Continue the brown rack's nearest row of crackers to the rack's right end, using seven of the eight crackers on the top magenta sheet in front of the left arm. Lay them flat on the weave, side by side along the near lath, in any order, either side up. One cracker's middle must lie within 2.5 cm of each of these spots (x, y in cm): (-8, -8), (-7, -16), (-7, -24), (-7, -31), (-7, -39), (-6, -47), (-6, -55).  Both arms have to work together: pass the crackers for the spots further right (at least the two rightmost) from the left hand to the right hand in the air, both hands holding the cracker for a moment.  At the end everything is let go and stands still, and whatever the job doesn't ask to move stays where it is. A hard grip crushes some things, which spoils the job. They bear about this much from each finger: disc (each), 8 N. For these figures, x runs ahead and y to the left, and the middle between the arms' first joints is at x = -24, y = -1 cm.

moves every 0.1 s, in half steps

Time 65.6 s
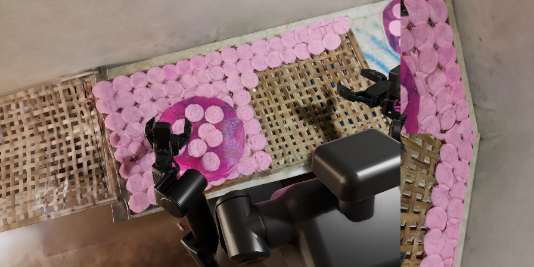C580 R633733348459558571587501549103e652723228 L472731309502557582600502496104e511724196

L504516499493508505485
L507534497486518509485
L509548496477526511487
L510552494474528515494
L509550496474530517500
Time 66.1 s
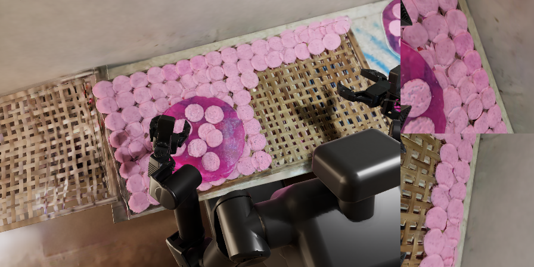C580 R633733348459558571587501549103e652723228 L473739308509567574598508481089e500721193

L512552494474532517500
L508550494474530517500
L507548495474530515500
L507546497474530515500
L507544497474530517500
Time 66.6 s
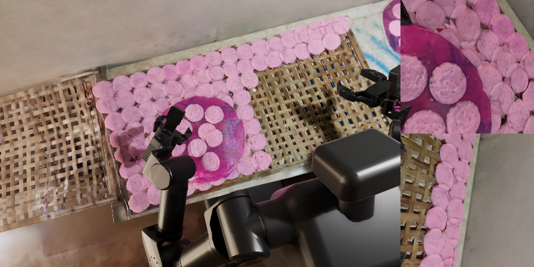C580 R633733348459558571587501549103e652723228 L477753307517585550586512451089e478711197

L507540497474532517500
L504538499476532517500
L502532500476530517500
L502526500476528515500
L495512505485518511500
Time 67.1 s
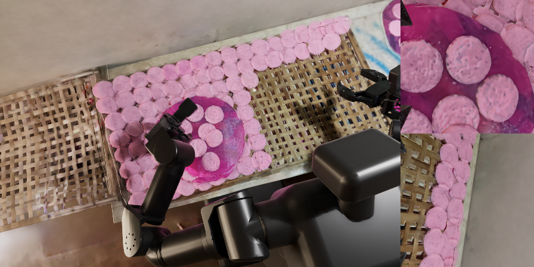C580 R633733348459558571587501549103e652723228 L479762305516595527571509430089e463701208

L495508505488516510500
L500512502486520509500
L499510504485518511500
L497508505485518511500
L499506506485520511500
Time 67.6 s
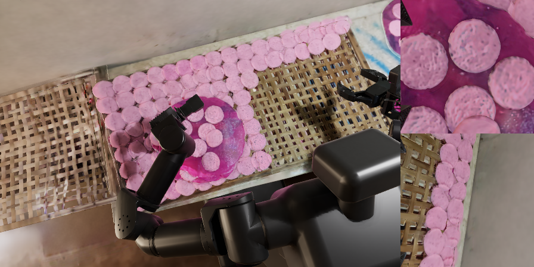C580 R633733348459558571587501549103e652723228 L479766304510599511557503418089e458696219

L497506505485520511500
L499504506490516508500
L498504508492512506500
L499502504495506503500
L501500504
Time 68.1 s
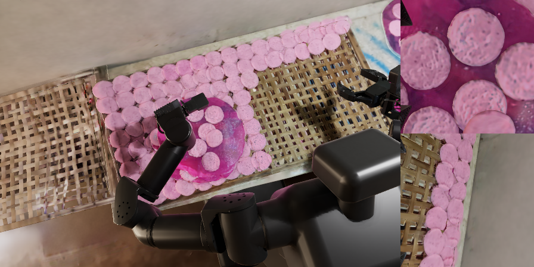C580 R633733348459558571587501549103e652723228 L478767305506600502548499412089e457694225

hold
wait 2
L502504500500500500490
L502510502500500500490
L502512502500500500491
L502512502
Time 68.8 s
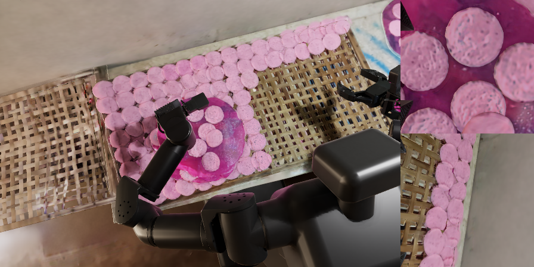C580 R633733348459558571587501549103e652723228 L479768305506600502548499412080e457695226

L500514502
L500514502
L500514500
L502514500
L502514500
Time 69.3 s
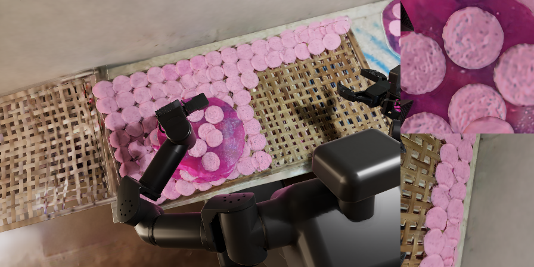C580 R633733348459558571587501549103e652723228 L479771306506600502548499412079e458696226

L500510500
L500510500
L500512500
L500516500
L500516500
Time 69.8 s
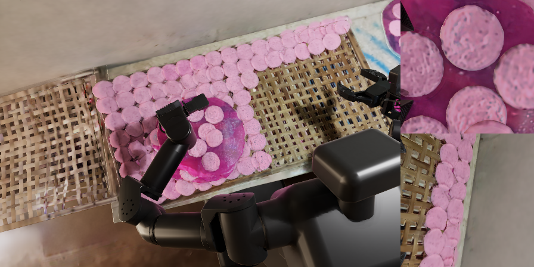C580 R633733348459558571587501549103e652723228 L479773306506600502548499412079e459697226

L502514500
L502514500
L500514500
L500514500
L500514500
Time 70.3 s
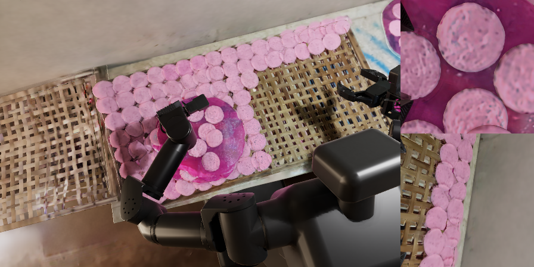C580 R633733348459558571587501549103e652723228 L479776307506600502548499412079e460699227

L500510500
L500510498
L500510498
L500512498
L500510498
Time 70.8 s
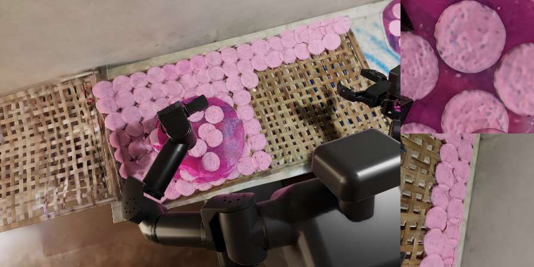C580 R633733348459558571587501549103e652723228 L479779307506600502548499412079e461700227

L500510498
L500512498
L500512498
L500500500
L500500500
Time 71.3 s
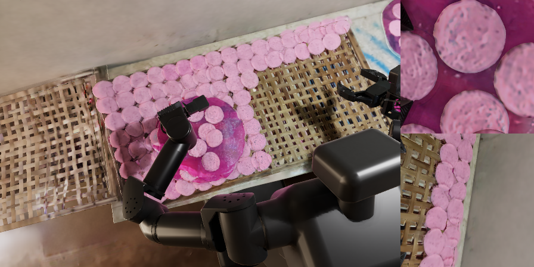C580 R633733348459558571587501549103e652723228 L479779307506600502548499412080e461700227

hold
hold
L500498500500500500485
L500494500500500500485
L500492500500500500487
L498494502502500500492
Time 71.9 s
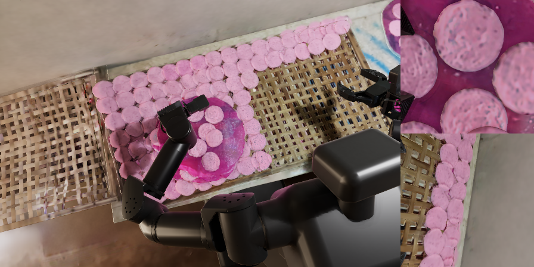C580 R633733348459558571587501549103e652723228 L480778307506600502547499412068e461700227

L498494500
L498496500
L496496499
L496494499
L498492500
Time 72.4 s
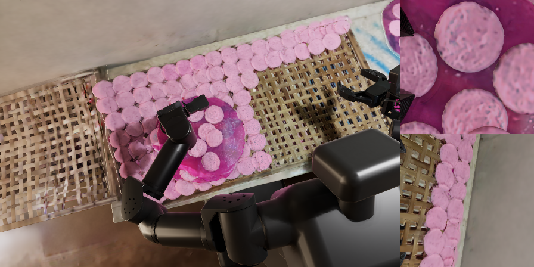C580 R633733348459558571587501549103e652723228 L479777307506600502547499412066e461699227

L498492500
L498482502
L496470501
L495476503
L495488505
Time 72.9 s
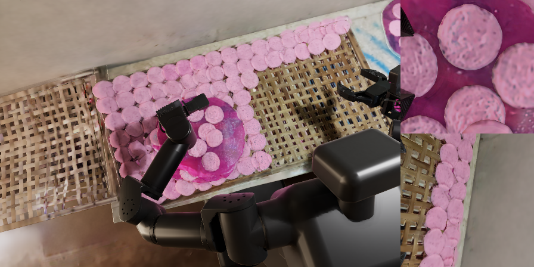C580 R633733348459558571587501549103e652723228 L479774307506600502547499412066e459698227

L497496503
L498496502
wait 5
L517490496
L537478490500504500500
L560480487500508500500
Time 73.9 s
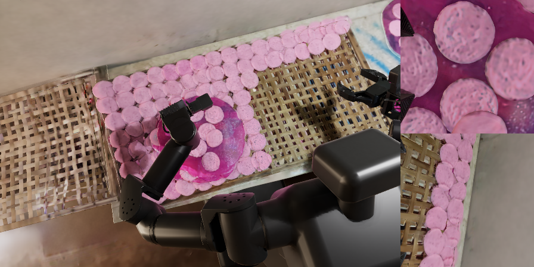C580 R633733348459558571587501549103e652723228 L482771306506600502547499412066e459698227

L569484485500510500500
L562490487500508498500
L562494487500510498500
L569498485500514500500e505500526
L565500486500514500500e502498527
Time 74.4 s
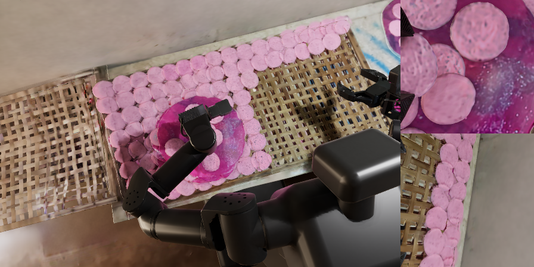C580 R633733348459558571587501549103e652723228 L499769301506600501539499408066e461699231

L562498489500514500500
L566498488500516500500
L565500486500516500500
L563500485500516500500
L569500485500518500500
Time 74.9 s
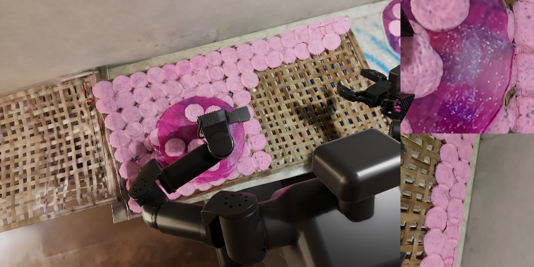C580 R633733348459558571587501549103e652723228 L513769298505600501528499404066e464701237

L562500487500516498500
L564500488500514498500
L567500484500516500500e520502548
L565500484500516500500e518498547
L560496489502516500500
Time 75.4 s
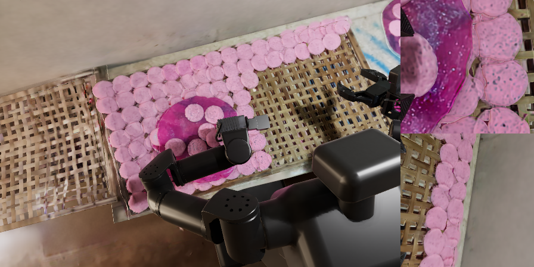C580 R633733348459558571587501549103e652723228 L528769294505600500516499401066e469703245

L569498487502518500500
L558500488500516500500
L558502488500516500500
L562504487502518500500
L552504487500516500500e529496545
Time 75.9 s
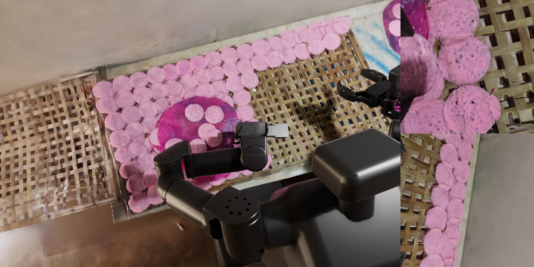C580 R633733348459558571587501549103e652723228 L543770290506600499502499400066e477706254

L550506489500516502500e530494548
L559506491502520502500
L571512485502524500500
L567514484502522500500
L563514485500522500500e546504533
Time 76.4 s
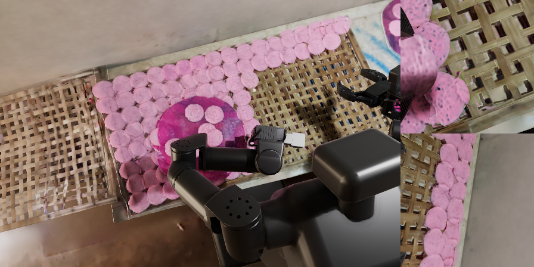C580 R633733348459558571587501549103e652723228 L558772286505600499486500401066e486707263

L561514485500524502500e544502532
L554510489502524502500
L552512487502524500500
L548514488500522500500
L544516485500522502500
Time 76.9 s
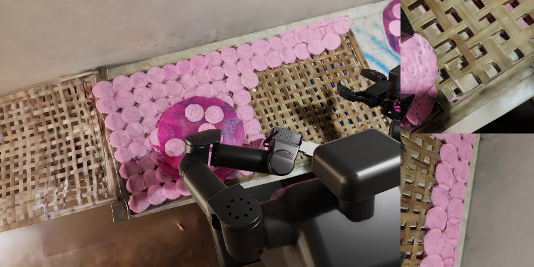C580 R633733348459558571587501549103e652723228 L571775283504600499466500406066e495708267

L540516486500522502500
L538516486500522500500
L533516491500518500500
L527518490500514502500e520498511
L516512493500510500500e514496511
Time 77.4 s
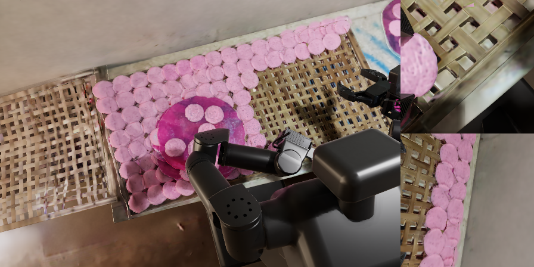C580 R633733348459558571587501549103e652723228 L579779281504600498453500412066e501709269

L511510498500508500500
L508510500500506500500
L511512498500506502500
L511510496
L509510496
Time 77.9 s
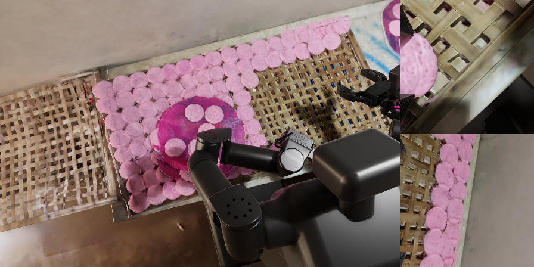C580 R633733348459558571587501549103e652723228 L581781281503600498449500414066e503709269

L507512495
L506512493
L505510495
L503508495
L503504497
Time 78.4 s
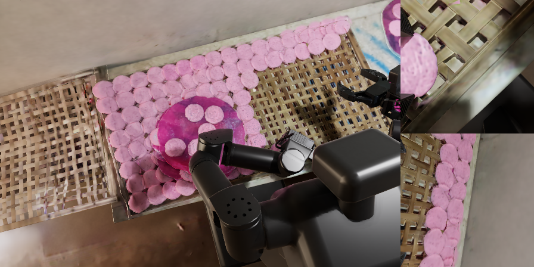C580 R633733348459558571587501549103e652723228 L582783280503600498449500414066e504710269

L501502496
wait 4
L502506498500502500500
L503510497
L501510494
L501508496
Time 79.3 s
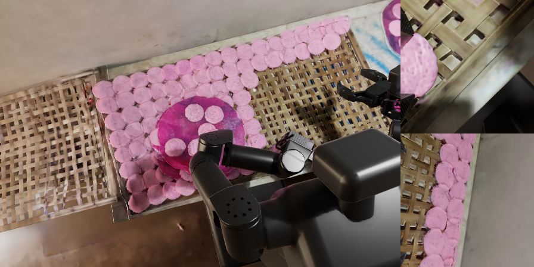C580 R633733348459558571587501549103e652723228 L582784279503600498448500415066e504711268

L500508498
L500508500
L500510500
L500500500
hold
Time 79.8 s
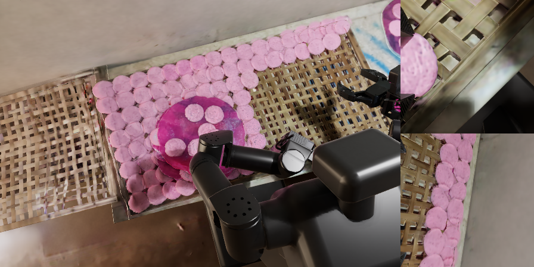C580 R633733348459558571587501549103e652723228 L583785279503600498448500415066e504711268

hold
hold
L500500500500500500512
L500500500500500500512
L500496500500500500510
L500492500500500500505
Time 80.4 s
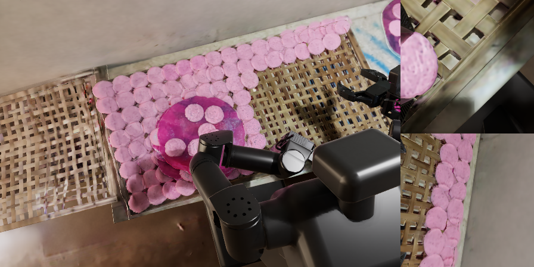C580 R633733348459558571587501549103e652723228 L583785279503600498448499415076e504711268

L502474502
L501456504
L503468505
L503488505
hold
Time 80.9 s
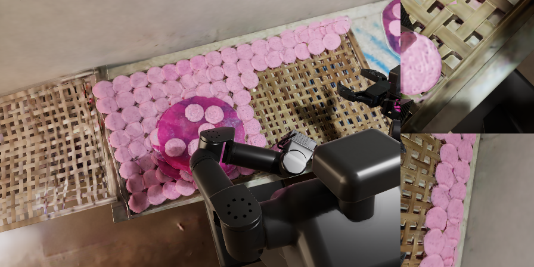C580 R633733348459558571587501549103e652723228 L583780279503600497448499415078e505709270

L502498502
L502498502
hold
L481490510500500500510
L463482518500498500510
L444474531500496500508
L439472534
L439472536500494500500
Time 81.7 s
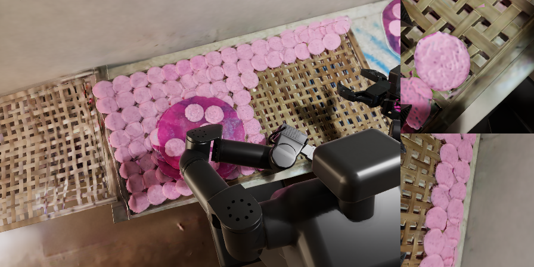C580 R633733348459558571587501549103e652723228 L573775284503600497449499414087e494705270

L437474535500492502500e443460506
L435474535500494502500e441456505
L436472539504494501500
L434480539502492500500
L432486536500492500500
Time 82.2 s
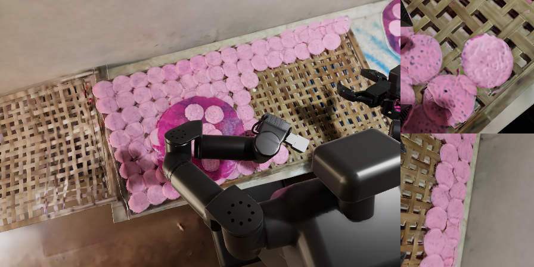C580 R633733348459558571587501549103e652723228 L557769291503600497453498412087e481697269

L435488535500490500500
L435492535500490502500e453468483
L433496534500492502500e455468482
L439496536502492502500
L437498533502490500500
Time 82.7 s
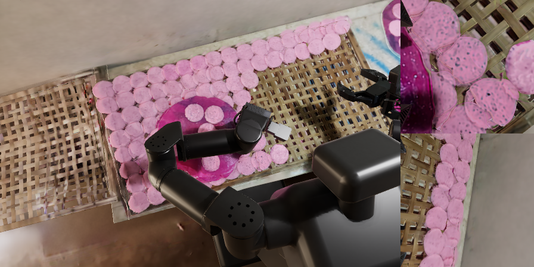C580 R633733348459558571587501549103e652723228 L543768299502600496459497409087e470691263

L435500535500490500500
L444502529500490502500
L444502529500490502500
L440500532500490500500
L447498527502492502500
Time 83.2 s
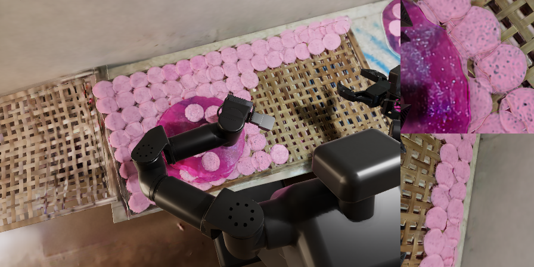C580 R633733348459558571587501549103e652723228 L530768305502600496465497406087e464688258

L449498526500492502500
L442500530500490500500
L428500537500486502500
L431498534500486502500
L437498533500488502500
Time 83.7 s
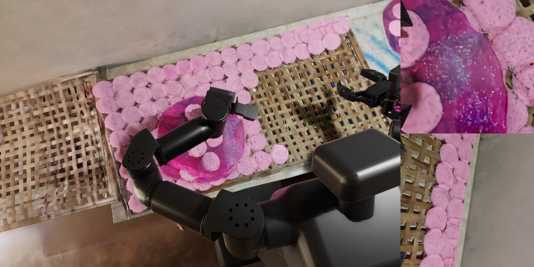C580 R633733348459558571587501549103e652723228 L515768312501600495474495404087e460684254

L440498532500488502500
L446500529500488500500
L449500527500488500500
L452502524500488502500
L454504524500488502500
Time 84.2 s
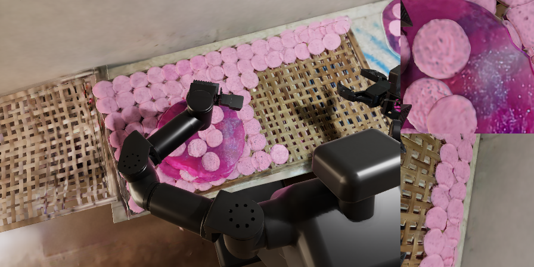C580 R633733348459558571587501549103e652723228 L503769318501600494483494402087e458682253

L460508522500488502500
L463510520500488502500
L470514516500488500500
L477514513500490500500e505512497
L487512505500494500500
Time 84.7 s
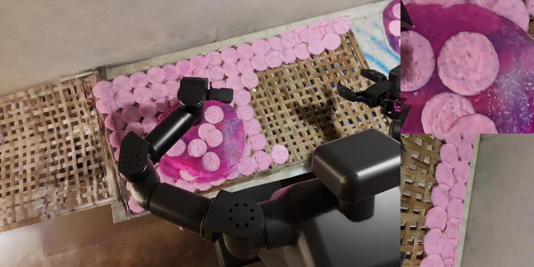C580 R633733348459558571587501549103e652723228 L495771323500600494492494400087e458682253

L491514502498496500500
L491514504498496500500
L490512506500494500500
L493510503
L494512501
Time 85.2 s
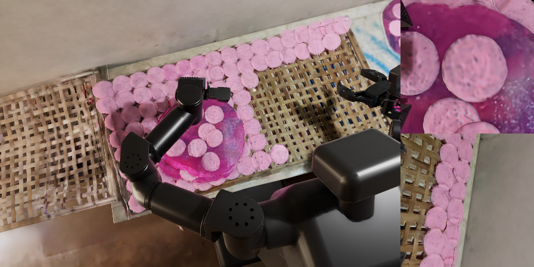C580 R633733348459558571587501549103e652723228 L492774324500600494496494400087e459684254

L495510503498498500500
L496510501
L498510502
L498506500
L500504498
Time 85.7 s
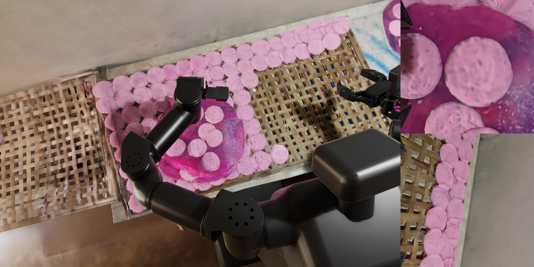C580 R633733348459558571587501549103e652723228 L491775324500600493496493400087e460684254

hold
hold
hold
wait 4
L498506500500498500491
L498510500500498500491
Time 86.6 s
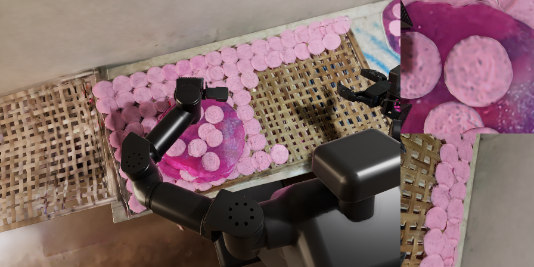C580 R633733348459558571587501549103e652723228 L491776324500600493497493400086e460685254

L500512500500498500492
L500512500
L500512498
L500508498
L500508498
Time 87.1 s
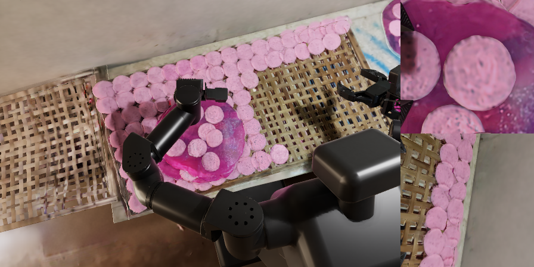C580 R633733348459558571587501549103e652723228 L491778324500600493498493400079e460686254

L500508498
L500510498
L502510498
L503510497
L500500500
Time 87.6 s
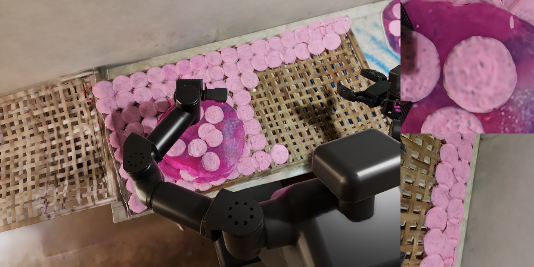C580 R633733348459558571587501549103e652723228 L491779324500600493498493400079e461686254

hold
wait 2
L500498500500500500486
L500494500500500500486
L500492500500500500488
L500494502502500500493
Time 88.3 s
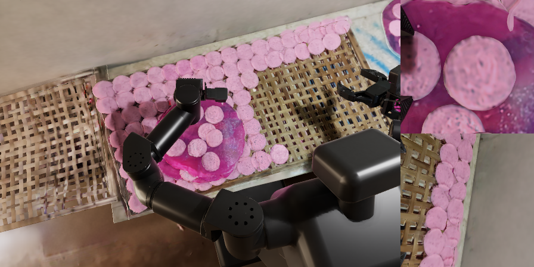C580 R633733348459558571587501549103e652723228 L491778324500600493498493400068e461686254

L500494502
L500494502
L500492502
L500492502
L500490502
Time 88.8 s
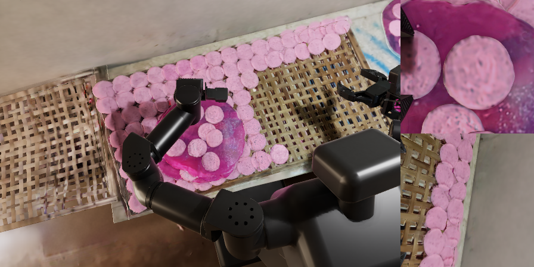C580 R633733348459558571587501549103e652723228 L491778324500600493497493400066e460685254

L500490502
L499478504
L499468506
L496474507
L497488505
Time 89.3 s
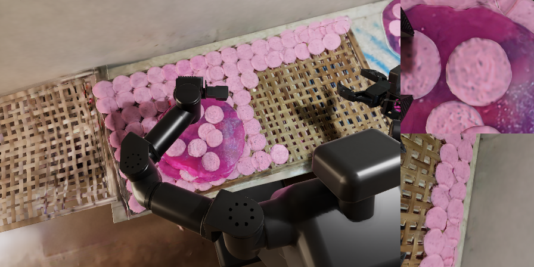C580 R633733348459558571587501549103e652723228 L491774324500600493497493400066e459684254

L500496502
L500496502
L500496502
L500498502
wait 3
L517488496
L535476489
L557478482500504500500
L568484478500506500500
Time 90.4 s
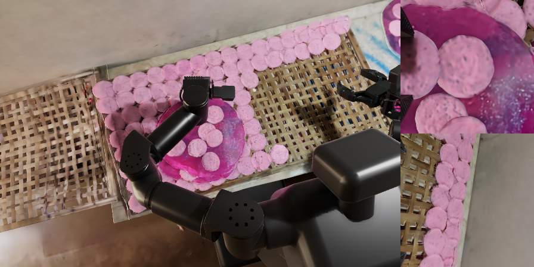C580 R633733348459558571587501549103e652723228 L498769322500600494498494400066e460684254

L562492479500506498500
L560496479500508498500
L565502474500508500500
L563506473498508500500
L563506473498508498500
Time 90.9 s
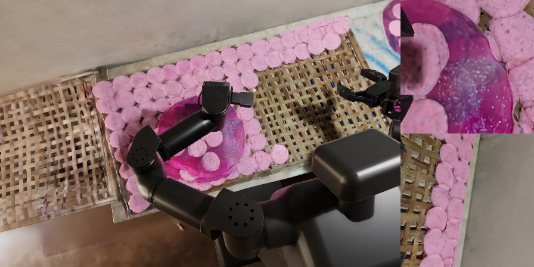C580 R633733348459558571587501549103e652723228 L513768317500600494493494400066e463686258

L567506474500508498500
L563506473498508498500
L564506471498508500500
L568506472500508500500
L565504474500510498500
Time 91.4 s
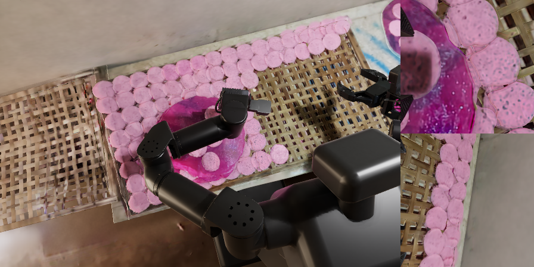C580 R633733348459558571587501549103e652723228 L528768312501600495487495401066e469690262

L563504475500510498500
L565504474498508500500
L563504473498508500500
L563504477500510500500
L567504474500510498500
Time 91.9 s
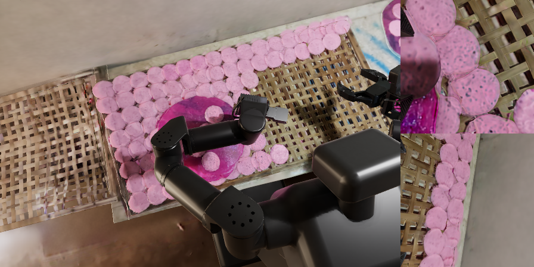C580 R633733348459558571587501549103e652723228 L543769307501600495481495402066e476693268

L563502477500508498500
L561502477500508500500
L568504472500510500500
L558502478500510498500
L556504478500508500500
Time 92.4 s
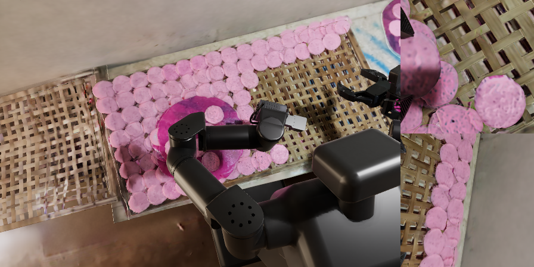C580 R633733348459558571587501549103e652723228 L556769302502600495475496403066e485696274

L563508477500508500500
L551508481500510500500
L549510482500508500500
L559516476500508500500
L570518471500512498500
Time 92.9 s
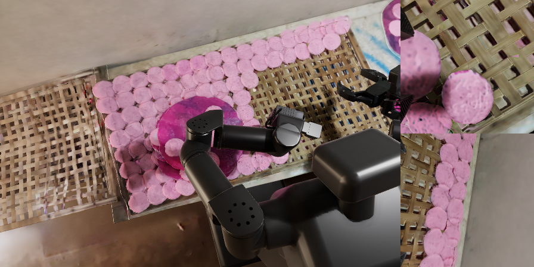C580 R633733348459558571587501549103e652723228 L571771297501600496469497405066e498698278

L566522472500512498500
L561522475500510498500
L559522474500512500500
L555520475502512500500
L552518479502512498500
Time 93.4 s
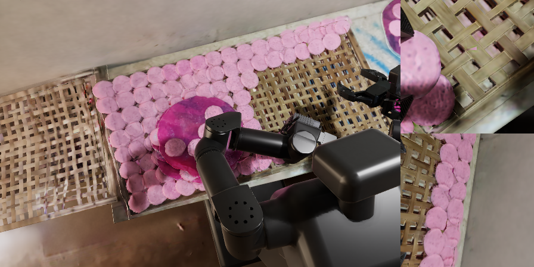C580 R633733348459558571587501549103e652723228 L585775292502600497460498408066e510702279

L548518480500510498500
L543520481500510500500
L539520480500512500500
L537520482500512500500e529524482
L531520482500510500500e522528474
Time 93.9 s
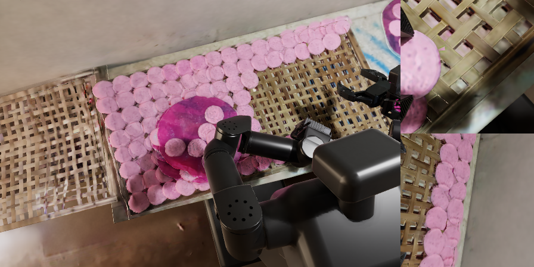C580 R633733348459558571587501549103e652723228 L595779289502600499452500412066e517705277

L527522481498506500500
L517514487
L514516485496502499500
L515514489
L512514490
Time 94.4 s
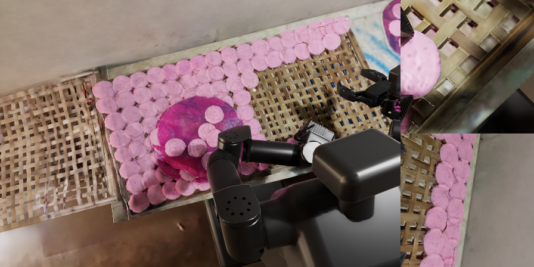C580 R633733348459558571587501549103e652723228 L598782288502600499449500414066e520712270

L511514488498502500500e507518477
L510514490
L508512492
L507512489e506512483
L506510491
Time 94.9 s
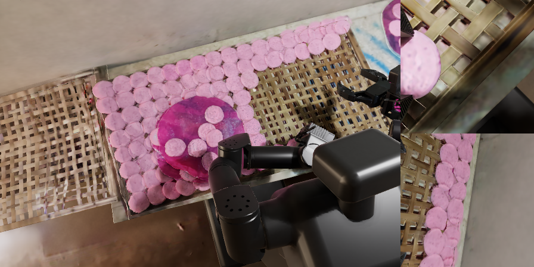C580 R633733348459558571587501549103e652723228 L600785287503600499448500414066e522716264

L506508493
L504504493
L503502495e499496504
Le498494508
Le498494510
hold
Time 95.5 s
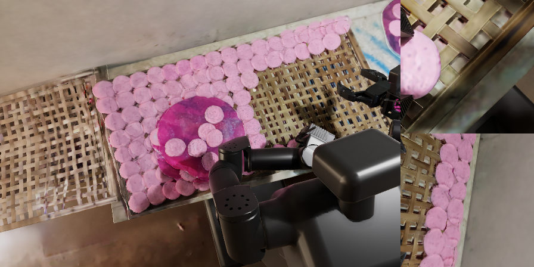C580 R633733348459558571587501549103e652723228 L600785286503600498448500414066e523718262

L500502498500500500512
L500502498500500500512
L500500500500500500510
hold
hold
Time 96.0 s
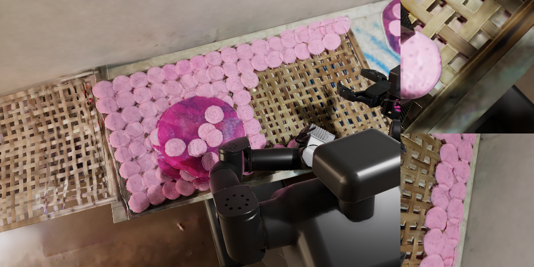C580 R633733348459558571587501549103e652723228 L601785286503600498448500414077e522718262

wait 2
L491482502
L482464506
L463456520500496498511
L446458529502494500511e446468541
L444468529502496500509e449462546
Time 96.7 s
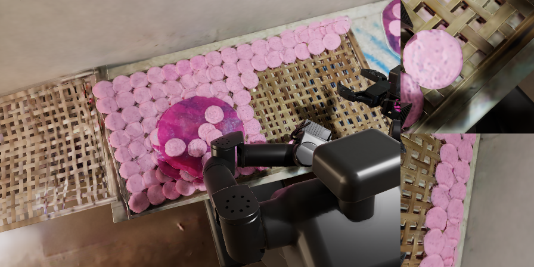C580 R633733348459558571587501549103e652723228 L593778288503600496450499413086e515715266

L444468532503496503500
L435470533502492502500
L444474529502492500500
L442476528500490502500e451462528
L437478527500488502500e448454531
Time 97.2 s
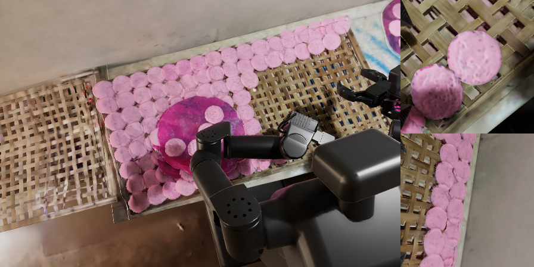C580 R633733348459558571587501549103e652723228 L580771293503600496457497410088e504708271

L439478536503490503500
L438486529502488502500
L434488528500486502500
L439492525500488502500e455464510
L439494527500486502500e455462510
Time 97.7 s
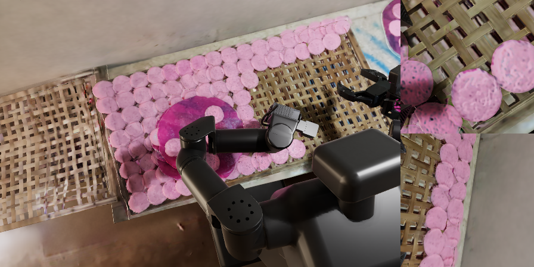C580 R633733348459558571587501549103e652723228 L565769299502600495466496406088e492701273

L431494534503486505500
L443498526502488502500
L446498523500486502500
L439498525500484502500e462474494
L451500520500488502500e469474499
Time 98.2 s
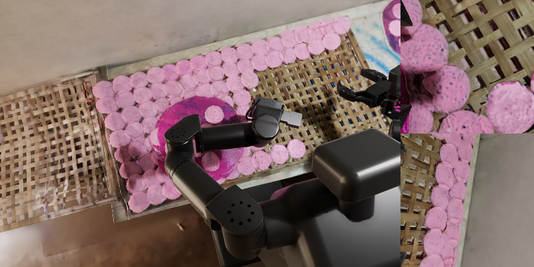C580 R633733348459558571587501549103e652723228 L551769305500600495478495403088e483697271

L447494525502488502500
L439496525500484502500
L430498529499480504500
L432500528499480504500
L439500525497480503500
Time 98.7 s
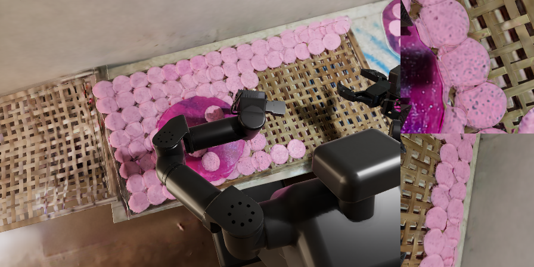C580 R633733348459558571587501549103e652723228 L536768312498600495492494400088e476693268

L439500523498480502500
L444502522500480502500
L446502521499480504500e482482496
L453506516497480503500e487484501
L452502522499480504500
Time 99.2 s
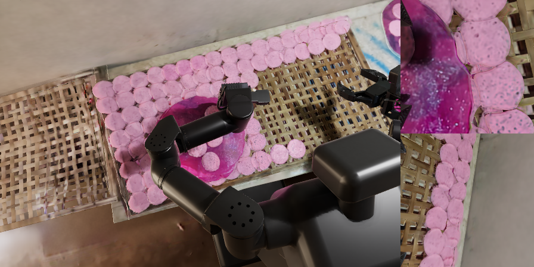C580 R633733348459558571587501549103e652723228 L524769316497600492509492401088e473691266

L457508519500480502500
L464512516500480502500
L469518510499480504500
L476518507499482504500
L489510504498490502500
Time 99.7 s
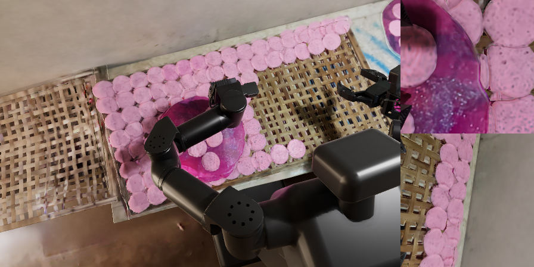C580 R633733348459558571587501549103e652723228 L516772320496600491525492403088e473692266

L491510504498492500500
L491512504500492500500
L491512504500492500500
L494510501
L495510503500494500500
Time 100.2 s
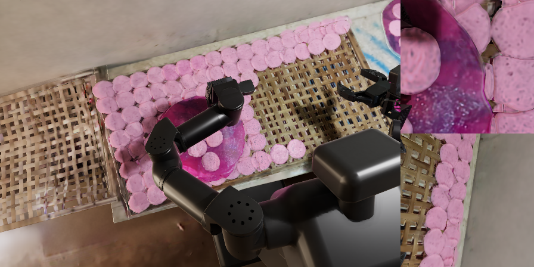C580 R633733348459558571587501549103e652723228 L514774321496600491530492405088e473693265

L496510501
L496510501
L496508501
L496504499
L498502500
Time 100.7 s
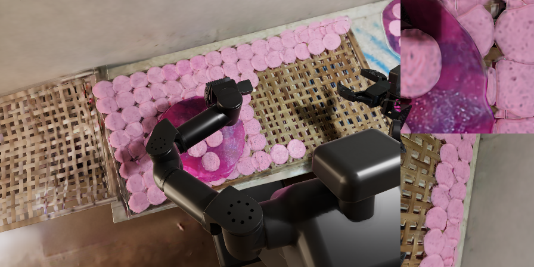C580 R633733348459558571587501549103e652723228 L513776321496599491532492405088e474694265

hold
hold
L500506500500498502490
L498510500500498502490
L500512500500500500492
L498514498
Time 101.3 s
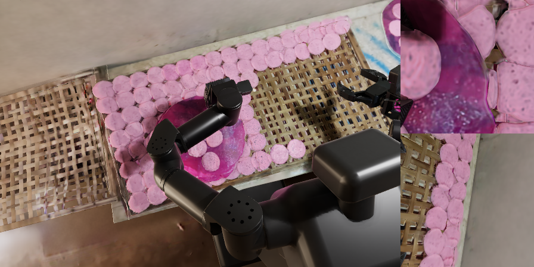C580 R633733348459558571587501549103e652723228 L512778321496599491532493406079e474695265

L498512498
L500510498
L500508500
L500510498
L500500500
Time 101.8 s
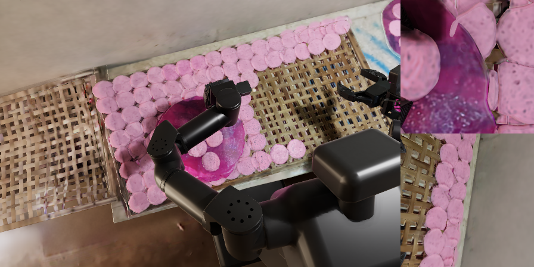C580 R633733348459558571587501549103e652723228 L512780321496599491532492406079e474696264

L500500500
hold
hold
L500496500500500500485
L500492500500500500485
L500492500500500500487
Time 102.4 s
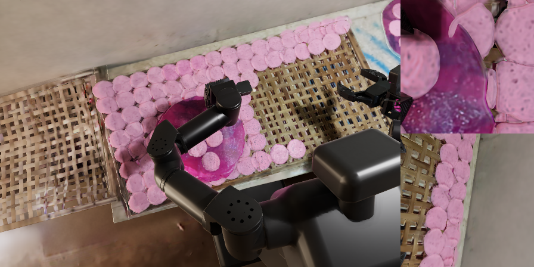C580 R633733348459558571587501549103e652723228 L513779321497599490532492406069e474695264

L498494502500500500493
L498496502
L498494502
L498494502
L498494500
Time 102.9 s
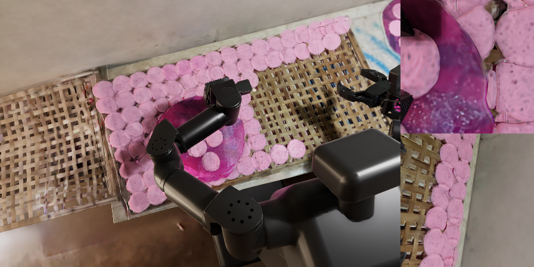C580 R633733348459558571587501549103e652723228 L512778322497600490532492406067e474695265

L500492500
L500492500
L500482502
L500472502
L499478506
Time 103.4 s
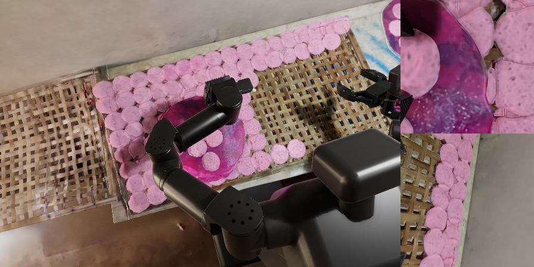C580 R633733348459558571587501549103e652723228 L513775321497599490532491406067e473693265

L499490506
hold
hold
hold
R482504488500498502485 L509488496502500498500
R462508477497496503485 L520478492503502497500
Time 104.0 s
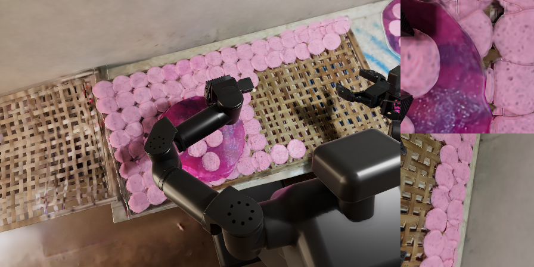C580 R631733346459557571587502549098e652722226 L514772321498600491532492406067e473693265

R444512465497494505487 L526476492506506493500
R437514461496492507494 L526478494510506490500
R443514463496492507500e508484465 L520484492511504488500
R443514463494490509500e519482471 L523488489512506484500
R446516457492486508500 L527488488515510481500
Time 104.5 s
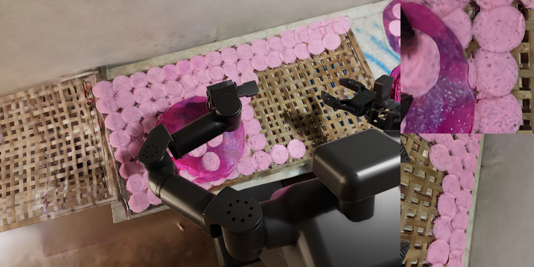C580 R618736339451557566583508554088e651720219 L519767320506600499527498404067e469694260

R451514464493488511500 L524492485513508480500
R446512465493486513500 L522494482513508478500
R439514460490482516500e521488488 L529492482517510477500
R452514469491486512500e530486492 L522496482512508482500
R462518469492486510500 L525498481513510480500
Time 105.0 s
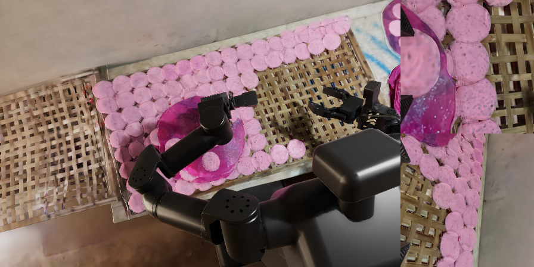C580 R603738329435554554573523565088e654718216 L527764318526596513517509402067e464698244

R449516464490482516500 L530492484518512473500
R461514473491486512500 L518498482512506482500
R459512472491484512500e531490507 L517500479512506482500e492508437
R446512465490480516500e539490511 L535492483520512474500
R447518462488478518500 L534494477521512470500
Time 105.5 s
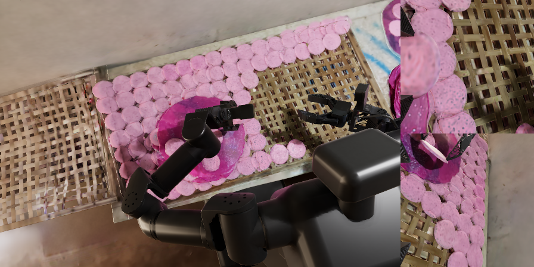C580 R590741321421547539558538573088e659716218 L536761316548584526510524403067e460699229

R443518461487478520500 L530498474519512471500
R446514465489478520500 L528498476519512471500
R448510468489476520500e528500531 L530498478521514472500
R451508471489476520500e530502540 L530496478521514472500
R457510474490478518500 L529494480521512472500
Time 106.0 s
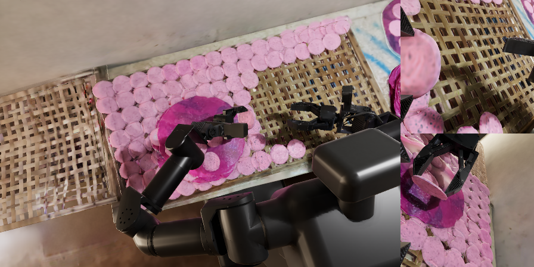C580 R577744312407534517534554577088e663717224 L546757311571562533506541409067e458697218

R459506474487478520500 L529492482521512472500
R461504475489476520500 L531490482521512470500
R464502480489476520500 L532488487521512470500
R466502480489478520500 L532488485521512470500
R469500485490478518500 L534484487521514470500
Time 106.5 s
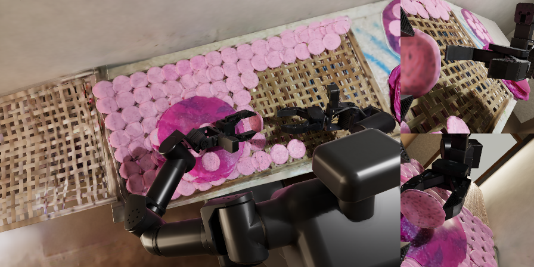C580 R568744306402517494507565575088e662720233 L554752307589533532508558419067e463703217

R471500483490478518500e501508551 L534482487521514470500
R476498488492480517500e500508547 L534478493523512470500
R482502490493484513500 L532480495520510474500
R487502495494492507500 L521488499512506484500
R490502498497494505500 L516488500508504490500e528524512
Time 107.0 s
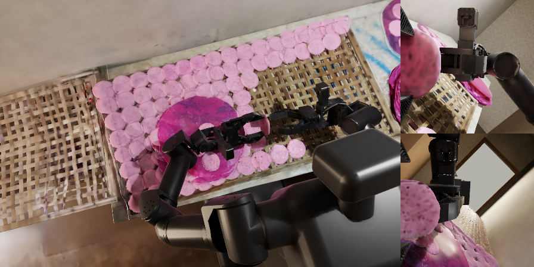C580 R563744303402505481489570571088e661722242 L561748304596510527513568428067e473712222

R491498496497494505500 L515486497508504490500e527520508
R490498498499496504500 L517488498507502489500
R493498496499496504500 L513492499504502493500
R495500497 L508492500503502495500
R494500499 L508492500
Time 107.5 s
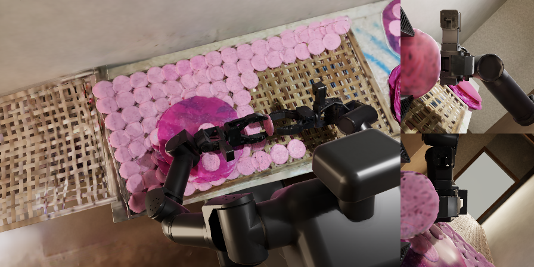C580 R562744302403502477485570569088e660723244 L564745303597503524515570430067e477715224

R494498499500500502500 L511492498503500497500
R495500497 L511490496503502495500
R495500497500498502500 L509492496
Re506498508 L504496499
hold
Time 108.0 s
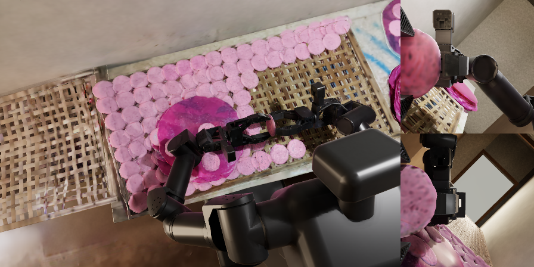C580 R560743301403500477483570569088e660723244 L566744302597500523516571431067e478716225

hold
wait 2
R500498500
R500496498
R500496498500500500476
R500498498500500500476
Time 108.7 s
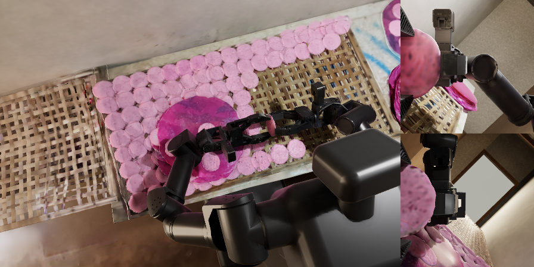C580 R560743301403500476483570569078e661722245 L566744302597500523516571431067e478716225

R502500498498500500480
R502500498498500500492
hold
hold
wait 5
L500500500500500500522
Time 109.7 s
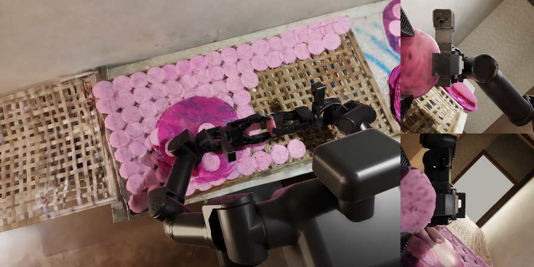C580 R561743301403500476483571569067e661722244 L566744302597500523516571431068e478716225

L500500500500500500522
L500500500500500500518
L500500500500500500507
hold
hold
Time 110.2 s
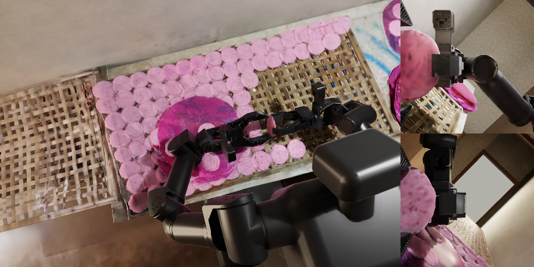C580 R561743301403500476484571569067e661722244 L566744302597500523516571431088e478716225

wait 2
R520504502502500498500 L482504496500500502500
R540508505505498495500 L464506494499500504500
R560524499510494484500 L452516493497500514500
R565534492515492477500 L452520495496498520500
R547524492512492484500 L466512496498498516500
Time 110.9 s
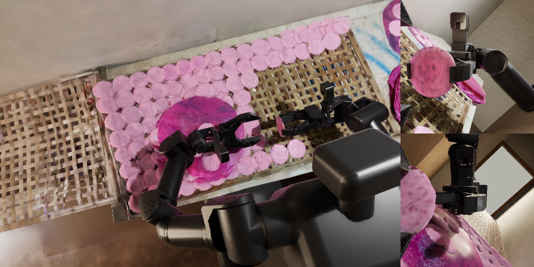C580 R572748301404512473488567573067e669718245 L558746301597508524511571430088e472712222

R546524488512492482500 L469516493495500521500
R554534486516490475500 L463524492493500531500
R545526490513492480500 L467516493497500524500
R543526489513490480500 L467516491494502525500
R553534485518488473500 L461526491491500533500
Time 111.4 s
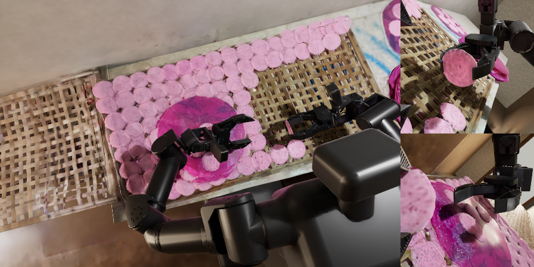C580 R582754299410530469493560579067e677713246 L551751300593528523498568427088e464704218

R542526487513490480500 L468514495496500526500
R542526485513490480500 L467516493496500528500
R554534486518488473500 L459526493492500535500
R561536483522486468500 L448526493491500539500e474458486
R559534482522486468500 L448524493491500541500
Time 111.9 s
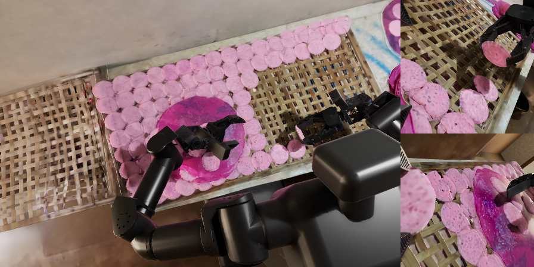C580 R597764295425558468498546589067e687703247 L539757299578558521477558422088e457693215

R553532481522486468500 L451524491493500541500
R551532483522486468500 L453524491493500539500
R547530484520486467500 L452522493491500539500
R545530483520486467500 L451520497493500539500
R537528482519484469500e515476514 L457520499493500539500
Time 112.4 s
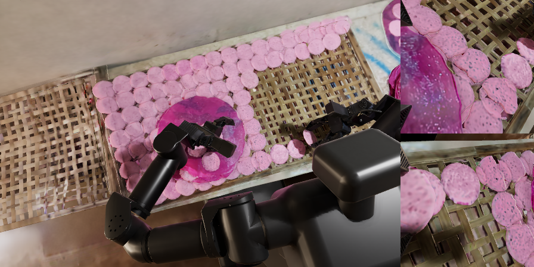C580 R610772293450583475498528596067e694694250 L526764297552584516460540418088e453688215

R533528481519484469500e510480519 L462520496491500539500
R526528485519486469500 L472516498494502538500
R523526489519484469500 L476516499494502538500
R514524491521484470500 L480516500492500537500
R508522492519484471500 L485514501492500535500
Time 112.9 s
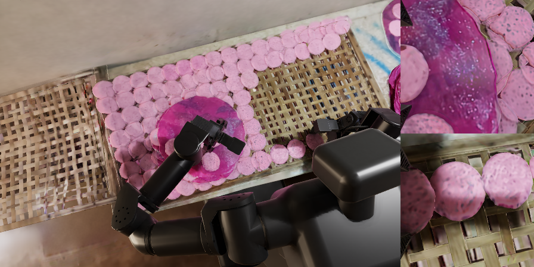C580 R618780291479597488492511599067e695692257 L516770296518598508449516415088e456693220

R498512491510490484500 L499506504498500520500
R499510496510490484500 L501504504498500518500
R504512501515490481500 L489508502495500523500
R494512492512490484500 L500508502496500520500
R495512495507492487500 L495508503497500514500
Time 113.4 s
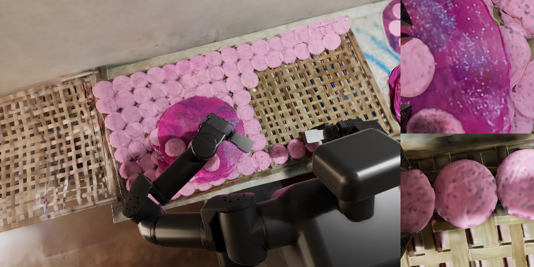C580 R619783291496600497486502599067e690697264 L514772296499600504448503415088e461700225

R499512496506494491500 L496508501497500512500
R500510500506496493500e484520498 L491508502497500512500
R500510498e490518488 L496508501498500508500
R502514492 L494506501
R503508497 L496504499e492490508
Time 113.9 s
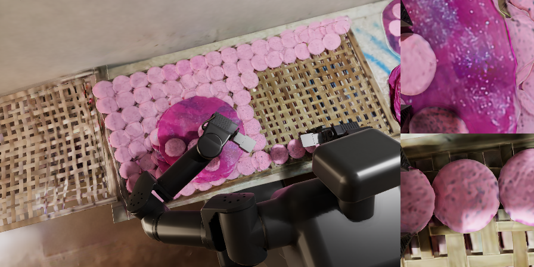C580 R619785291500600500483499599067e687700265 L513774296493600502448498415088e463702228

Le492490508
L497498503
hold
hold
hold
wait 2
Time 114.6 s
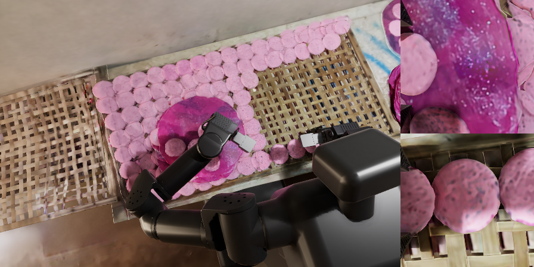C580 R619786291500600500484500599067e687700265 L512774296492600503448498415088e462701229

R500500500500500500514 L500506500500500500490
R500500500500500500514 L500510502500500500490
R500500500500500500511 L500514502500500500492
R500500500500500500505 L500514502
L500512502
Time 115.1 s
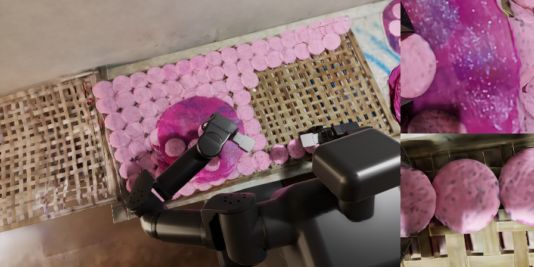C580 R619786291500600500484500599080e687700264 L512776296492600503448498415079e462702229

Re498508483 L500510500e495492511
Re497510479 L500510500e493490511
R501502494 L495508503
L495508503
L496510501
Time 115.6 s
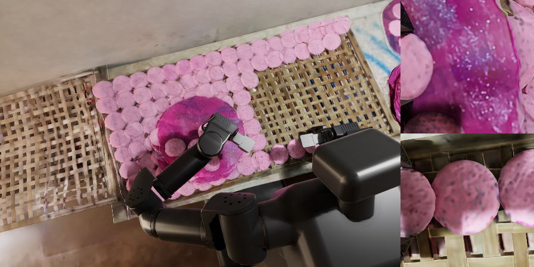C580 R619786290500600500484500599080e687701262 L513778296493600502448498415079e462701230

R500500500 L500500500
R500500500 L500500500
hold
hold
L500498500500500500485
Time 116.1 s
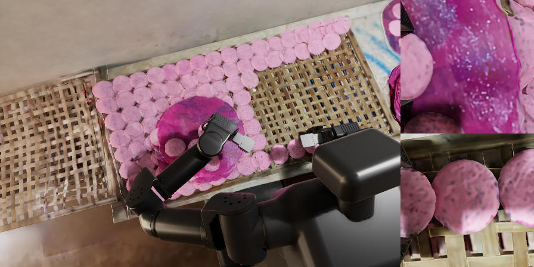C580 R619786290500600500484500599080e687701262 L513778296493600502448498415080e462701230

L500494500500500500485
L502492500500500500488
L502494502500500498493
L502494502
L502494502
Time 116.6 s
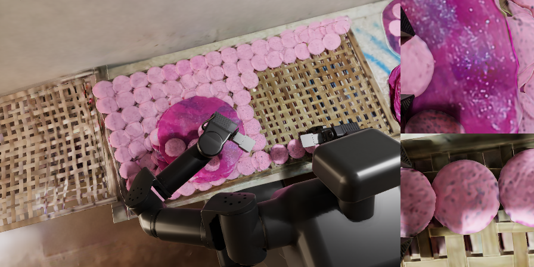C580 R619786290500600500484500599080e687701262 L513777296493600502448498415067e462700230

Re498506483 L500492502e492486508
Re498508481 L500492502e490484510
R501502496 L497492503
L500492502
L500490500
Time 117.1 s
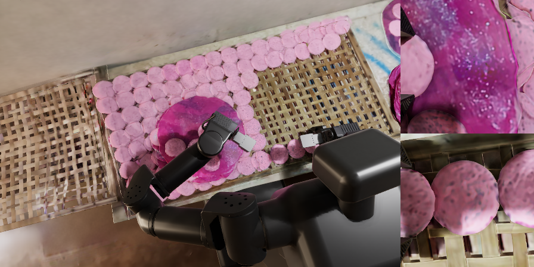C580 R619786290500600500484500599080e687702260 L513775296493600502448498415067e460698232

L500488500
L500486502
Re498508481 L500484502
Re496508481 L500484502e492484510
R501502496 L500490502e491484512
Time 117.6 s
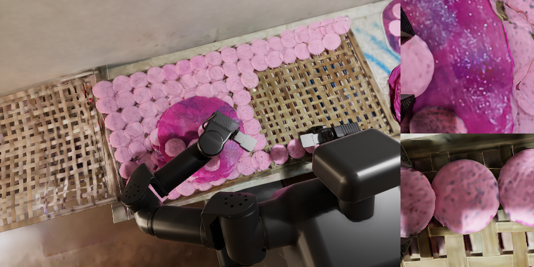C580 R619786290500600500484500599080e687703258 L513772296493600502448498415067e459697232

L497494505
L499496504
hold
hold
hold
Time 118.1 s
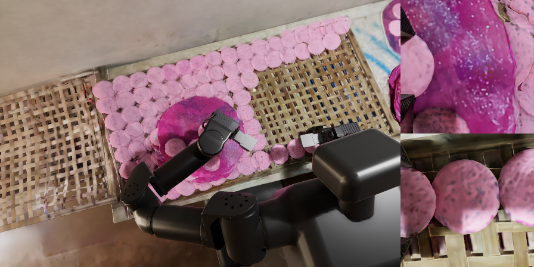C580 R619786290500600500484500599080e687703258 L513771296493600502448498415067e459696233

hold
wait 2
R498484502498500502500 L514492501500500498500
R494466501497502503500 L530482503501500494500
R481454510493506515508 L546478506506502481500
R469454511486510526508 L551476509508502471500
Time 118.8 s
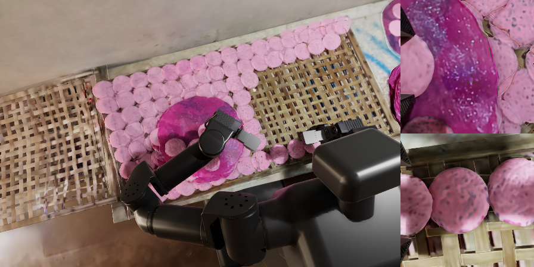C580 R616780289492599494486505599083e688702257 L520768297503600505447505415067e459696233

R465456521485514531506 L544480506507500467500
R463460518483516531500 L546484506508500463500
R463464520481516531500 L542486505508500463500
R459466518481516531500 L542488503508500463500
R461468520481516531500 L542490503506500462500
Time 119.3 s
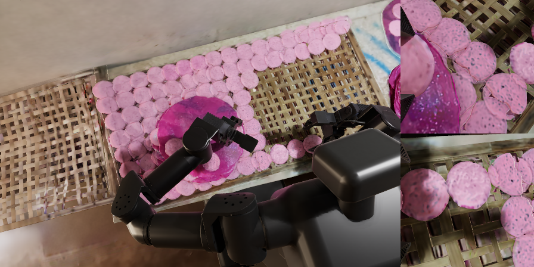C580 R605770292463591479494521598088e687703251 L534763299537592512453530417067e455691226

R459468518480516533500 L540490503506500462500
R461468520480516533500 L542490505508498463500
R460468516478516532500 L542492503506500462500
R457470517479516530500 L543492501507500461500
R457468519481516531500 L541490507507498461500
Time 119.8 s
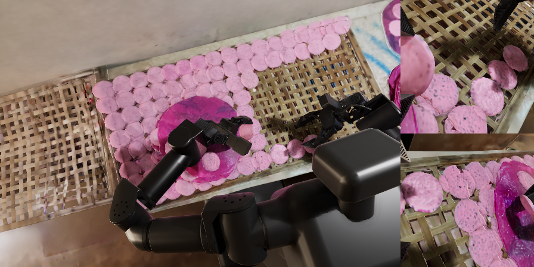C580 R595763294439573469498537593088e680710246 L545759301564574518465549420067e454690222

R455466519480514533500 L544488504506500462500
R457468519480514533500 L546486506507500461500
R455468519478516532500 L546482506507500461500
R455466519478516532500 L544482504507500461500
R455468519480514533500e469518499 L545480502507500461500
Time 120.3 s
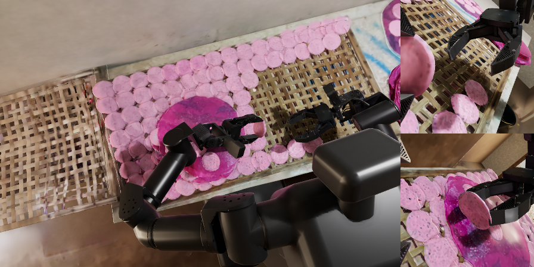C580 R582754297416542467495555583088e668719242 L558753302588543522487566426067e460698223

R455468517480514533500e471516500 L544480504507500461500
R459472518479514528500 L542478503507500461500
R460472516482514527500 L538482504506500464500
R473480512487510520500 L528492502503500476500e541542509
R477484509490506518500 L524492501502502482500e536534506
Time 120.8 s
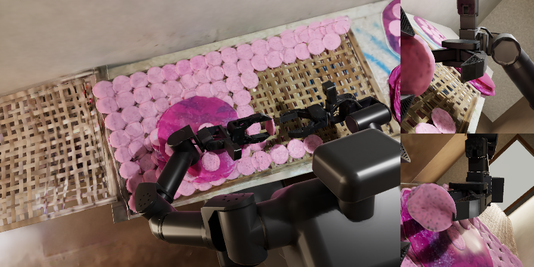C580 R574748300406519471490565575088e660722241 L566748303596516524505570429067e468708226

R479484510490506516500e495502503 L520488502502500482500
R480486508491506514500e499500504 L518490504503500484500
R487492503494504509500 L516492503503500488500
R487492503494504509500 L513494505502500490500
R491494504497502505500 L507494504501500494500
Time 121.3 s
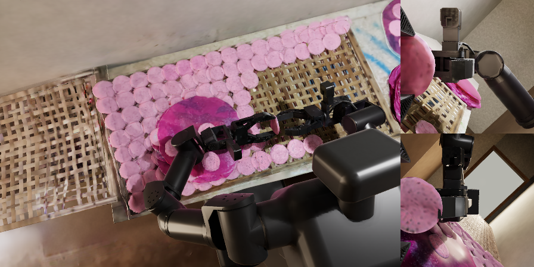C580 R570745301403506475486569571088e658723241 L570745304597504523514571431067e474713228

R488492506494504507500e503500505 L512494503501500494500
R484486507493504511500e499500504 L516490502502500492500
R491496502497502505500 L515494499
R496498501 L506498499
R498498500
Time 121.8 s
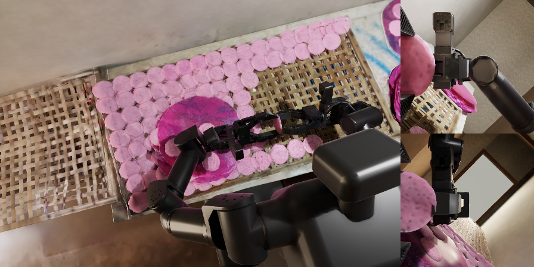C580 R568744302403500477484571569088e658723241 L573744304597500523516571431067e476715229

R498498500
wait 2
R496496499
R496494501
R498496500500500500476
R498498500500500500476
R500500502500500500481
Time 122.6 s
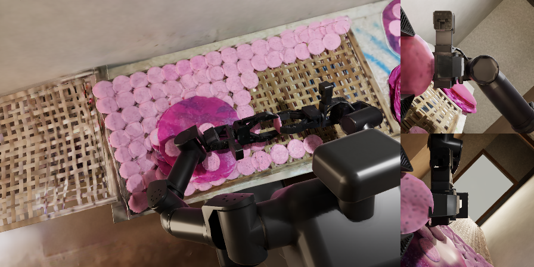C580 R567743302403500477484571569071e657724241 L573744304597500523517571431067e476715229

R500500500500500500493
hold
hold
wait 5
L500502500500500500522
L500502500500500500522
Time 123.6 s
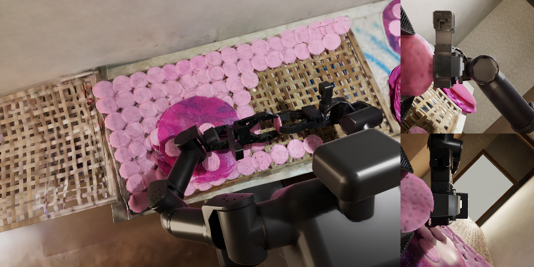C580 R567743302403500477484571569067e657724241 L573744304597500523517571431076e476715229

L498500500500500500517
L500498500500500500507
hold
hold
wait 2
R522504503500498498500 L480502496500498502500
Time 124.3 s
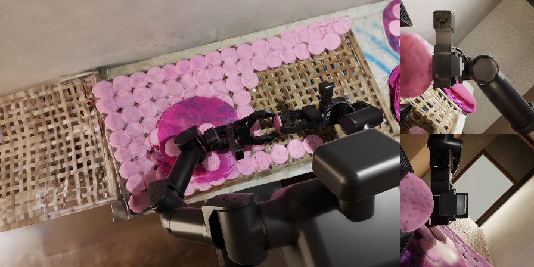C580 R568743302403500477484571569067e658723241 L573744304597500523516571431087e476714229

R542508505 L461506493497498503500
R562520506504498491500 L446512494494496509500
R570530499507498485500 L445518498491494512500
R556528498507498487500 L457514499494496509500
R555528494507496485500 L459516499491494514500
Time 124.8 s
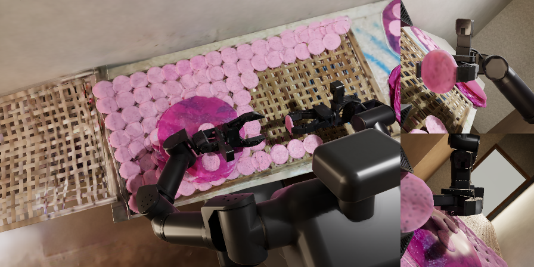C580 R580747302404509474487568572067e666720241 L562747303596509527514568428087e469709225

R561534491511494480500 L453520500485490519500
R555530494508496481500e550470505 L458514497488492518500
R553528493511494478500e552466505 L458516495487494520500
R564534490515490471500 L453518498485490523500
R553526493511492478500 L459514499487492520500
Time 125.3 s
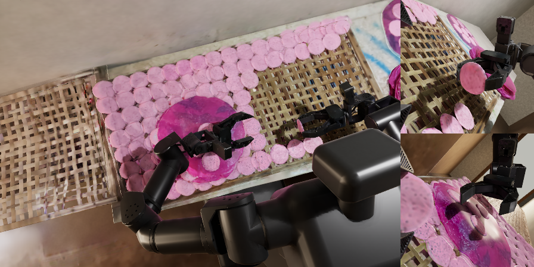C580 R594755301409530471495562578067e677712242 L551752303590529532509560421087e460699219

R553526493513492476500 L458514495485492521500
R561534491517492471500 L449520499482488525500
R549524492511494478500 L460512497487492520500e480464481
R549524491512492476500 L460514495485492521500
R559530493517490469500 L449520497480488526500
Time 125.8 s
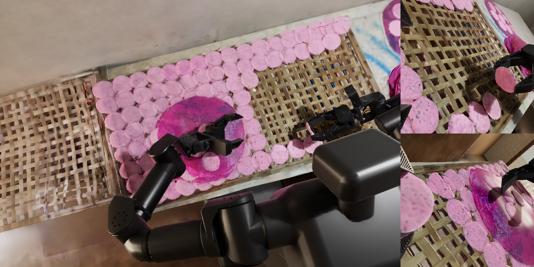C580 R607762299420552470503552585067e685705241 L540757303579551534506549413087e454688214

R567532492520490466500 L439522497479488530500
R564532490518490465500 L439520499479488530500
R560530489518488465500 L440518501479488530500
R558528488518488465500 L444514504480486533500
R554526489518488465500 L448512505481486531500
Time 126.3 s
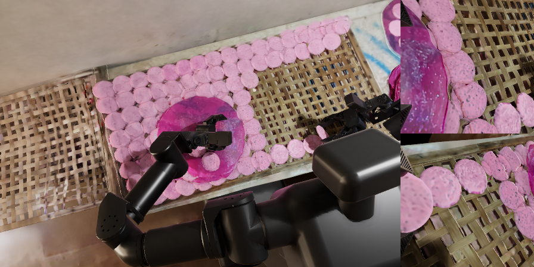C580 R622770298443579476508535593067e693695240 L524764302557577529506531405087e450680214

R552526489518488465500 L454510506481488529500
R545526490518488465500 L457512509481488531500
R539528488518488465500 L465510509481488531500
R529528488516488465500 L476510507481488529500
R525528487516488467500 L477510509482488527500
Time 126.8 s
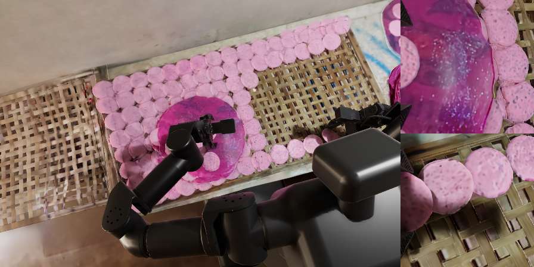C580 R632777297470594486508517598067e697688242 L512769301531593518511515402087e452685219

R518526492517486469500 L483510511482488527500
R513524495515488471500 L487510511484488527500
R503514495508492481500 L502504511491494514500
R500510498507494487500 L500504510491494512500
R505512503509494488500 L486508507490492516500
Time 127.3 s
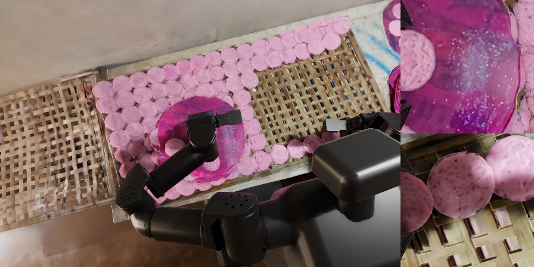C580 R636782296493600496503504600067e698688251 L507773301509599504519503402087e457694232

R504512501507494489500 L496506509491494514500
R504510501504496491500 L494506509493496511500
R503510503504498493500 L494506509496498509500e513512523
R503510503503498495500 L493506505496498507500
R505510503 L498508502497498503500
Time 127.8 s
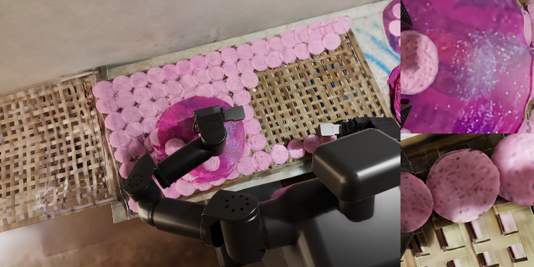C580 R637785296500600500500500600067e696690254 L506774302501600499522499403087e461696239

R505510503 L495506503497498503500
R503506503 L495504503
L499500504
hold
L499498504
hold
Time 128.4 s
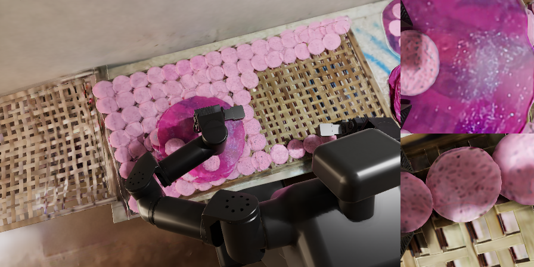C580 R637786296500600500500500600067e696690254 L505775302500600498523498403087e461696240

hold
hold
hold
R500500500500500500513 L500506502500500500491
R500500500500500500513 L500510502500500500491
R500500500500500500511 L500512502500500498492
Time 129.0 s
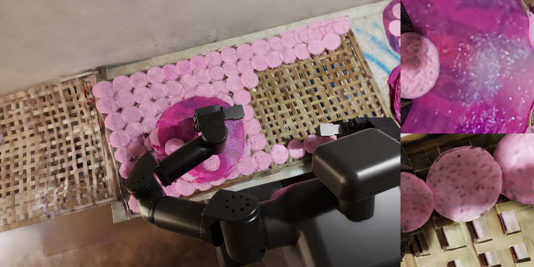C580 R637786296500600500500500600075e696690254 L505776302499600498523498403082e461697241

R500500500500500500505 L502514500
L500510500
L500508498
L500508500
L500510500
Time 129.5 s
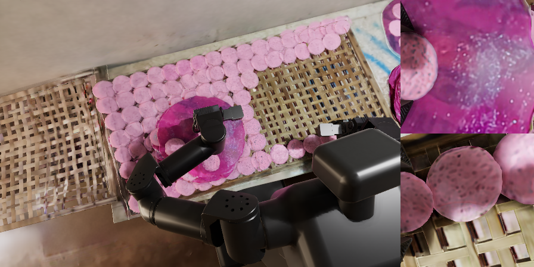C580 R637786296500600500500500600080e696690254 L505778303500600498523498403079e462697240

L502510498
L500500500
L500500500
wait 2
L500498500500500500486
L500494500500500500486
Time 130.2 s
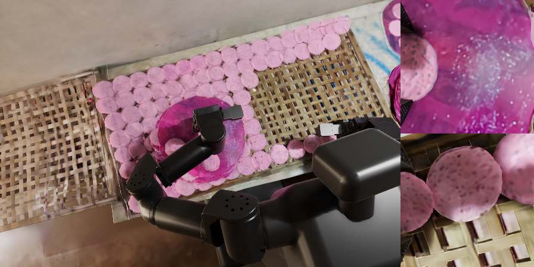C580 R637786296500600500500500600080e696690254 L505778303500600499523499403074e462697240

L500492498500500500488
L503494495498500500494
L501496494
L500494498
L500494498
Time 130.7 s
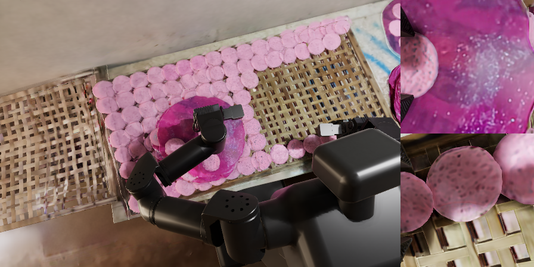C580 R637786296500600500500500600080e696690254 L505777303500600498523498403067e462697240

L500494500
L500494500
L500492500
L500490500
L500488500
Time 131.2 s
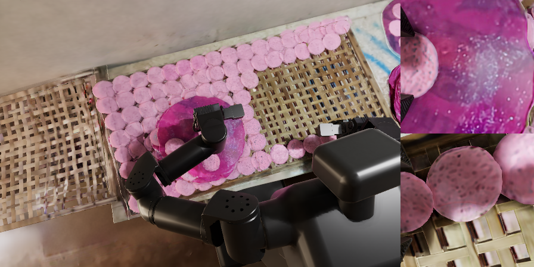C580 R637786296500600500500500600080e696690254 L505775303500600498523498403067e461696241

L498486500
L498486500
L500486502
L500490502
Re498506491 L500494500
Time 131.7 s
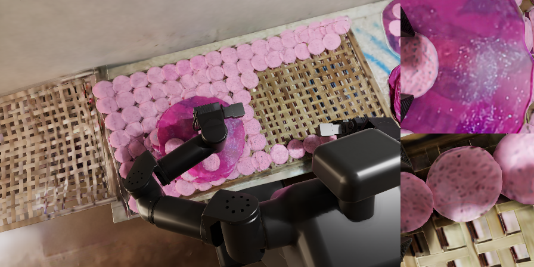C580 R637786296500600500500500600080e696690254 L505772303500600498523498403067e461695241

Re498506491
hold
hold
hold
hold
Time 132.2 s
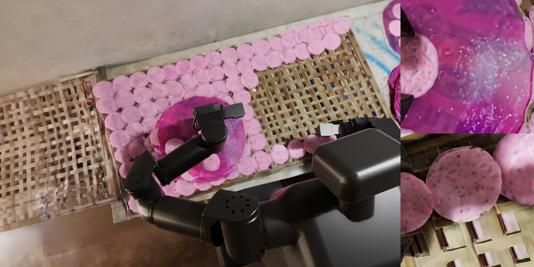C580 R637786296500600500500500600080e696691253 L505772303500600498523498403067e461695241

hold
hold
hold
R494480501 L516490502503502495500
R490462500497500503500 L534478502506504491500
R468452507493504515508 L553472502515508481500
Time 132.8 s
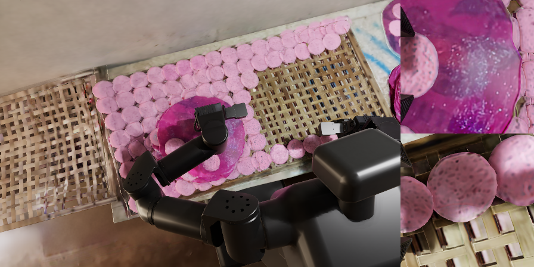C580 R636782295498600497501503600080e696690253 L510769304505600502521501402067e460695239

R455452510489508522508 L565474502521512472500
R442456514487510530507 L566480496521514470500
R436462512484510533500 L567488492519514469500
R439464515484512535500 L567490492520514467500
R439466517484512535500 L565490494520512467500
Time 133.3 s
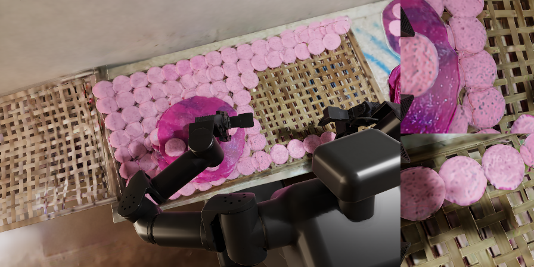C580 R620772296469594483506519598088e694695249 L528763305533592520510517402067e458696226

R441466518484514533500 L563492492519512469500
R439466517482514533500 L565492492521512470500
R437464517482512535500 L565494494519512469500
R436464519484512535500 L563496494519512471500
R438466519484512535500 L562494496519512469500
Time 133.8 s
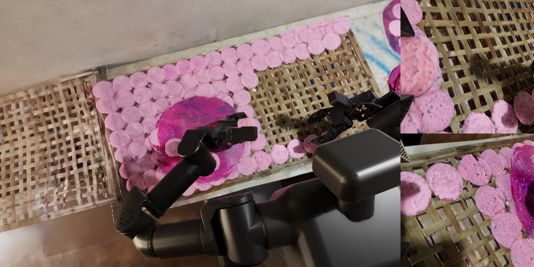C580 R604763298441576473507538592088e685705246 L546759305560574531505535406067e459697216

R437466517482512535500 L562492496519514469500
R441466516482512533500 L556490498519512469500e523528481
R444466514484512535500 L555486500521512470500e528534486
R448468513482512535500 L551484499520512467500
R450470511482512535500 L547482500520512467500
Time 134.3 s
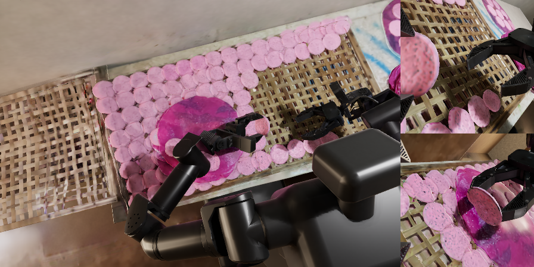C580 R590755300418549469501555584088e674715244 L560754305581548534505551414067e464703214

R452468514482512535500 L543482501519512469500
R452468512482512535500 L542478503521512470500
R454468512482512533500 L539476507523512470500
R459472509483510531500e470516497 L536478506519512471500
R472480508489506522500e487506501 L525486508513508480500
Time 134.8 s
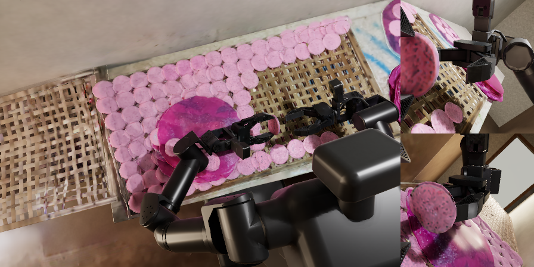C580 R579747302406519472491566575088e664721242 L570748304594520529510564424067e472712219

R472484506489506520500 L529482508515508479500
R462474506486508528500 L536474506521510472500
R464478506487508524500 L533480507515508477500
R474484506493504515500 L525484510509506486500
R487490503497502505500e505498507 L513490507506502493500
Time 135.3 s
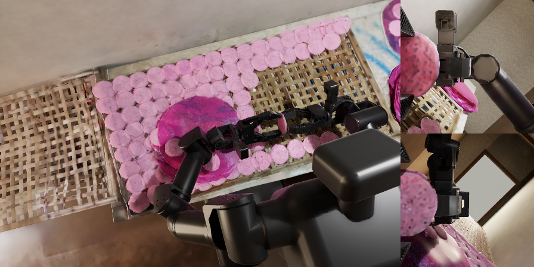C580 R573744303403501476484571569088e658723240 L577744305597501523516570431067e481718226

R494494501e513496507 L505496505
hold
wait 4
R500502500
R498504500
R498504500500500500476
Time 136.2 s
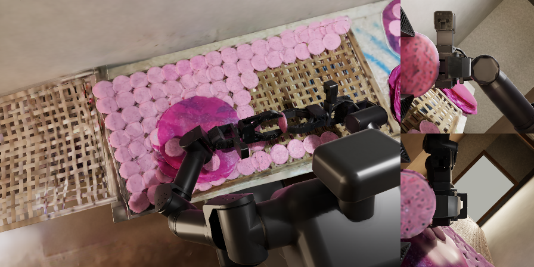C580 R572743303403500477484571569086e659723241 L577744305597500524516571432067e482719227

R500502500500500500476
R500502502500500500480
R500502502500500500492
hold
hold
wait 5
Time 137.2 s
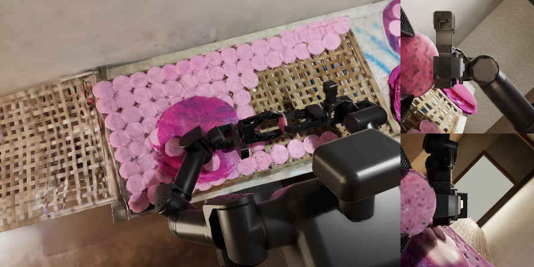C580 R572743303403500476483571569067e659723241 L577744305597500524517571432067e482719227

L500500500500500500522
L500500500500500500522
L500500500500500500518
L500500500500500500507
hold
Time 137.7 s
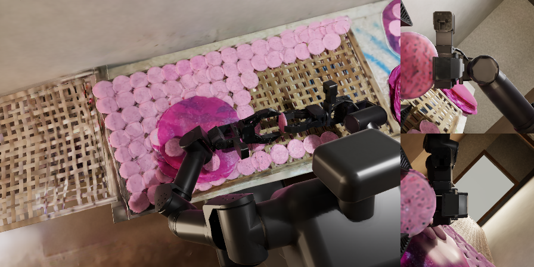C580 R572743303403501476484571569067e660723241 L577744305597500524517571432088e481718227

hold
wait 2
R520500502 L479502495
R540504505502500498500 L457502490498500502500
R554514506504498493500 L435514490496498507500
R555520500504498491500 L427520486496498509500
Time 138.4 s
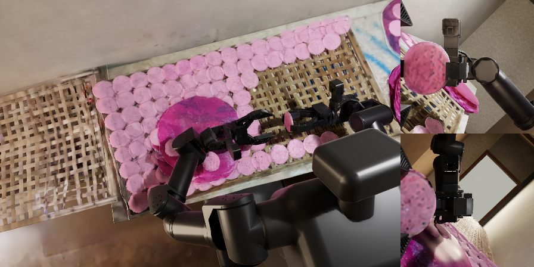C580 R579744304403503476484569570067e663721242 L569744304597502524516570431088e477716225

R545518500502498490500 L441518487496498509500
R546522498503498488500e546476506 L441520487493498511500
R550524497507496485500e552470507 L434520485491498514500
R546524494505494485500 L439520486493496515500
R543522493508494483500 L439520486492496517500
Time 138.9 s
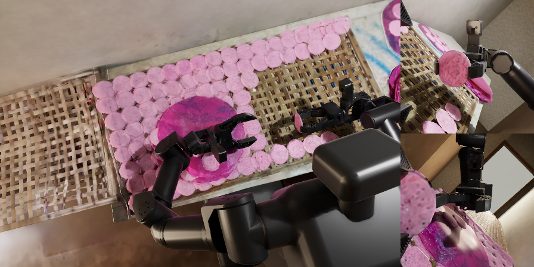C580 R588748304404512473488568573067e672716243 L555748302596512526512568428088e469709221

R550522495511494478500 L436520484490496518500
R544518495508494481500 L439518486490496518500
R544518495510494482500 L440518485490496518500
R548522494511494478500e544464504 L434520483487494520500e470456471
R542518495510494482500e542464503 L439520486490494518500e475462474
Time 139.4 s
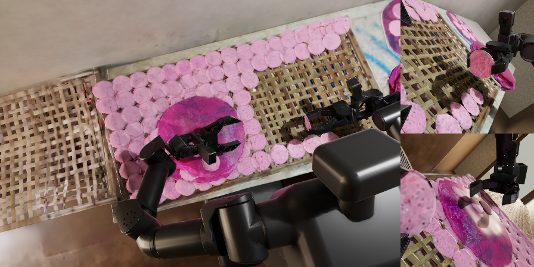C580 R601754304410533471497561579067e681710244 L538752299591530529505563422088e459698215

R544518494510494482500 L442518485490496518500
R549522492511494478500 L436520484487496522500
R544518494509494479500 L439516486490496518500
R544518494509494479500 L440518485490496518500
R550522495511492478500 L434522483487494522500
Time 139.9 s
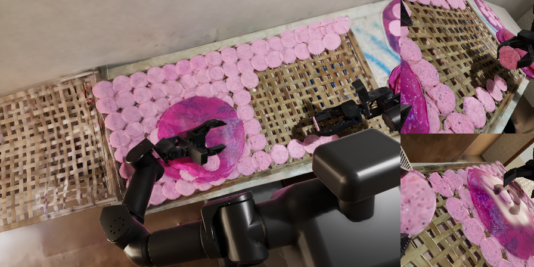C580 R610758303417548471502555584067e687703244 L525756297585544530500556417088e454688212

R542518495510494482500 L444516485490496518500
R544518495510494482500 L444516485489496520500
R553522493512492476500 L436520484487494524500
R542516495508494481500 L450512487490496518500
R543518493510494482500 L450512487490496518500
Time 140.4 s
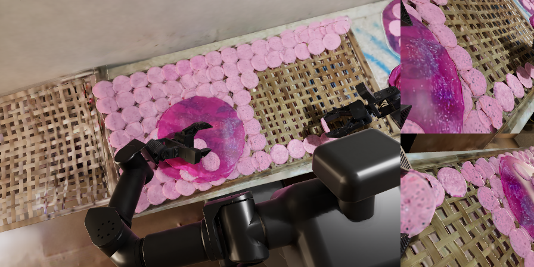C580 R621762302429564472506546589067e692697243 L511759294574561529495548412088e449675210

R557526494514492474500 L438518484487494522500
R565526492515490471500 L428520484484494527500
R565524492515490471500 L432518483483494529500
R561524491514490472500 L438514486484494527500
R557524490512490472500 L440514485484494527500
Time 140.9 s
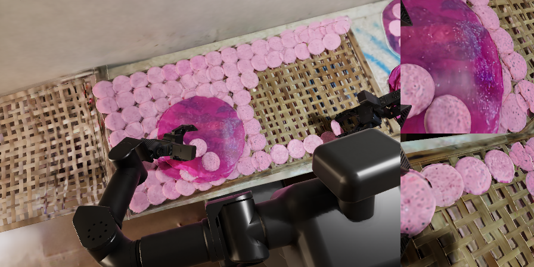C580 R638770302451584478508529595067e697689240 L493765291555580523492533406088e446662211

R553524491512492472500 L443514487486492528500
R551522493515492471500 L447510488486494528500
R545524492515490471500 L453512490484494527500
R539524490514490472500 L456514494486494526500
R533526489512490472500 L466516496486494526500
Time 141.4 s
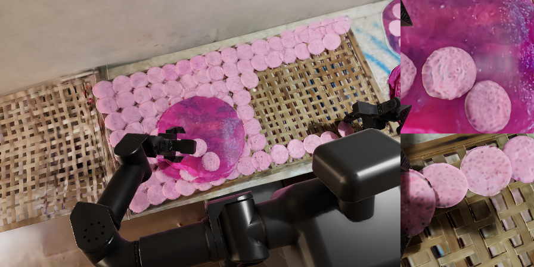C580 R650776303475596489507513599067e700683238 L480769288532594514492517402088e446658212

R527528488512490472500 L468518495486492526500
R519528490512490476500 L480516498488494524500
R513526489509492479500 L484516498489496522500
R507516489505494487500 L497508503493496511500
R502514492504496491500 L499508504496496507500
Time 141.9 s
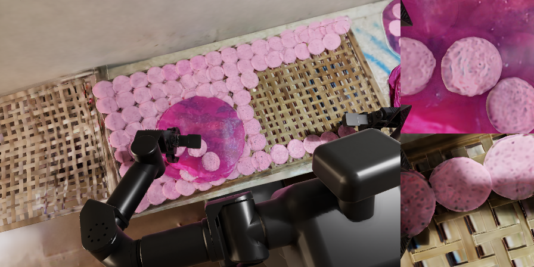C580 R654781301493600497503503600067e701680241 L475773287515599505495506400088e447665211

R505514497504496491500 L489510502495498511500
R503514497502496492500 L496510501496498509500
R502510500503496495500 L498510500496498507500
R504510501503498495500 L496512499497498505500e509534496
R504510499 L496510499497498505500e509532496
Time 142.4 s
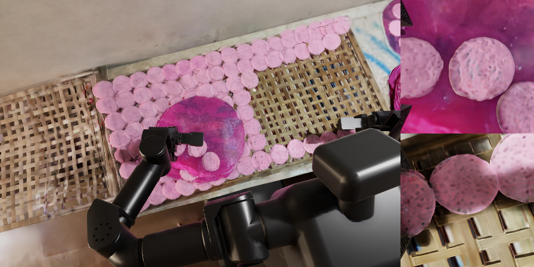C580 R656785301499600500501500600067e701680243 L472775287506600502496503400088e448672211

R502510500 L497512495
R506510501 L497512495
R504506501 L495508495
L497504493
L499504496
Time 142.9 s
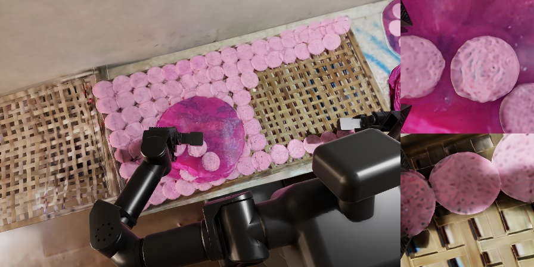C580 R656786301500600500501500600067e701681244 L471777287505600502497502400088e449674211

L501502496
L501502496
L499502496
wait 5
R500500500500500500514 L500506500498500500490
R500500500500500500514 L500510498498500500490
R500500500500500500511 L502512500500500500492
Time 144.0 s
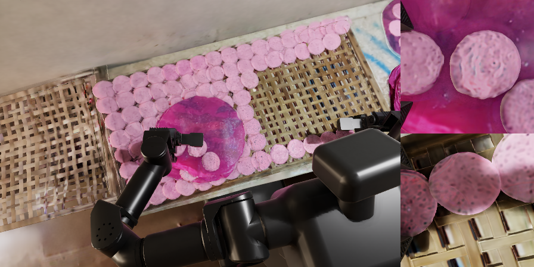C580 R656786301500600500501500600076e701681244 L471778286505600500497500400082e449675211

L500510502
L500506502
L499506504
L499506504
L501508504
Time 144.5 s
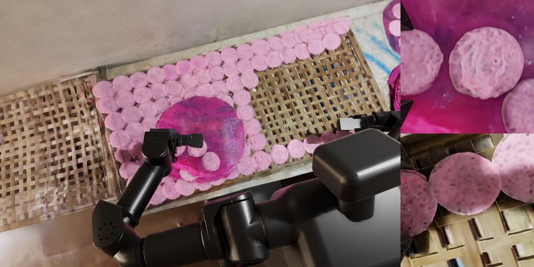C580 R656786301500600500501500600080e701681244 L471780286505600500497500400079e449677211

L501506504
L500500500
L500500500
hold
hold
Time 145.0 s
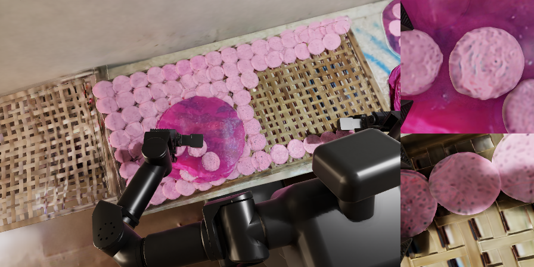C580 R656786301500600500501500600080e701681244 L471780286505600500497501400079e449677211

L500496500500500500485
L500492500500500500485
L500492500498500500488
L500494498498500500495
L500494498
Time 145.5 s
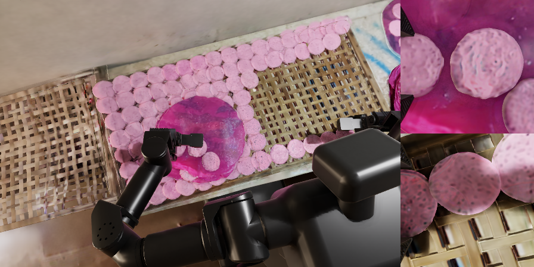C580 R656786301500600500501500600080e701681244 L471779286504600500496500400066e449676211

L500494500
L500494502
L499492504
L499492504
L499492504
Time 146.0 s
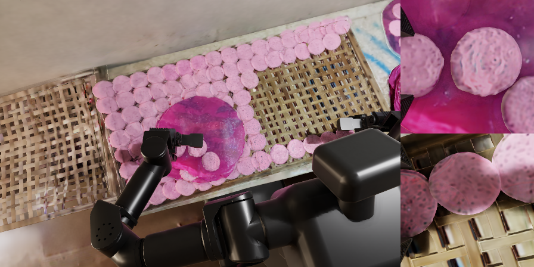C580 R656786301500600500501500600080e701681244 L471778285505600500496500400066e449675211

L499488504
L500486502
L497484503
L499486504
L499486504
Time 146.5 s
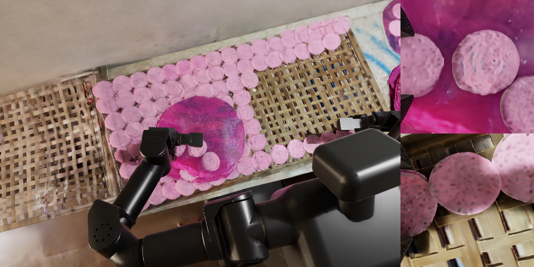C580 R656786301500600500501500600080e701681244 L471775285505600500496500400066e448672211

L500488502
L498492502
L499496504
L499498504
L499498504
L499498504
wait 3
R496482501 L516484503
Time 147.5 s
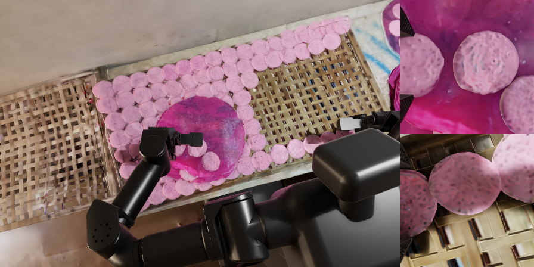C580 R656786301500600500501500600080e701681244 L471774285504600500497500400066e448671211

R492464500 L531470507503500497500
R479462501499500506508 L555466512506502493500
R471470500496502507508 L561470514506504493500
R467474501496502507507 L573474512504504491500
R462478504495502511500 L574480517507504489500
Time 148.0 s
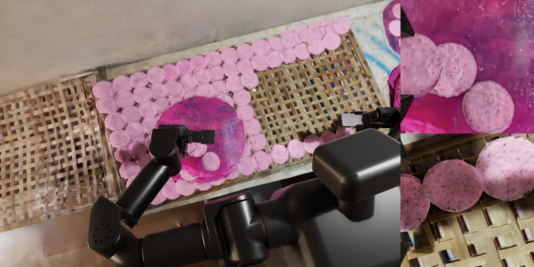C580 R652779301496600498502502600087e701680244 L483767288509600502496503400066e448672211

R460482503493504513500 L578488517509504486500
R462482506493504513500 L577492515507504485500
R474488505496502509500 L550496507504504491500
R474490505495504513500 L552496507507504487500
R467488501492506517500 L563494510510506484500
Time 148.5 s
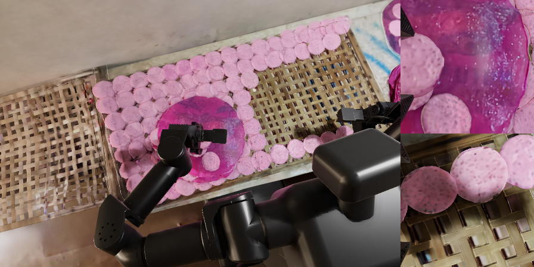C580 R643775301484598491504510599088e700683245 L500765292521597510493511401066e450679211

R464484506492508519500 L576494509509506479500e514532493
R459482507489508522500 L577494511509506477500e516536491
R459482509489508522500 L579494512511506478500
R465484511491506521500 L570494509511506480500
R461482508491506523500 L570494507511506478500
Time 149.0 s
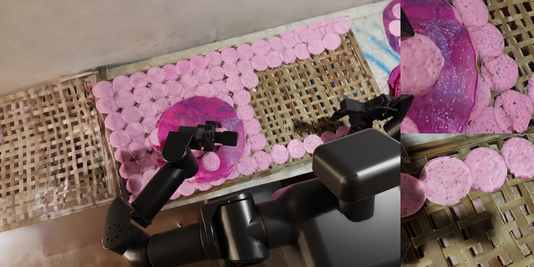C580 R633771301466592482507521598088e697689244 L519762296539590518491523403066e453686210

R459482507488508524500 L574496508511506478500
R463484508489508520500 L562498506508506481500
R463484508489508520500 L564496506509506479500
R454482504488508524500 L570496509512506476500
R464486506491506521500 L558498505509506479500
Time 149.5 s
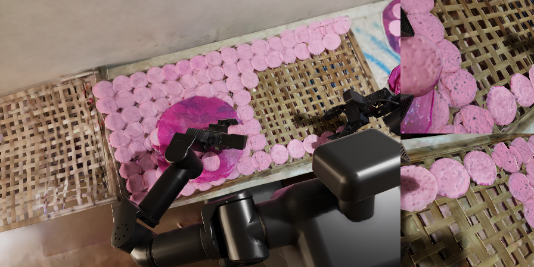C580 R623767302448582476508532594088e693695244 L535760299556579524491535407066e457693209

R462484506489508522500 L559498503509506479500
R452480504486508528500 L568496509512506474500
R462484504489506520500 L552500504508506481500
R462484506489508520500 L550500505509506479500
R450478503486508528500 L565492510514508472500
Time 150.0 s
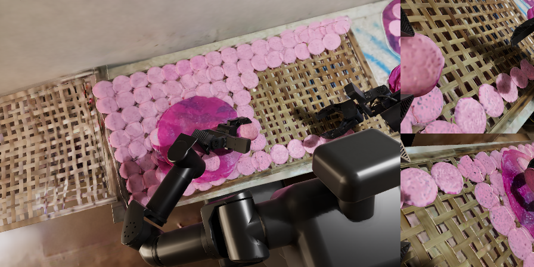C580 R614763303433569472507542590088e689701245 L547759301570566527492544411066e462699209

R442476503482510533500 L571494512515508471500e544552504
R443476506482510533500 L569494511515508471500e548554507
R443474506483510531500 L565490512515508469500
R443472506483510531500 L561486512515508469500
R445470506482510533500 L555482512515508471500
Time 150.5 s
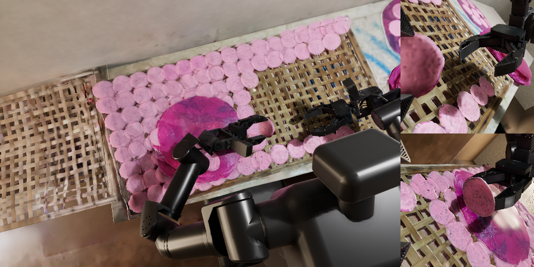C580 R599756304414540470499559581088e680710245 L565755303588538529501559419066e473712213

R450472505482510533500 L551480509515508471500
R452472506482510533500 L547476510517508469500
R454470504483510531500 L545476510517508471500
R454470504486510528500e474518498 L543476512514506474500
R454470504486508526500e478514499 L543474512512506476500
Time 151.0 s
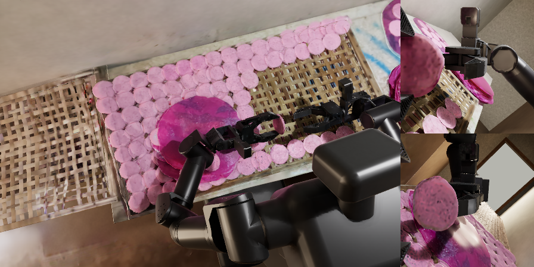C580 R588749305404512474489568572088e671717244 L576749305596511526512568428066e483720221

R456474503489506520500 L543474510510506482500
R456474503492504517500 L545474510507504485500
R467478503495502511500 L536476506506504491500
R475482503497502505500 L526484502503502495500
R485490501 L514492501
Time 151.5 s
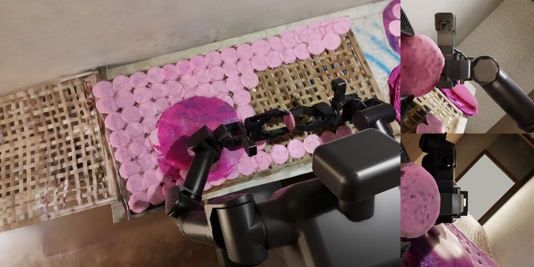C580 R580744305403501477484571569088e667720244 L584744307597501524517571431066e490723226

R494492499 L506498499
R498496500
R498496500
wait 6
R498500502
R495498503
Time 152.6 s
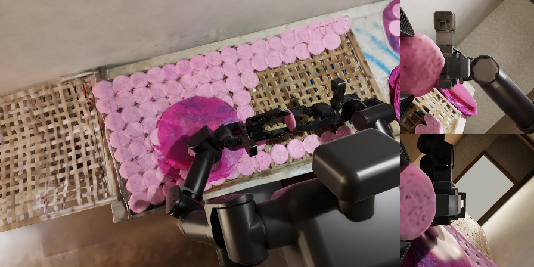C580 R579743305403501477484571569088e666720244 L584744307597500524517571431066e490723226

R497498503500500500476
R498498502500500502476
R498500500500500502480
R498502500500500500492
hold
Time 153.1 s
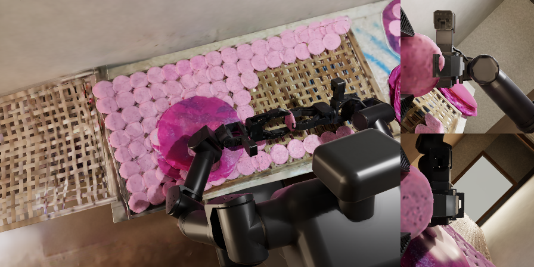C580 R579743306403500477484571569066e666720244 L584744307597500524517570431066e490723226

hold
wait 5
L502498498500502500522
L502498498500502500522
L500500502500500500518
L498502502500500500507
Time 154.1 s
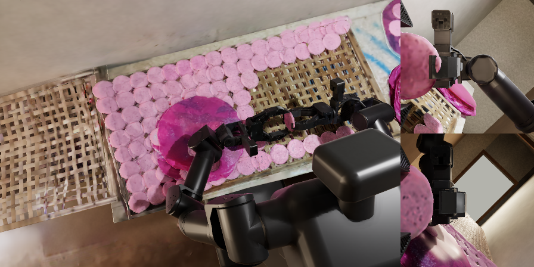C580 R578743306403500477484571569066e666720244 L585744307597500523516571431087e490723226

hold
hold
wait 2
R524502503 L479502495
R543504508502498498500 L459504489500500502500
R564516508504498493500 L443514487498498508500
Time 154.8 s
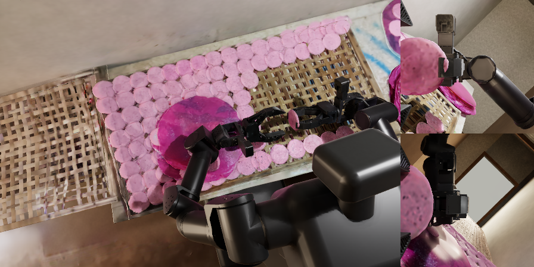C580 R584743306403501476483570569066e668719245 L580744306597501523516571431088e487722226

R571522504504498491500 L441516487498498510500
R567524501504500491500 L448516486496500509500
R566526498505498487500e546468504 L448516486495500511500
R568528497506496483500e552462507 L446516484497500516500
R566528496506496483500 L448518486497498516500
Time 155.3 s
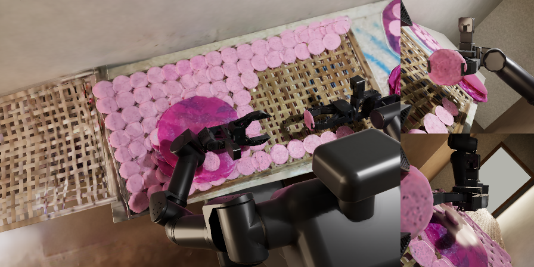C580 R599748307404511474488568573066e677713246 L568747303597510523510570429088e479717222

R564528496508494483500 L448518486496498518500
R570530497511494480500 L444520483493498521500
R566526498511496480500e545456508 L446516486494500519500
R566524496509494477500e547450509 L446516484493500521500
R571530493510492475500 L444518485495498523500
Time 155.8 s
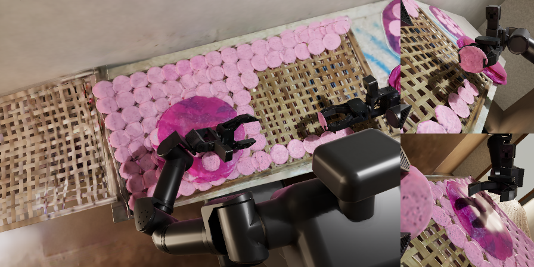C580 R615754307409529471495562578066e687704247 L556751301594526523500567426088e469709217

R561524495511494480500 L448516484495498521500e473470475
R561524495511494480500 L446520484493500521500e474468478
R568526497512492476500e536452504 L440520483493500523500
R556520498509494479500e533454507 L450514487495498521500
R559522495509494477500 L448514484495498521500
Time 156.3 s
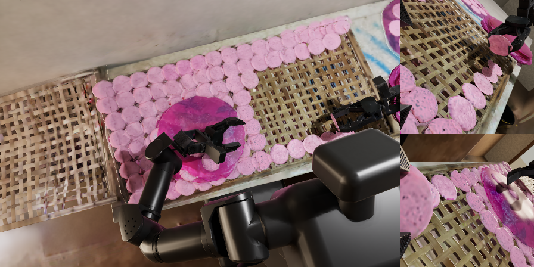C580 R631761307419550470502554584066e694694248 L541755297586546523487562423088e461699212

R565526494512492474500 L439520480492500525500
R548516496510494482500 L450518485493500521500
R548516496511494480500 L450514487493500521500
R561524495514492472500e521462490 L440518483492500527500
R568524497517490469500 L428520482493498531500
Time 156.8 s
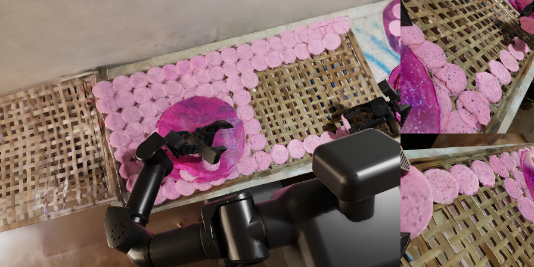C580 R646766307433569473507542591066e698687246 L527760294574564520476553419088e454688210

R567524492515490469500 L433520479491500531500
R561522493515490471500 L437520480491500533500e481454492
R557520494515490471500 L440518483491500533500
R552518495517490471500 L447516482491498531500
R550518495517490471500 L449516482491498531500
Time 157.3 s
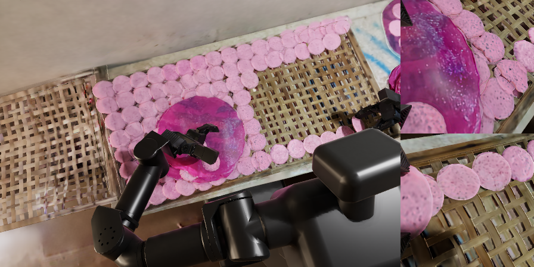C580 R660771307455587479508527596066e701680242 L513764291555582516466540415088e450678209

R544522494515492471500 L454516484491500531500
R539524492515492471500 L458516487491500531500
R530524492515490471500 L463516490493500529500
R526526494515490471500 L467516491493500529500
R518526494514490474500 L475516492492500529500
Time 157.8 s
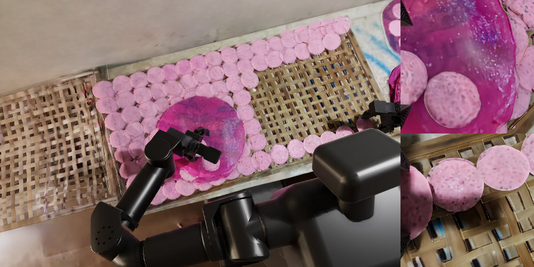C580 R672778307484598493505508600066e702677238 L500770287526596508457519412088e449675209

R510526490511492478500 L484514497492500525500
R504518491505494487500 L496506501497500514500
R500516492504496491500 L496506501498500510500
R505516497506496491500 L490510500497500512500
R502514492504496493500 L494510499498500510500
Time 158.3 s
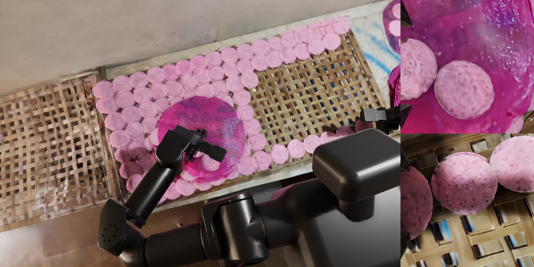C580 R673782307495600499502501600066e702676237 L497772286514599504455510411088e451682210

R503512495502498492500 L496508499498500508500
R501512496501498494500 L496508499498500508500
R498512498 L496506499
R500510500 L496506499500500502500
R504510501 L494506499
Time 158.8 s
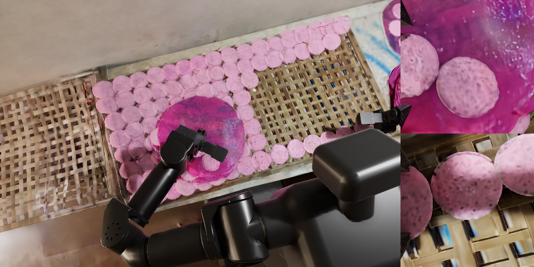C580 R674785306499600500501500600066e702676238 L495774286508600503455507411088e452684210

R502506502 L496506499
hold
hold
hold
hold
R500500500500498498514 L500504502502500502490
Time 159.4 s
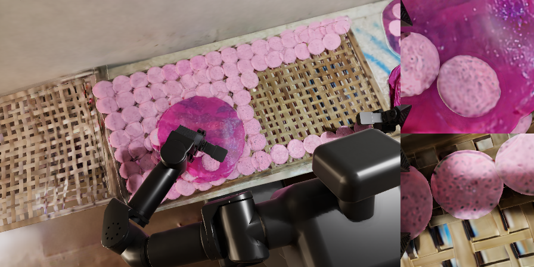C580 R674786306500600500501500600067e702676239 L495775286508600503455506411087e452685210

R500500500500498498514 L500510502502500502490
R500500500500500500512 L502512502500500500492
R500500498500500500505 L500512502
L500508502
L502508502
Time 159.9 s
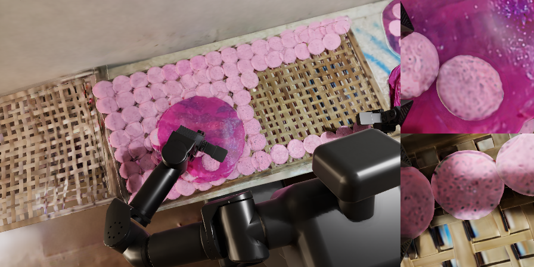C580 R675786306500600500500500600080e702676239 L495778286507600504455506411079e453686211

L502508502
L502508500
L500508500
L500508500
L500500500
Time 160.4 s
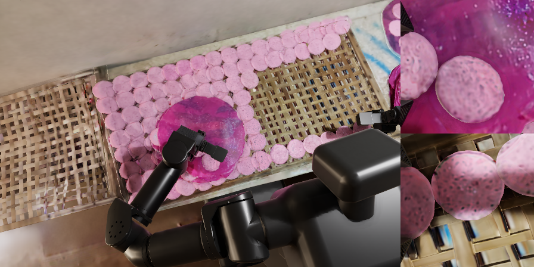C580 R675786306500600500501500600080e702676239 L495779286507600503455506411079e454688211

hold
hold
hold
L500498500500500500485
L500494500500500500485
L500492500500500500487
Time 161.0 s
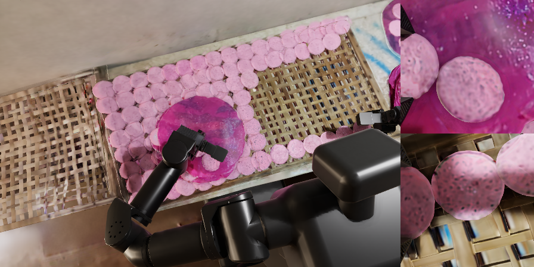C580 R675786306500600500500500600080e702676239 L495778287507600504454506411070e454687211

L498494498500500500493
L498494498
L500494498
L500494500
L500494500
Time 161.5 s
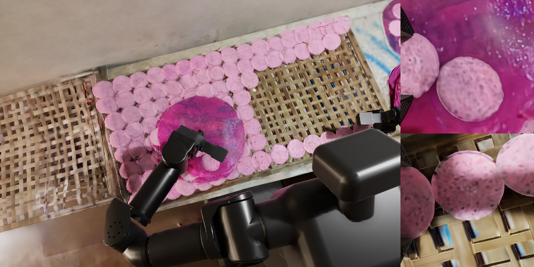C580 R675786306500600500500500600080e702676239 L495777287507600504454507411067e453686211

L498492500
L498492500
L498490498
L498488498
L498486498
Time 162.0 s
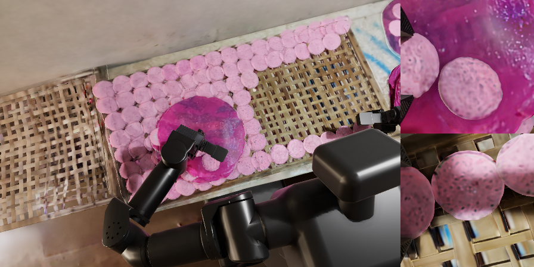C580 R675786306500600500500500600080e702676239 L495775286507600504454507411067e453685211

L498486498
L498486498
L498490498
L498494500
hold
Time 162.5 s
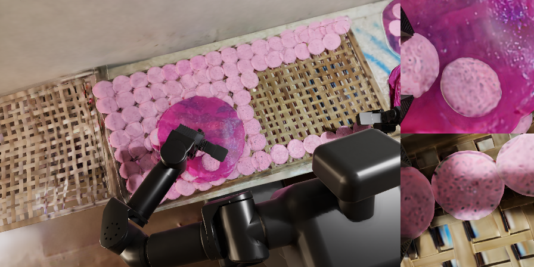C580 R675786306500600500500500600080e702676239 L495773286507600504454507411067e452684211

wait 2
R494480501 L516486503500500498500
R488460499500500502500 L534474505
R473460502497502505508 L558470515502500492500
R461470501496502507508 L571474520505500489500
R456474505496502507506 L569480520505500489500
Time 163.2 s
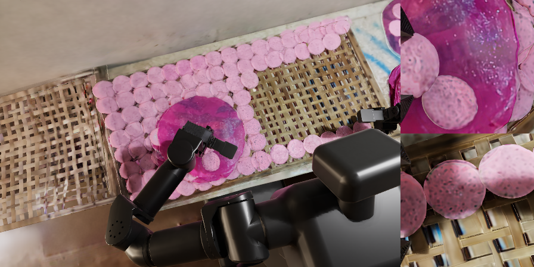C580 R670779305497600498502502600085e702675238 L504768288511599504455509411067e454688212

R452476506495502511500 L572484518505502487500
R449480507493504515500 L576488519506502483500
R450482505493504515500 L574490519506502483500
R449482507492504517500 L574490519507500479500
R446482504489504520500 L576490519508500475500
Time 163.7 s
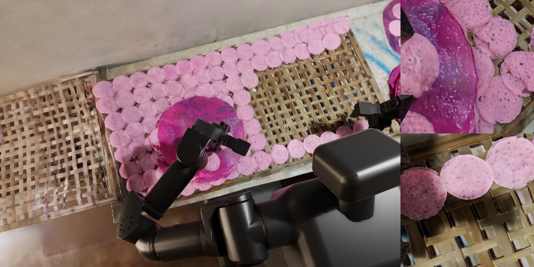C580 R656774305483598490505511599088e702678241 L523764293527596509457521412067e459698214

R454482506489506520500 L569492513505502477500
R453482508489506522500 L569494513505502477500
R447480507488508524500 L573492514506502475500
R455484508489508520500 L563494510505502477500
R451484508489508522500 L563496512505500477500
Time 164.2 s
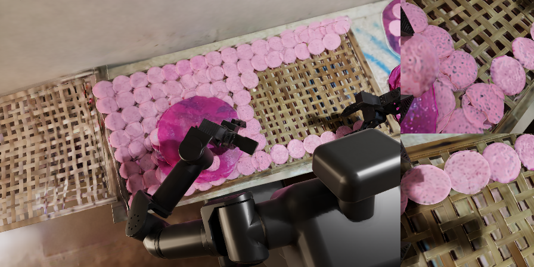C580 R643769306463591482508523597088e700683244 L540762297546587514461535415067e464704215

R445480506486508528500 L569496513506500473500e530532494
R456484505489506522500 L558496507505502477500
R453484508489508522500 L556496508505502477500
R440478503486510528500 L564492514506500473500
R457484507489506520500 L549496509503500478500
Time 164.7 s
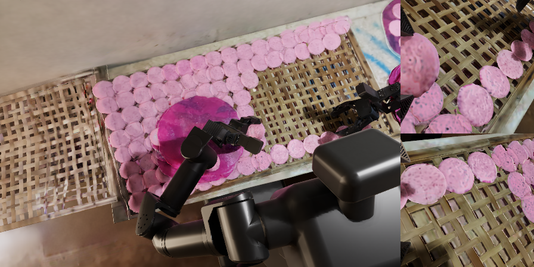C580 R630765306443578475508536593088e697689247 L555760300564574518469547417067e470710214

R454484506489506522500 L552496507505502477500
R438478504483510529500 L564494514509502469500
R431476505480510534500 L573494512508502465500
R435474508482510535500 L569494511506502464500
R439474509482512535500e461552500 L563488512508502465500
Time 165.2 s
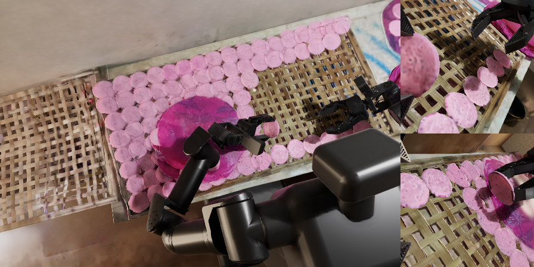C580 R615759306423556470503551586088e691698249 L571757303583552522483560422067e477716216

R441474505482512535500e462550498 L558484515507500467500
R445474506482512535500 L554480514507502467500
R450474505482510535500 L551478511510502465500
R454472504480510534500 L546478512510502465500
R456472505480510533500 L543476510508502465500
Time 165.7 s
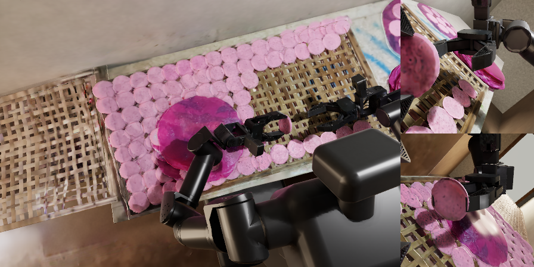C580 R602752307407524471493565576088e682708247 L583752306595522523502569428067e486721221

R456472505483510529500 L542474513507500469500
R456472505486508528500 L542474513506500475500
R458474503489506522500e481516502 L543474512505502479500
R458474503490506516500e487510503 L543474510504502482500
R469482501494502509500 L535478510503500488500
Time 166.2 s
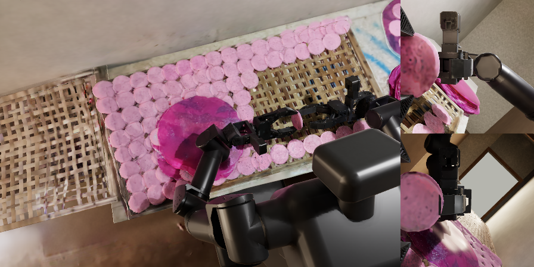C580 R592745307403503476485571569088e677713247 L593745309597502524515570431067e495725227

R476484499496500507500 L527482506503500495500
R485490501 L514492501
R494494501 L506496499
hold
hold
R496496501
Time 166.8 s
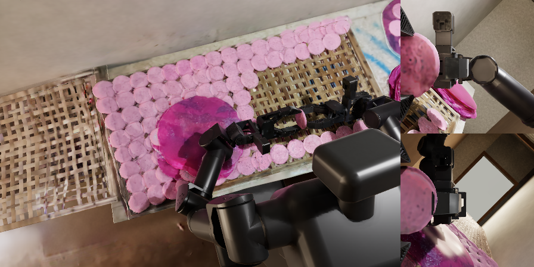C580 R590744307403500476484571569088e675714247 L595744309597500524516571431067e497726228

R494494501
R496496499500500500476
R498498500500500500476
R500498500500500500481
R500498500500500500493
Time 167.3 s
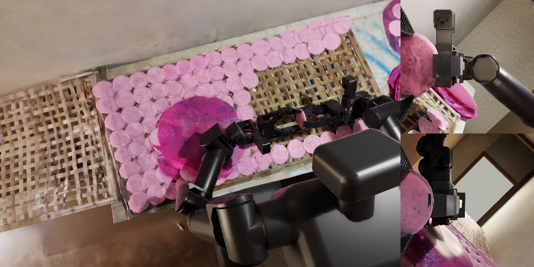C580 R589743307403500476484571569067e675714247 L595744309597500524516571431067e497726228

hold
hold
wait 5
L500500500500502500522
L500500500500502500522
L499502504498500500517
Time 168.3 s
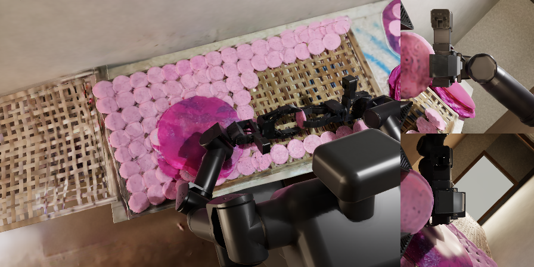C580 R589743308403501477484571569067e675714247 L596743309597500523516571432084e497726228

L497502503498498500507
L498504502
hold
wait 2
R522504503 L480500496
R543506508502498498500 L463498492
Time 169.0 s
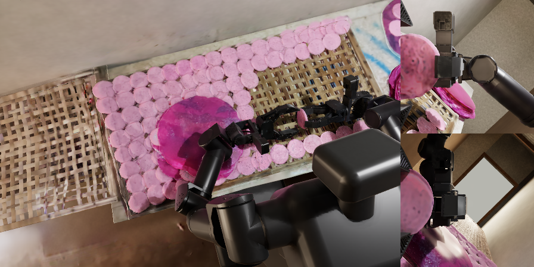C580 R592743307403500476483571569067e676713247 L593743309597500523517571431088e496725228

R563516510504500493500 L453496491
R570520507504500491500 L452496493
R560520505504498491500 L462496494
R559522503505498489500e535468510 L462496494
R567522503507498485500e541462511 L459492493
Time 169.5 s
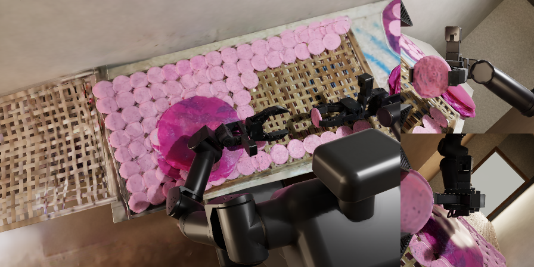C580 R605746309404507474486569571067e682709248 L584742307597500523517571431088e490723225

R562524499505496485500 L462494496
R559522501508496483500 L464494496
R565524502511494480500 L462492494
R561520501508496481500 L464496494
R561520501508496481500e534456512 L468496495
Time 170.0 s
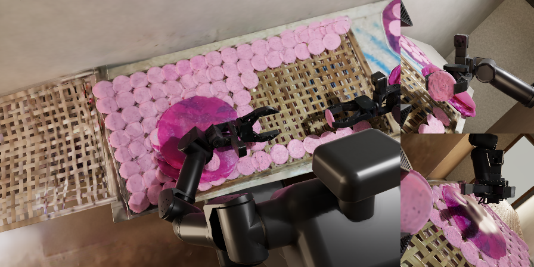C580 R622752309408525471494564577067e690700250 L574740306597500523517571431088e484720224

R567524501511494480500e536450514 L466494495
R562524499508494481500 L470496497
R560524499508496481500 L472498498
R567524501511494478500 L472496496
R561520501510496482500e523460507 L474496498
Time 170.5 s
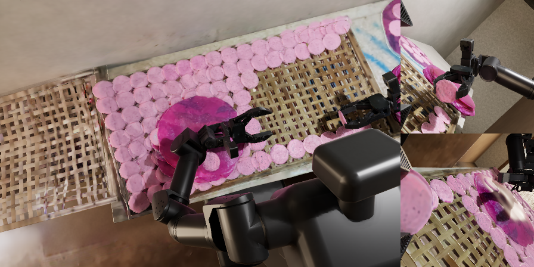C580 R638757310415543470500557582067e696691252 L567739305597500523517570431088e481718223

R559520501510496482500e523458509 L476496499
R570526497512494476500 L474496498
R556520498508494481500 L478496499
R555518500508494481500 L480496500
R566522500513494476500 L480496500
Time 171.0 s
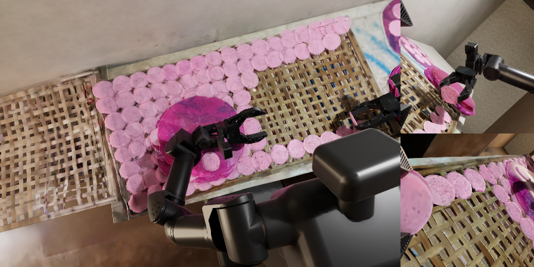C580 R652762310426560471504548588067e700683253 L562738304597500523517570431088e478716222

R551516503510496482500 L484498500
R549516499508496481500e512470501 L485498501
R563522502514492474500e513468497 L484496498
R574524498515490471500 L484496500
R566520498514492472500 L487496501
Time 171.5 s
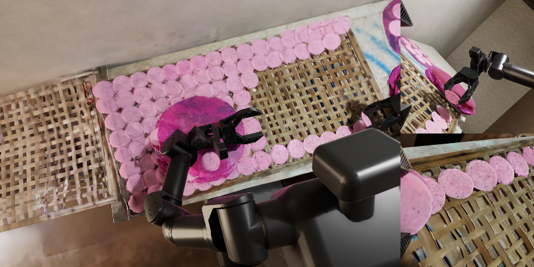C580 R666767310440576474507538592067e702677252 L559738304597500523517570431088e476715222

R562518499514492472500 L494498501
R557518500516492473500
R554518498516492473500
R550518497516492475500
R543520499514492474500
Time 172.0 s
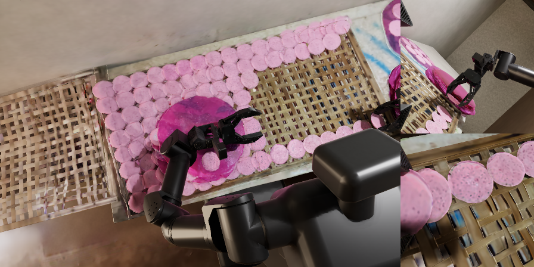C580 R682773311466592483507520598067e703674245 L558738304597500523517570431088e476715222

R539522499514494472500
R531524499516492473500
R528526496516492475500
R522526495513492476500
R515524495511494480500
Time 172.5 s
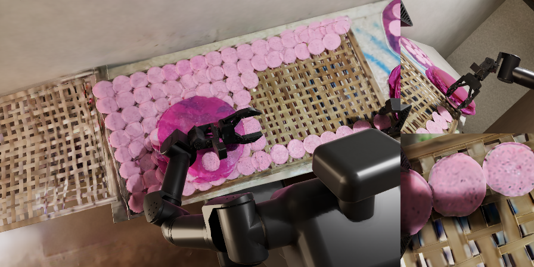C580 R691779312490599495503505600067e703673240 L558738304597500523517571431088e476715222

R505516495505496489500
R503514495504498493500
R507516497506498491500
R503516495504498491500
R501514494501498494500
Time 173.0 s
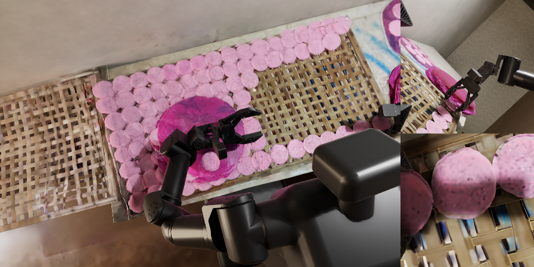C580 R692782312498600499502501600067e703673239 L558738304597500523517571431088e476715222

R500512498503498497500
R504512499
R502512498
R504510499
R503506503
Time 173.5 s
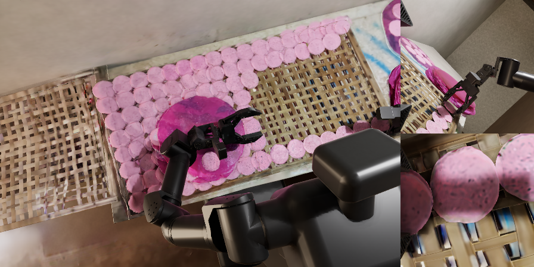C580 R693785311500600500501500600067e703673239 L558738304597500523517571431088e476715222

hold
hold
hold
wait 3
R500500500500500498514
R500500500500500498514
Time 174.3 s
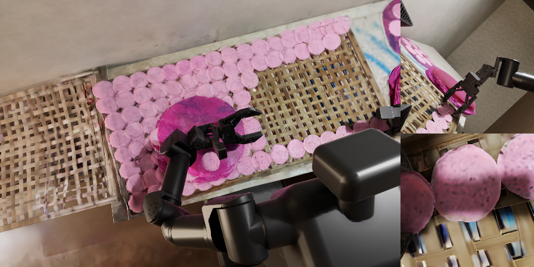C580 R693785311500600500501500600072e703673239 L558738304597500523517571431088e476715222

R498498500500498500511
hold
hold
hold
hold
R500478500
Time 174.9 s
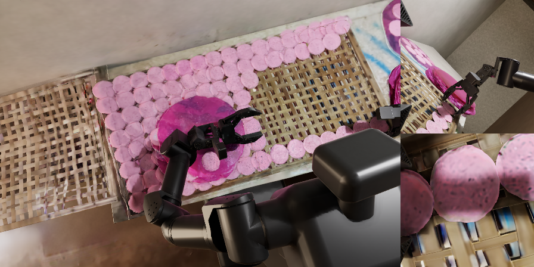C580 R693784311500600500500500600080e703673239 L558738304597500523517571431088e476715222

R500456502
R501434506
R502422509
R501416515
R500416516
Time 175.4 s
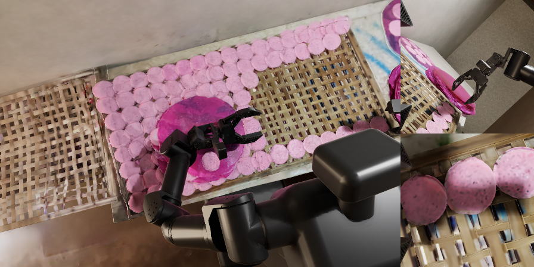C580 R693767313500600499500501600080e703671234 L558738304597500523517571431088e476715222

R499428514
R499438514
R500458510
R500470508
R500486502
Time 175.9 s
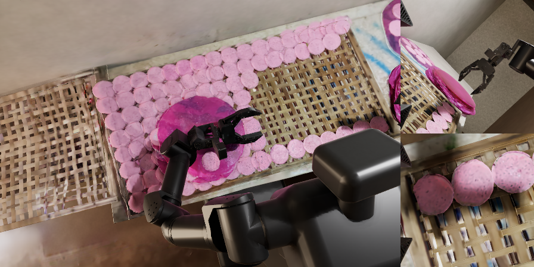C580 R693755315500600500500500600080e703670232 L558738304597500523517571431088e476715222

R498494500
hold
hold
hold
hold
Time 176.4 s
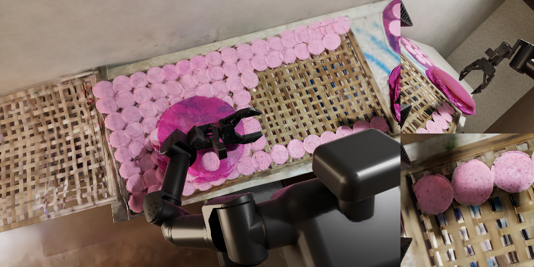C580 R693755315500600500500500600080e703670232 L558738304597500523517571431088e476715222

hold
hold
hold
hold
hold
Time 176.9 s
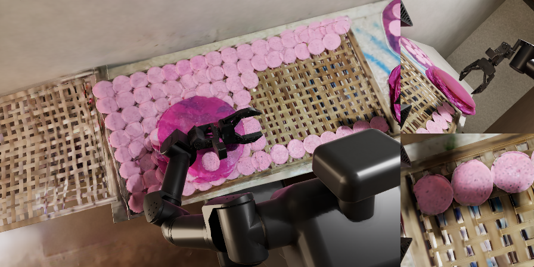C580 R693755315500600500500500600080e703670232 L558738304597500523517571431088e476715222

hold
hold
hold
hold
hold
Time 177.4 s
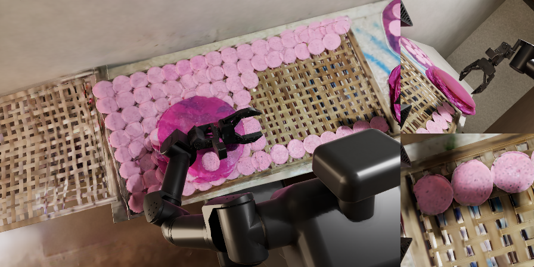C580 R693755315500600500500500600080e703670232 L558738304597500523517571431088e476715222

done
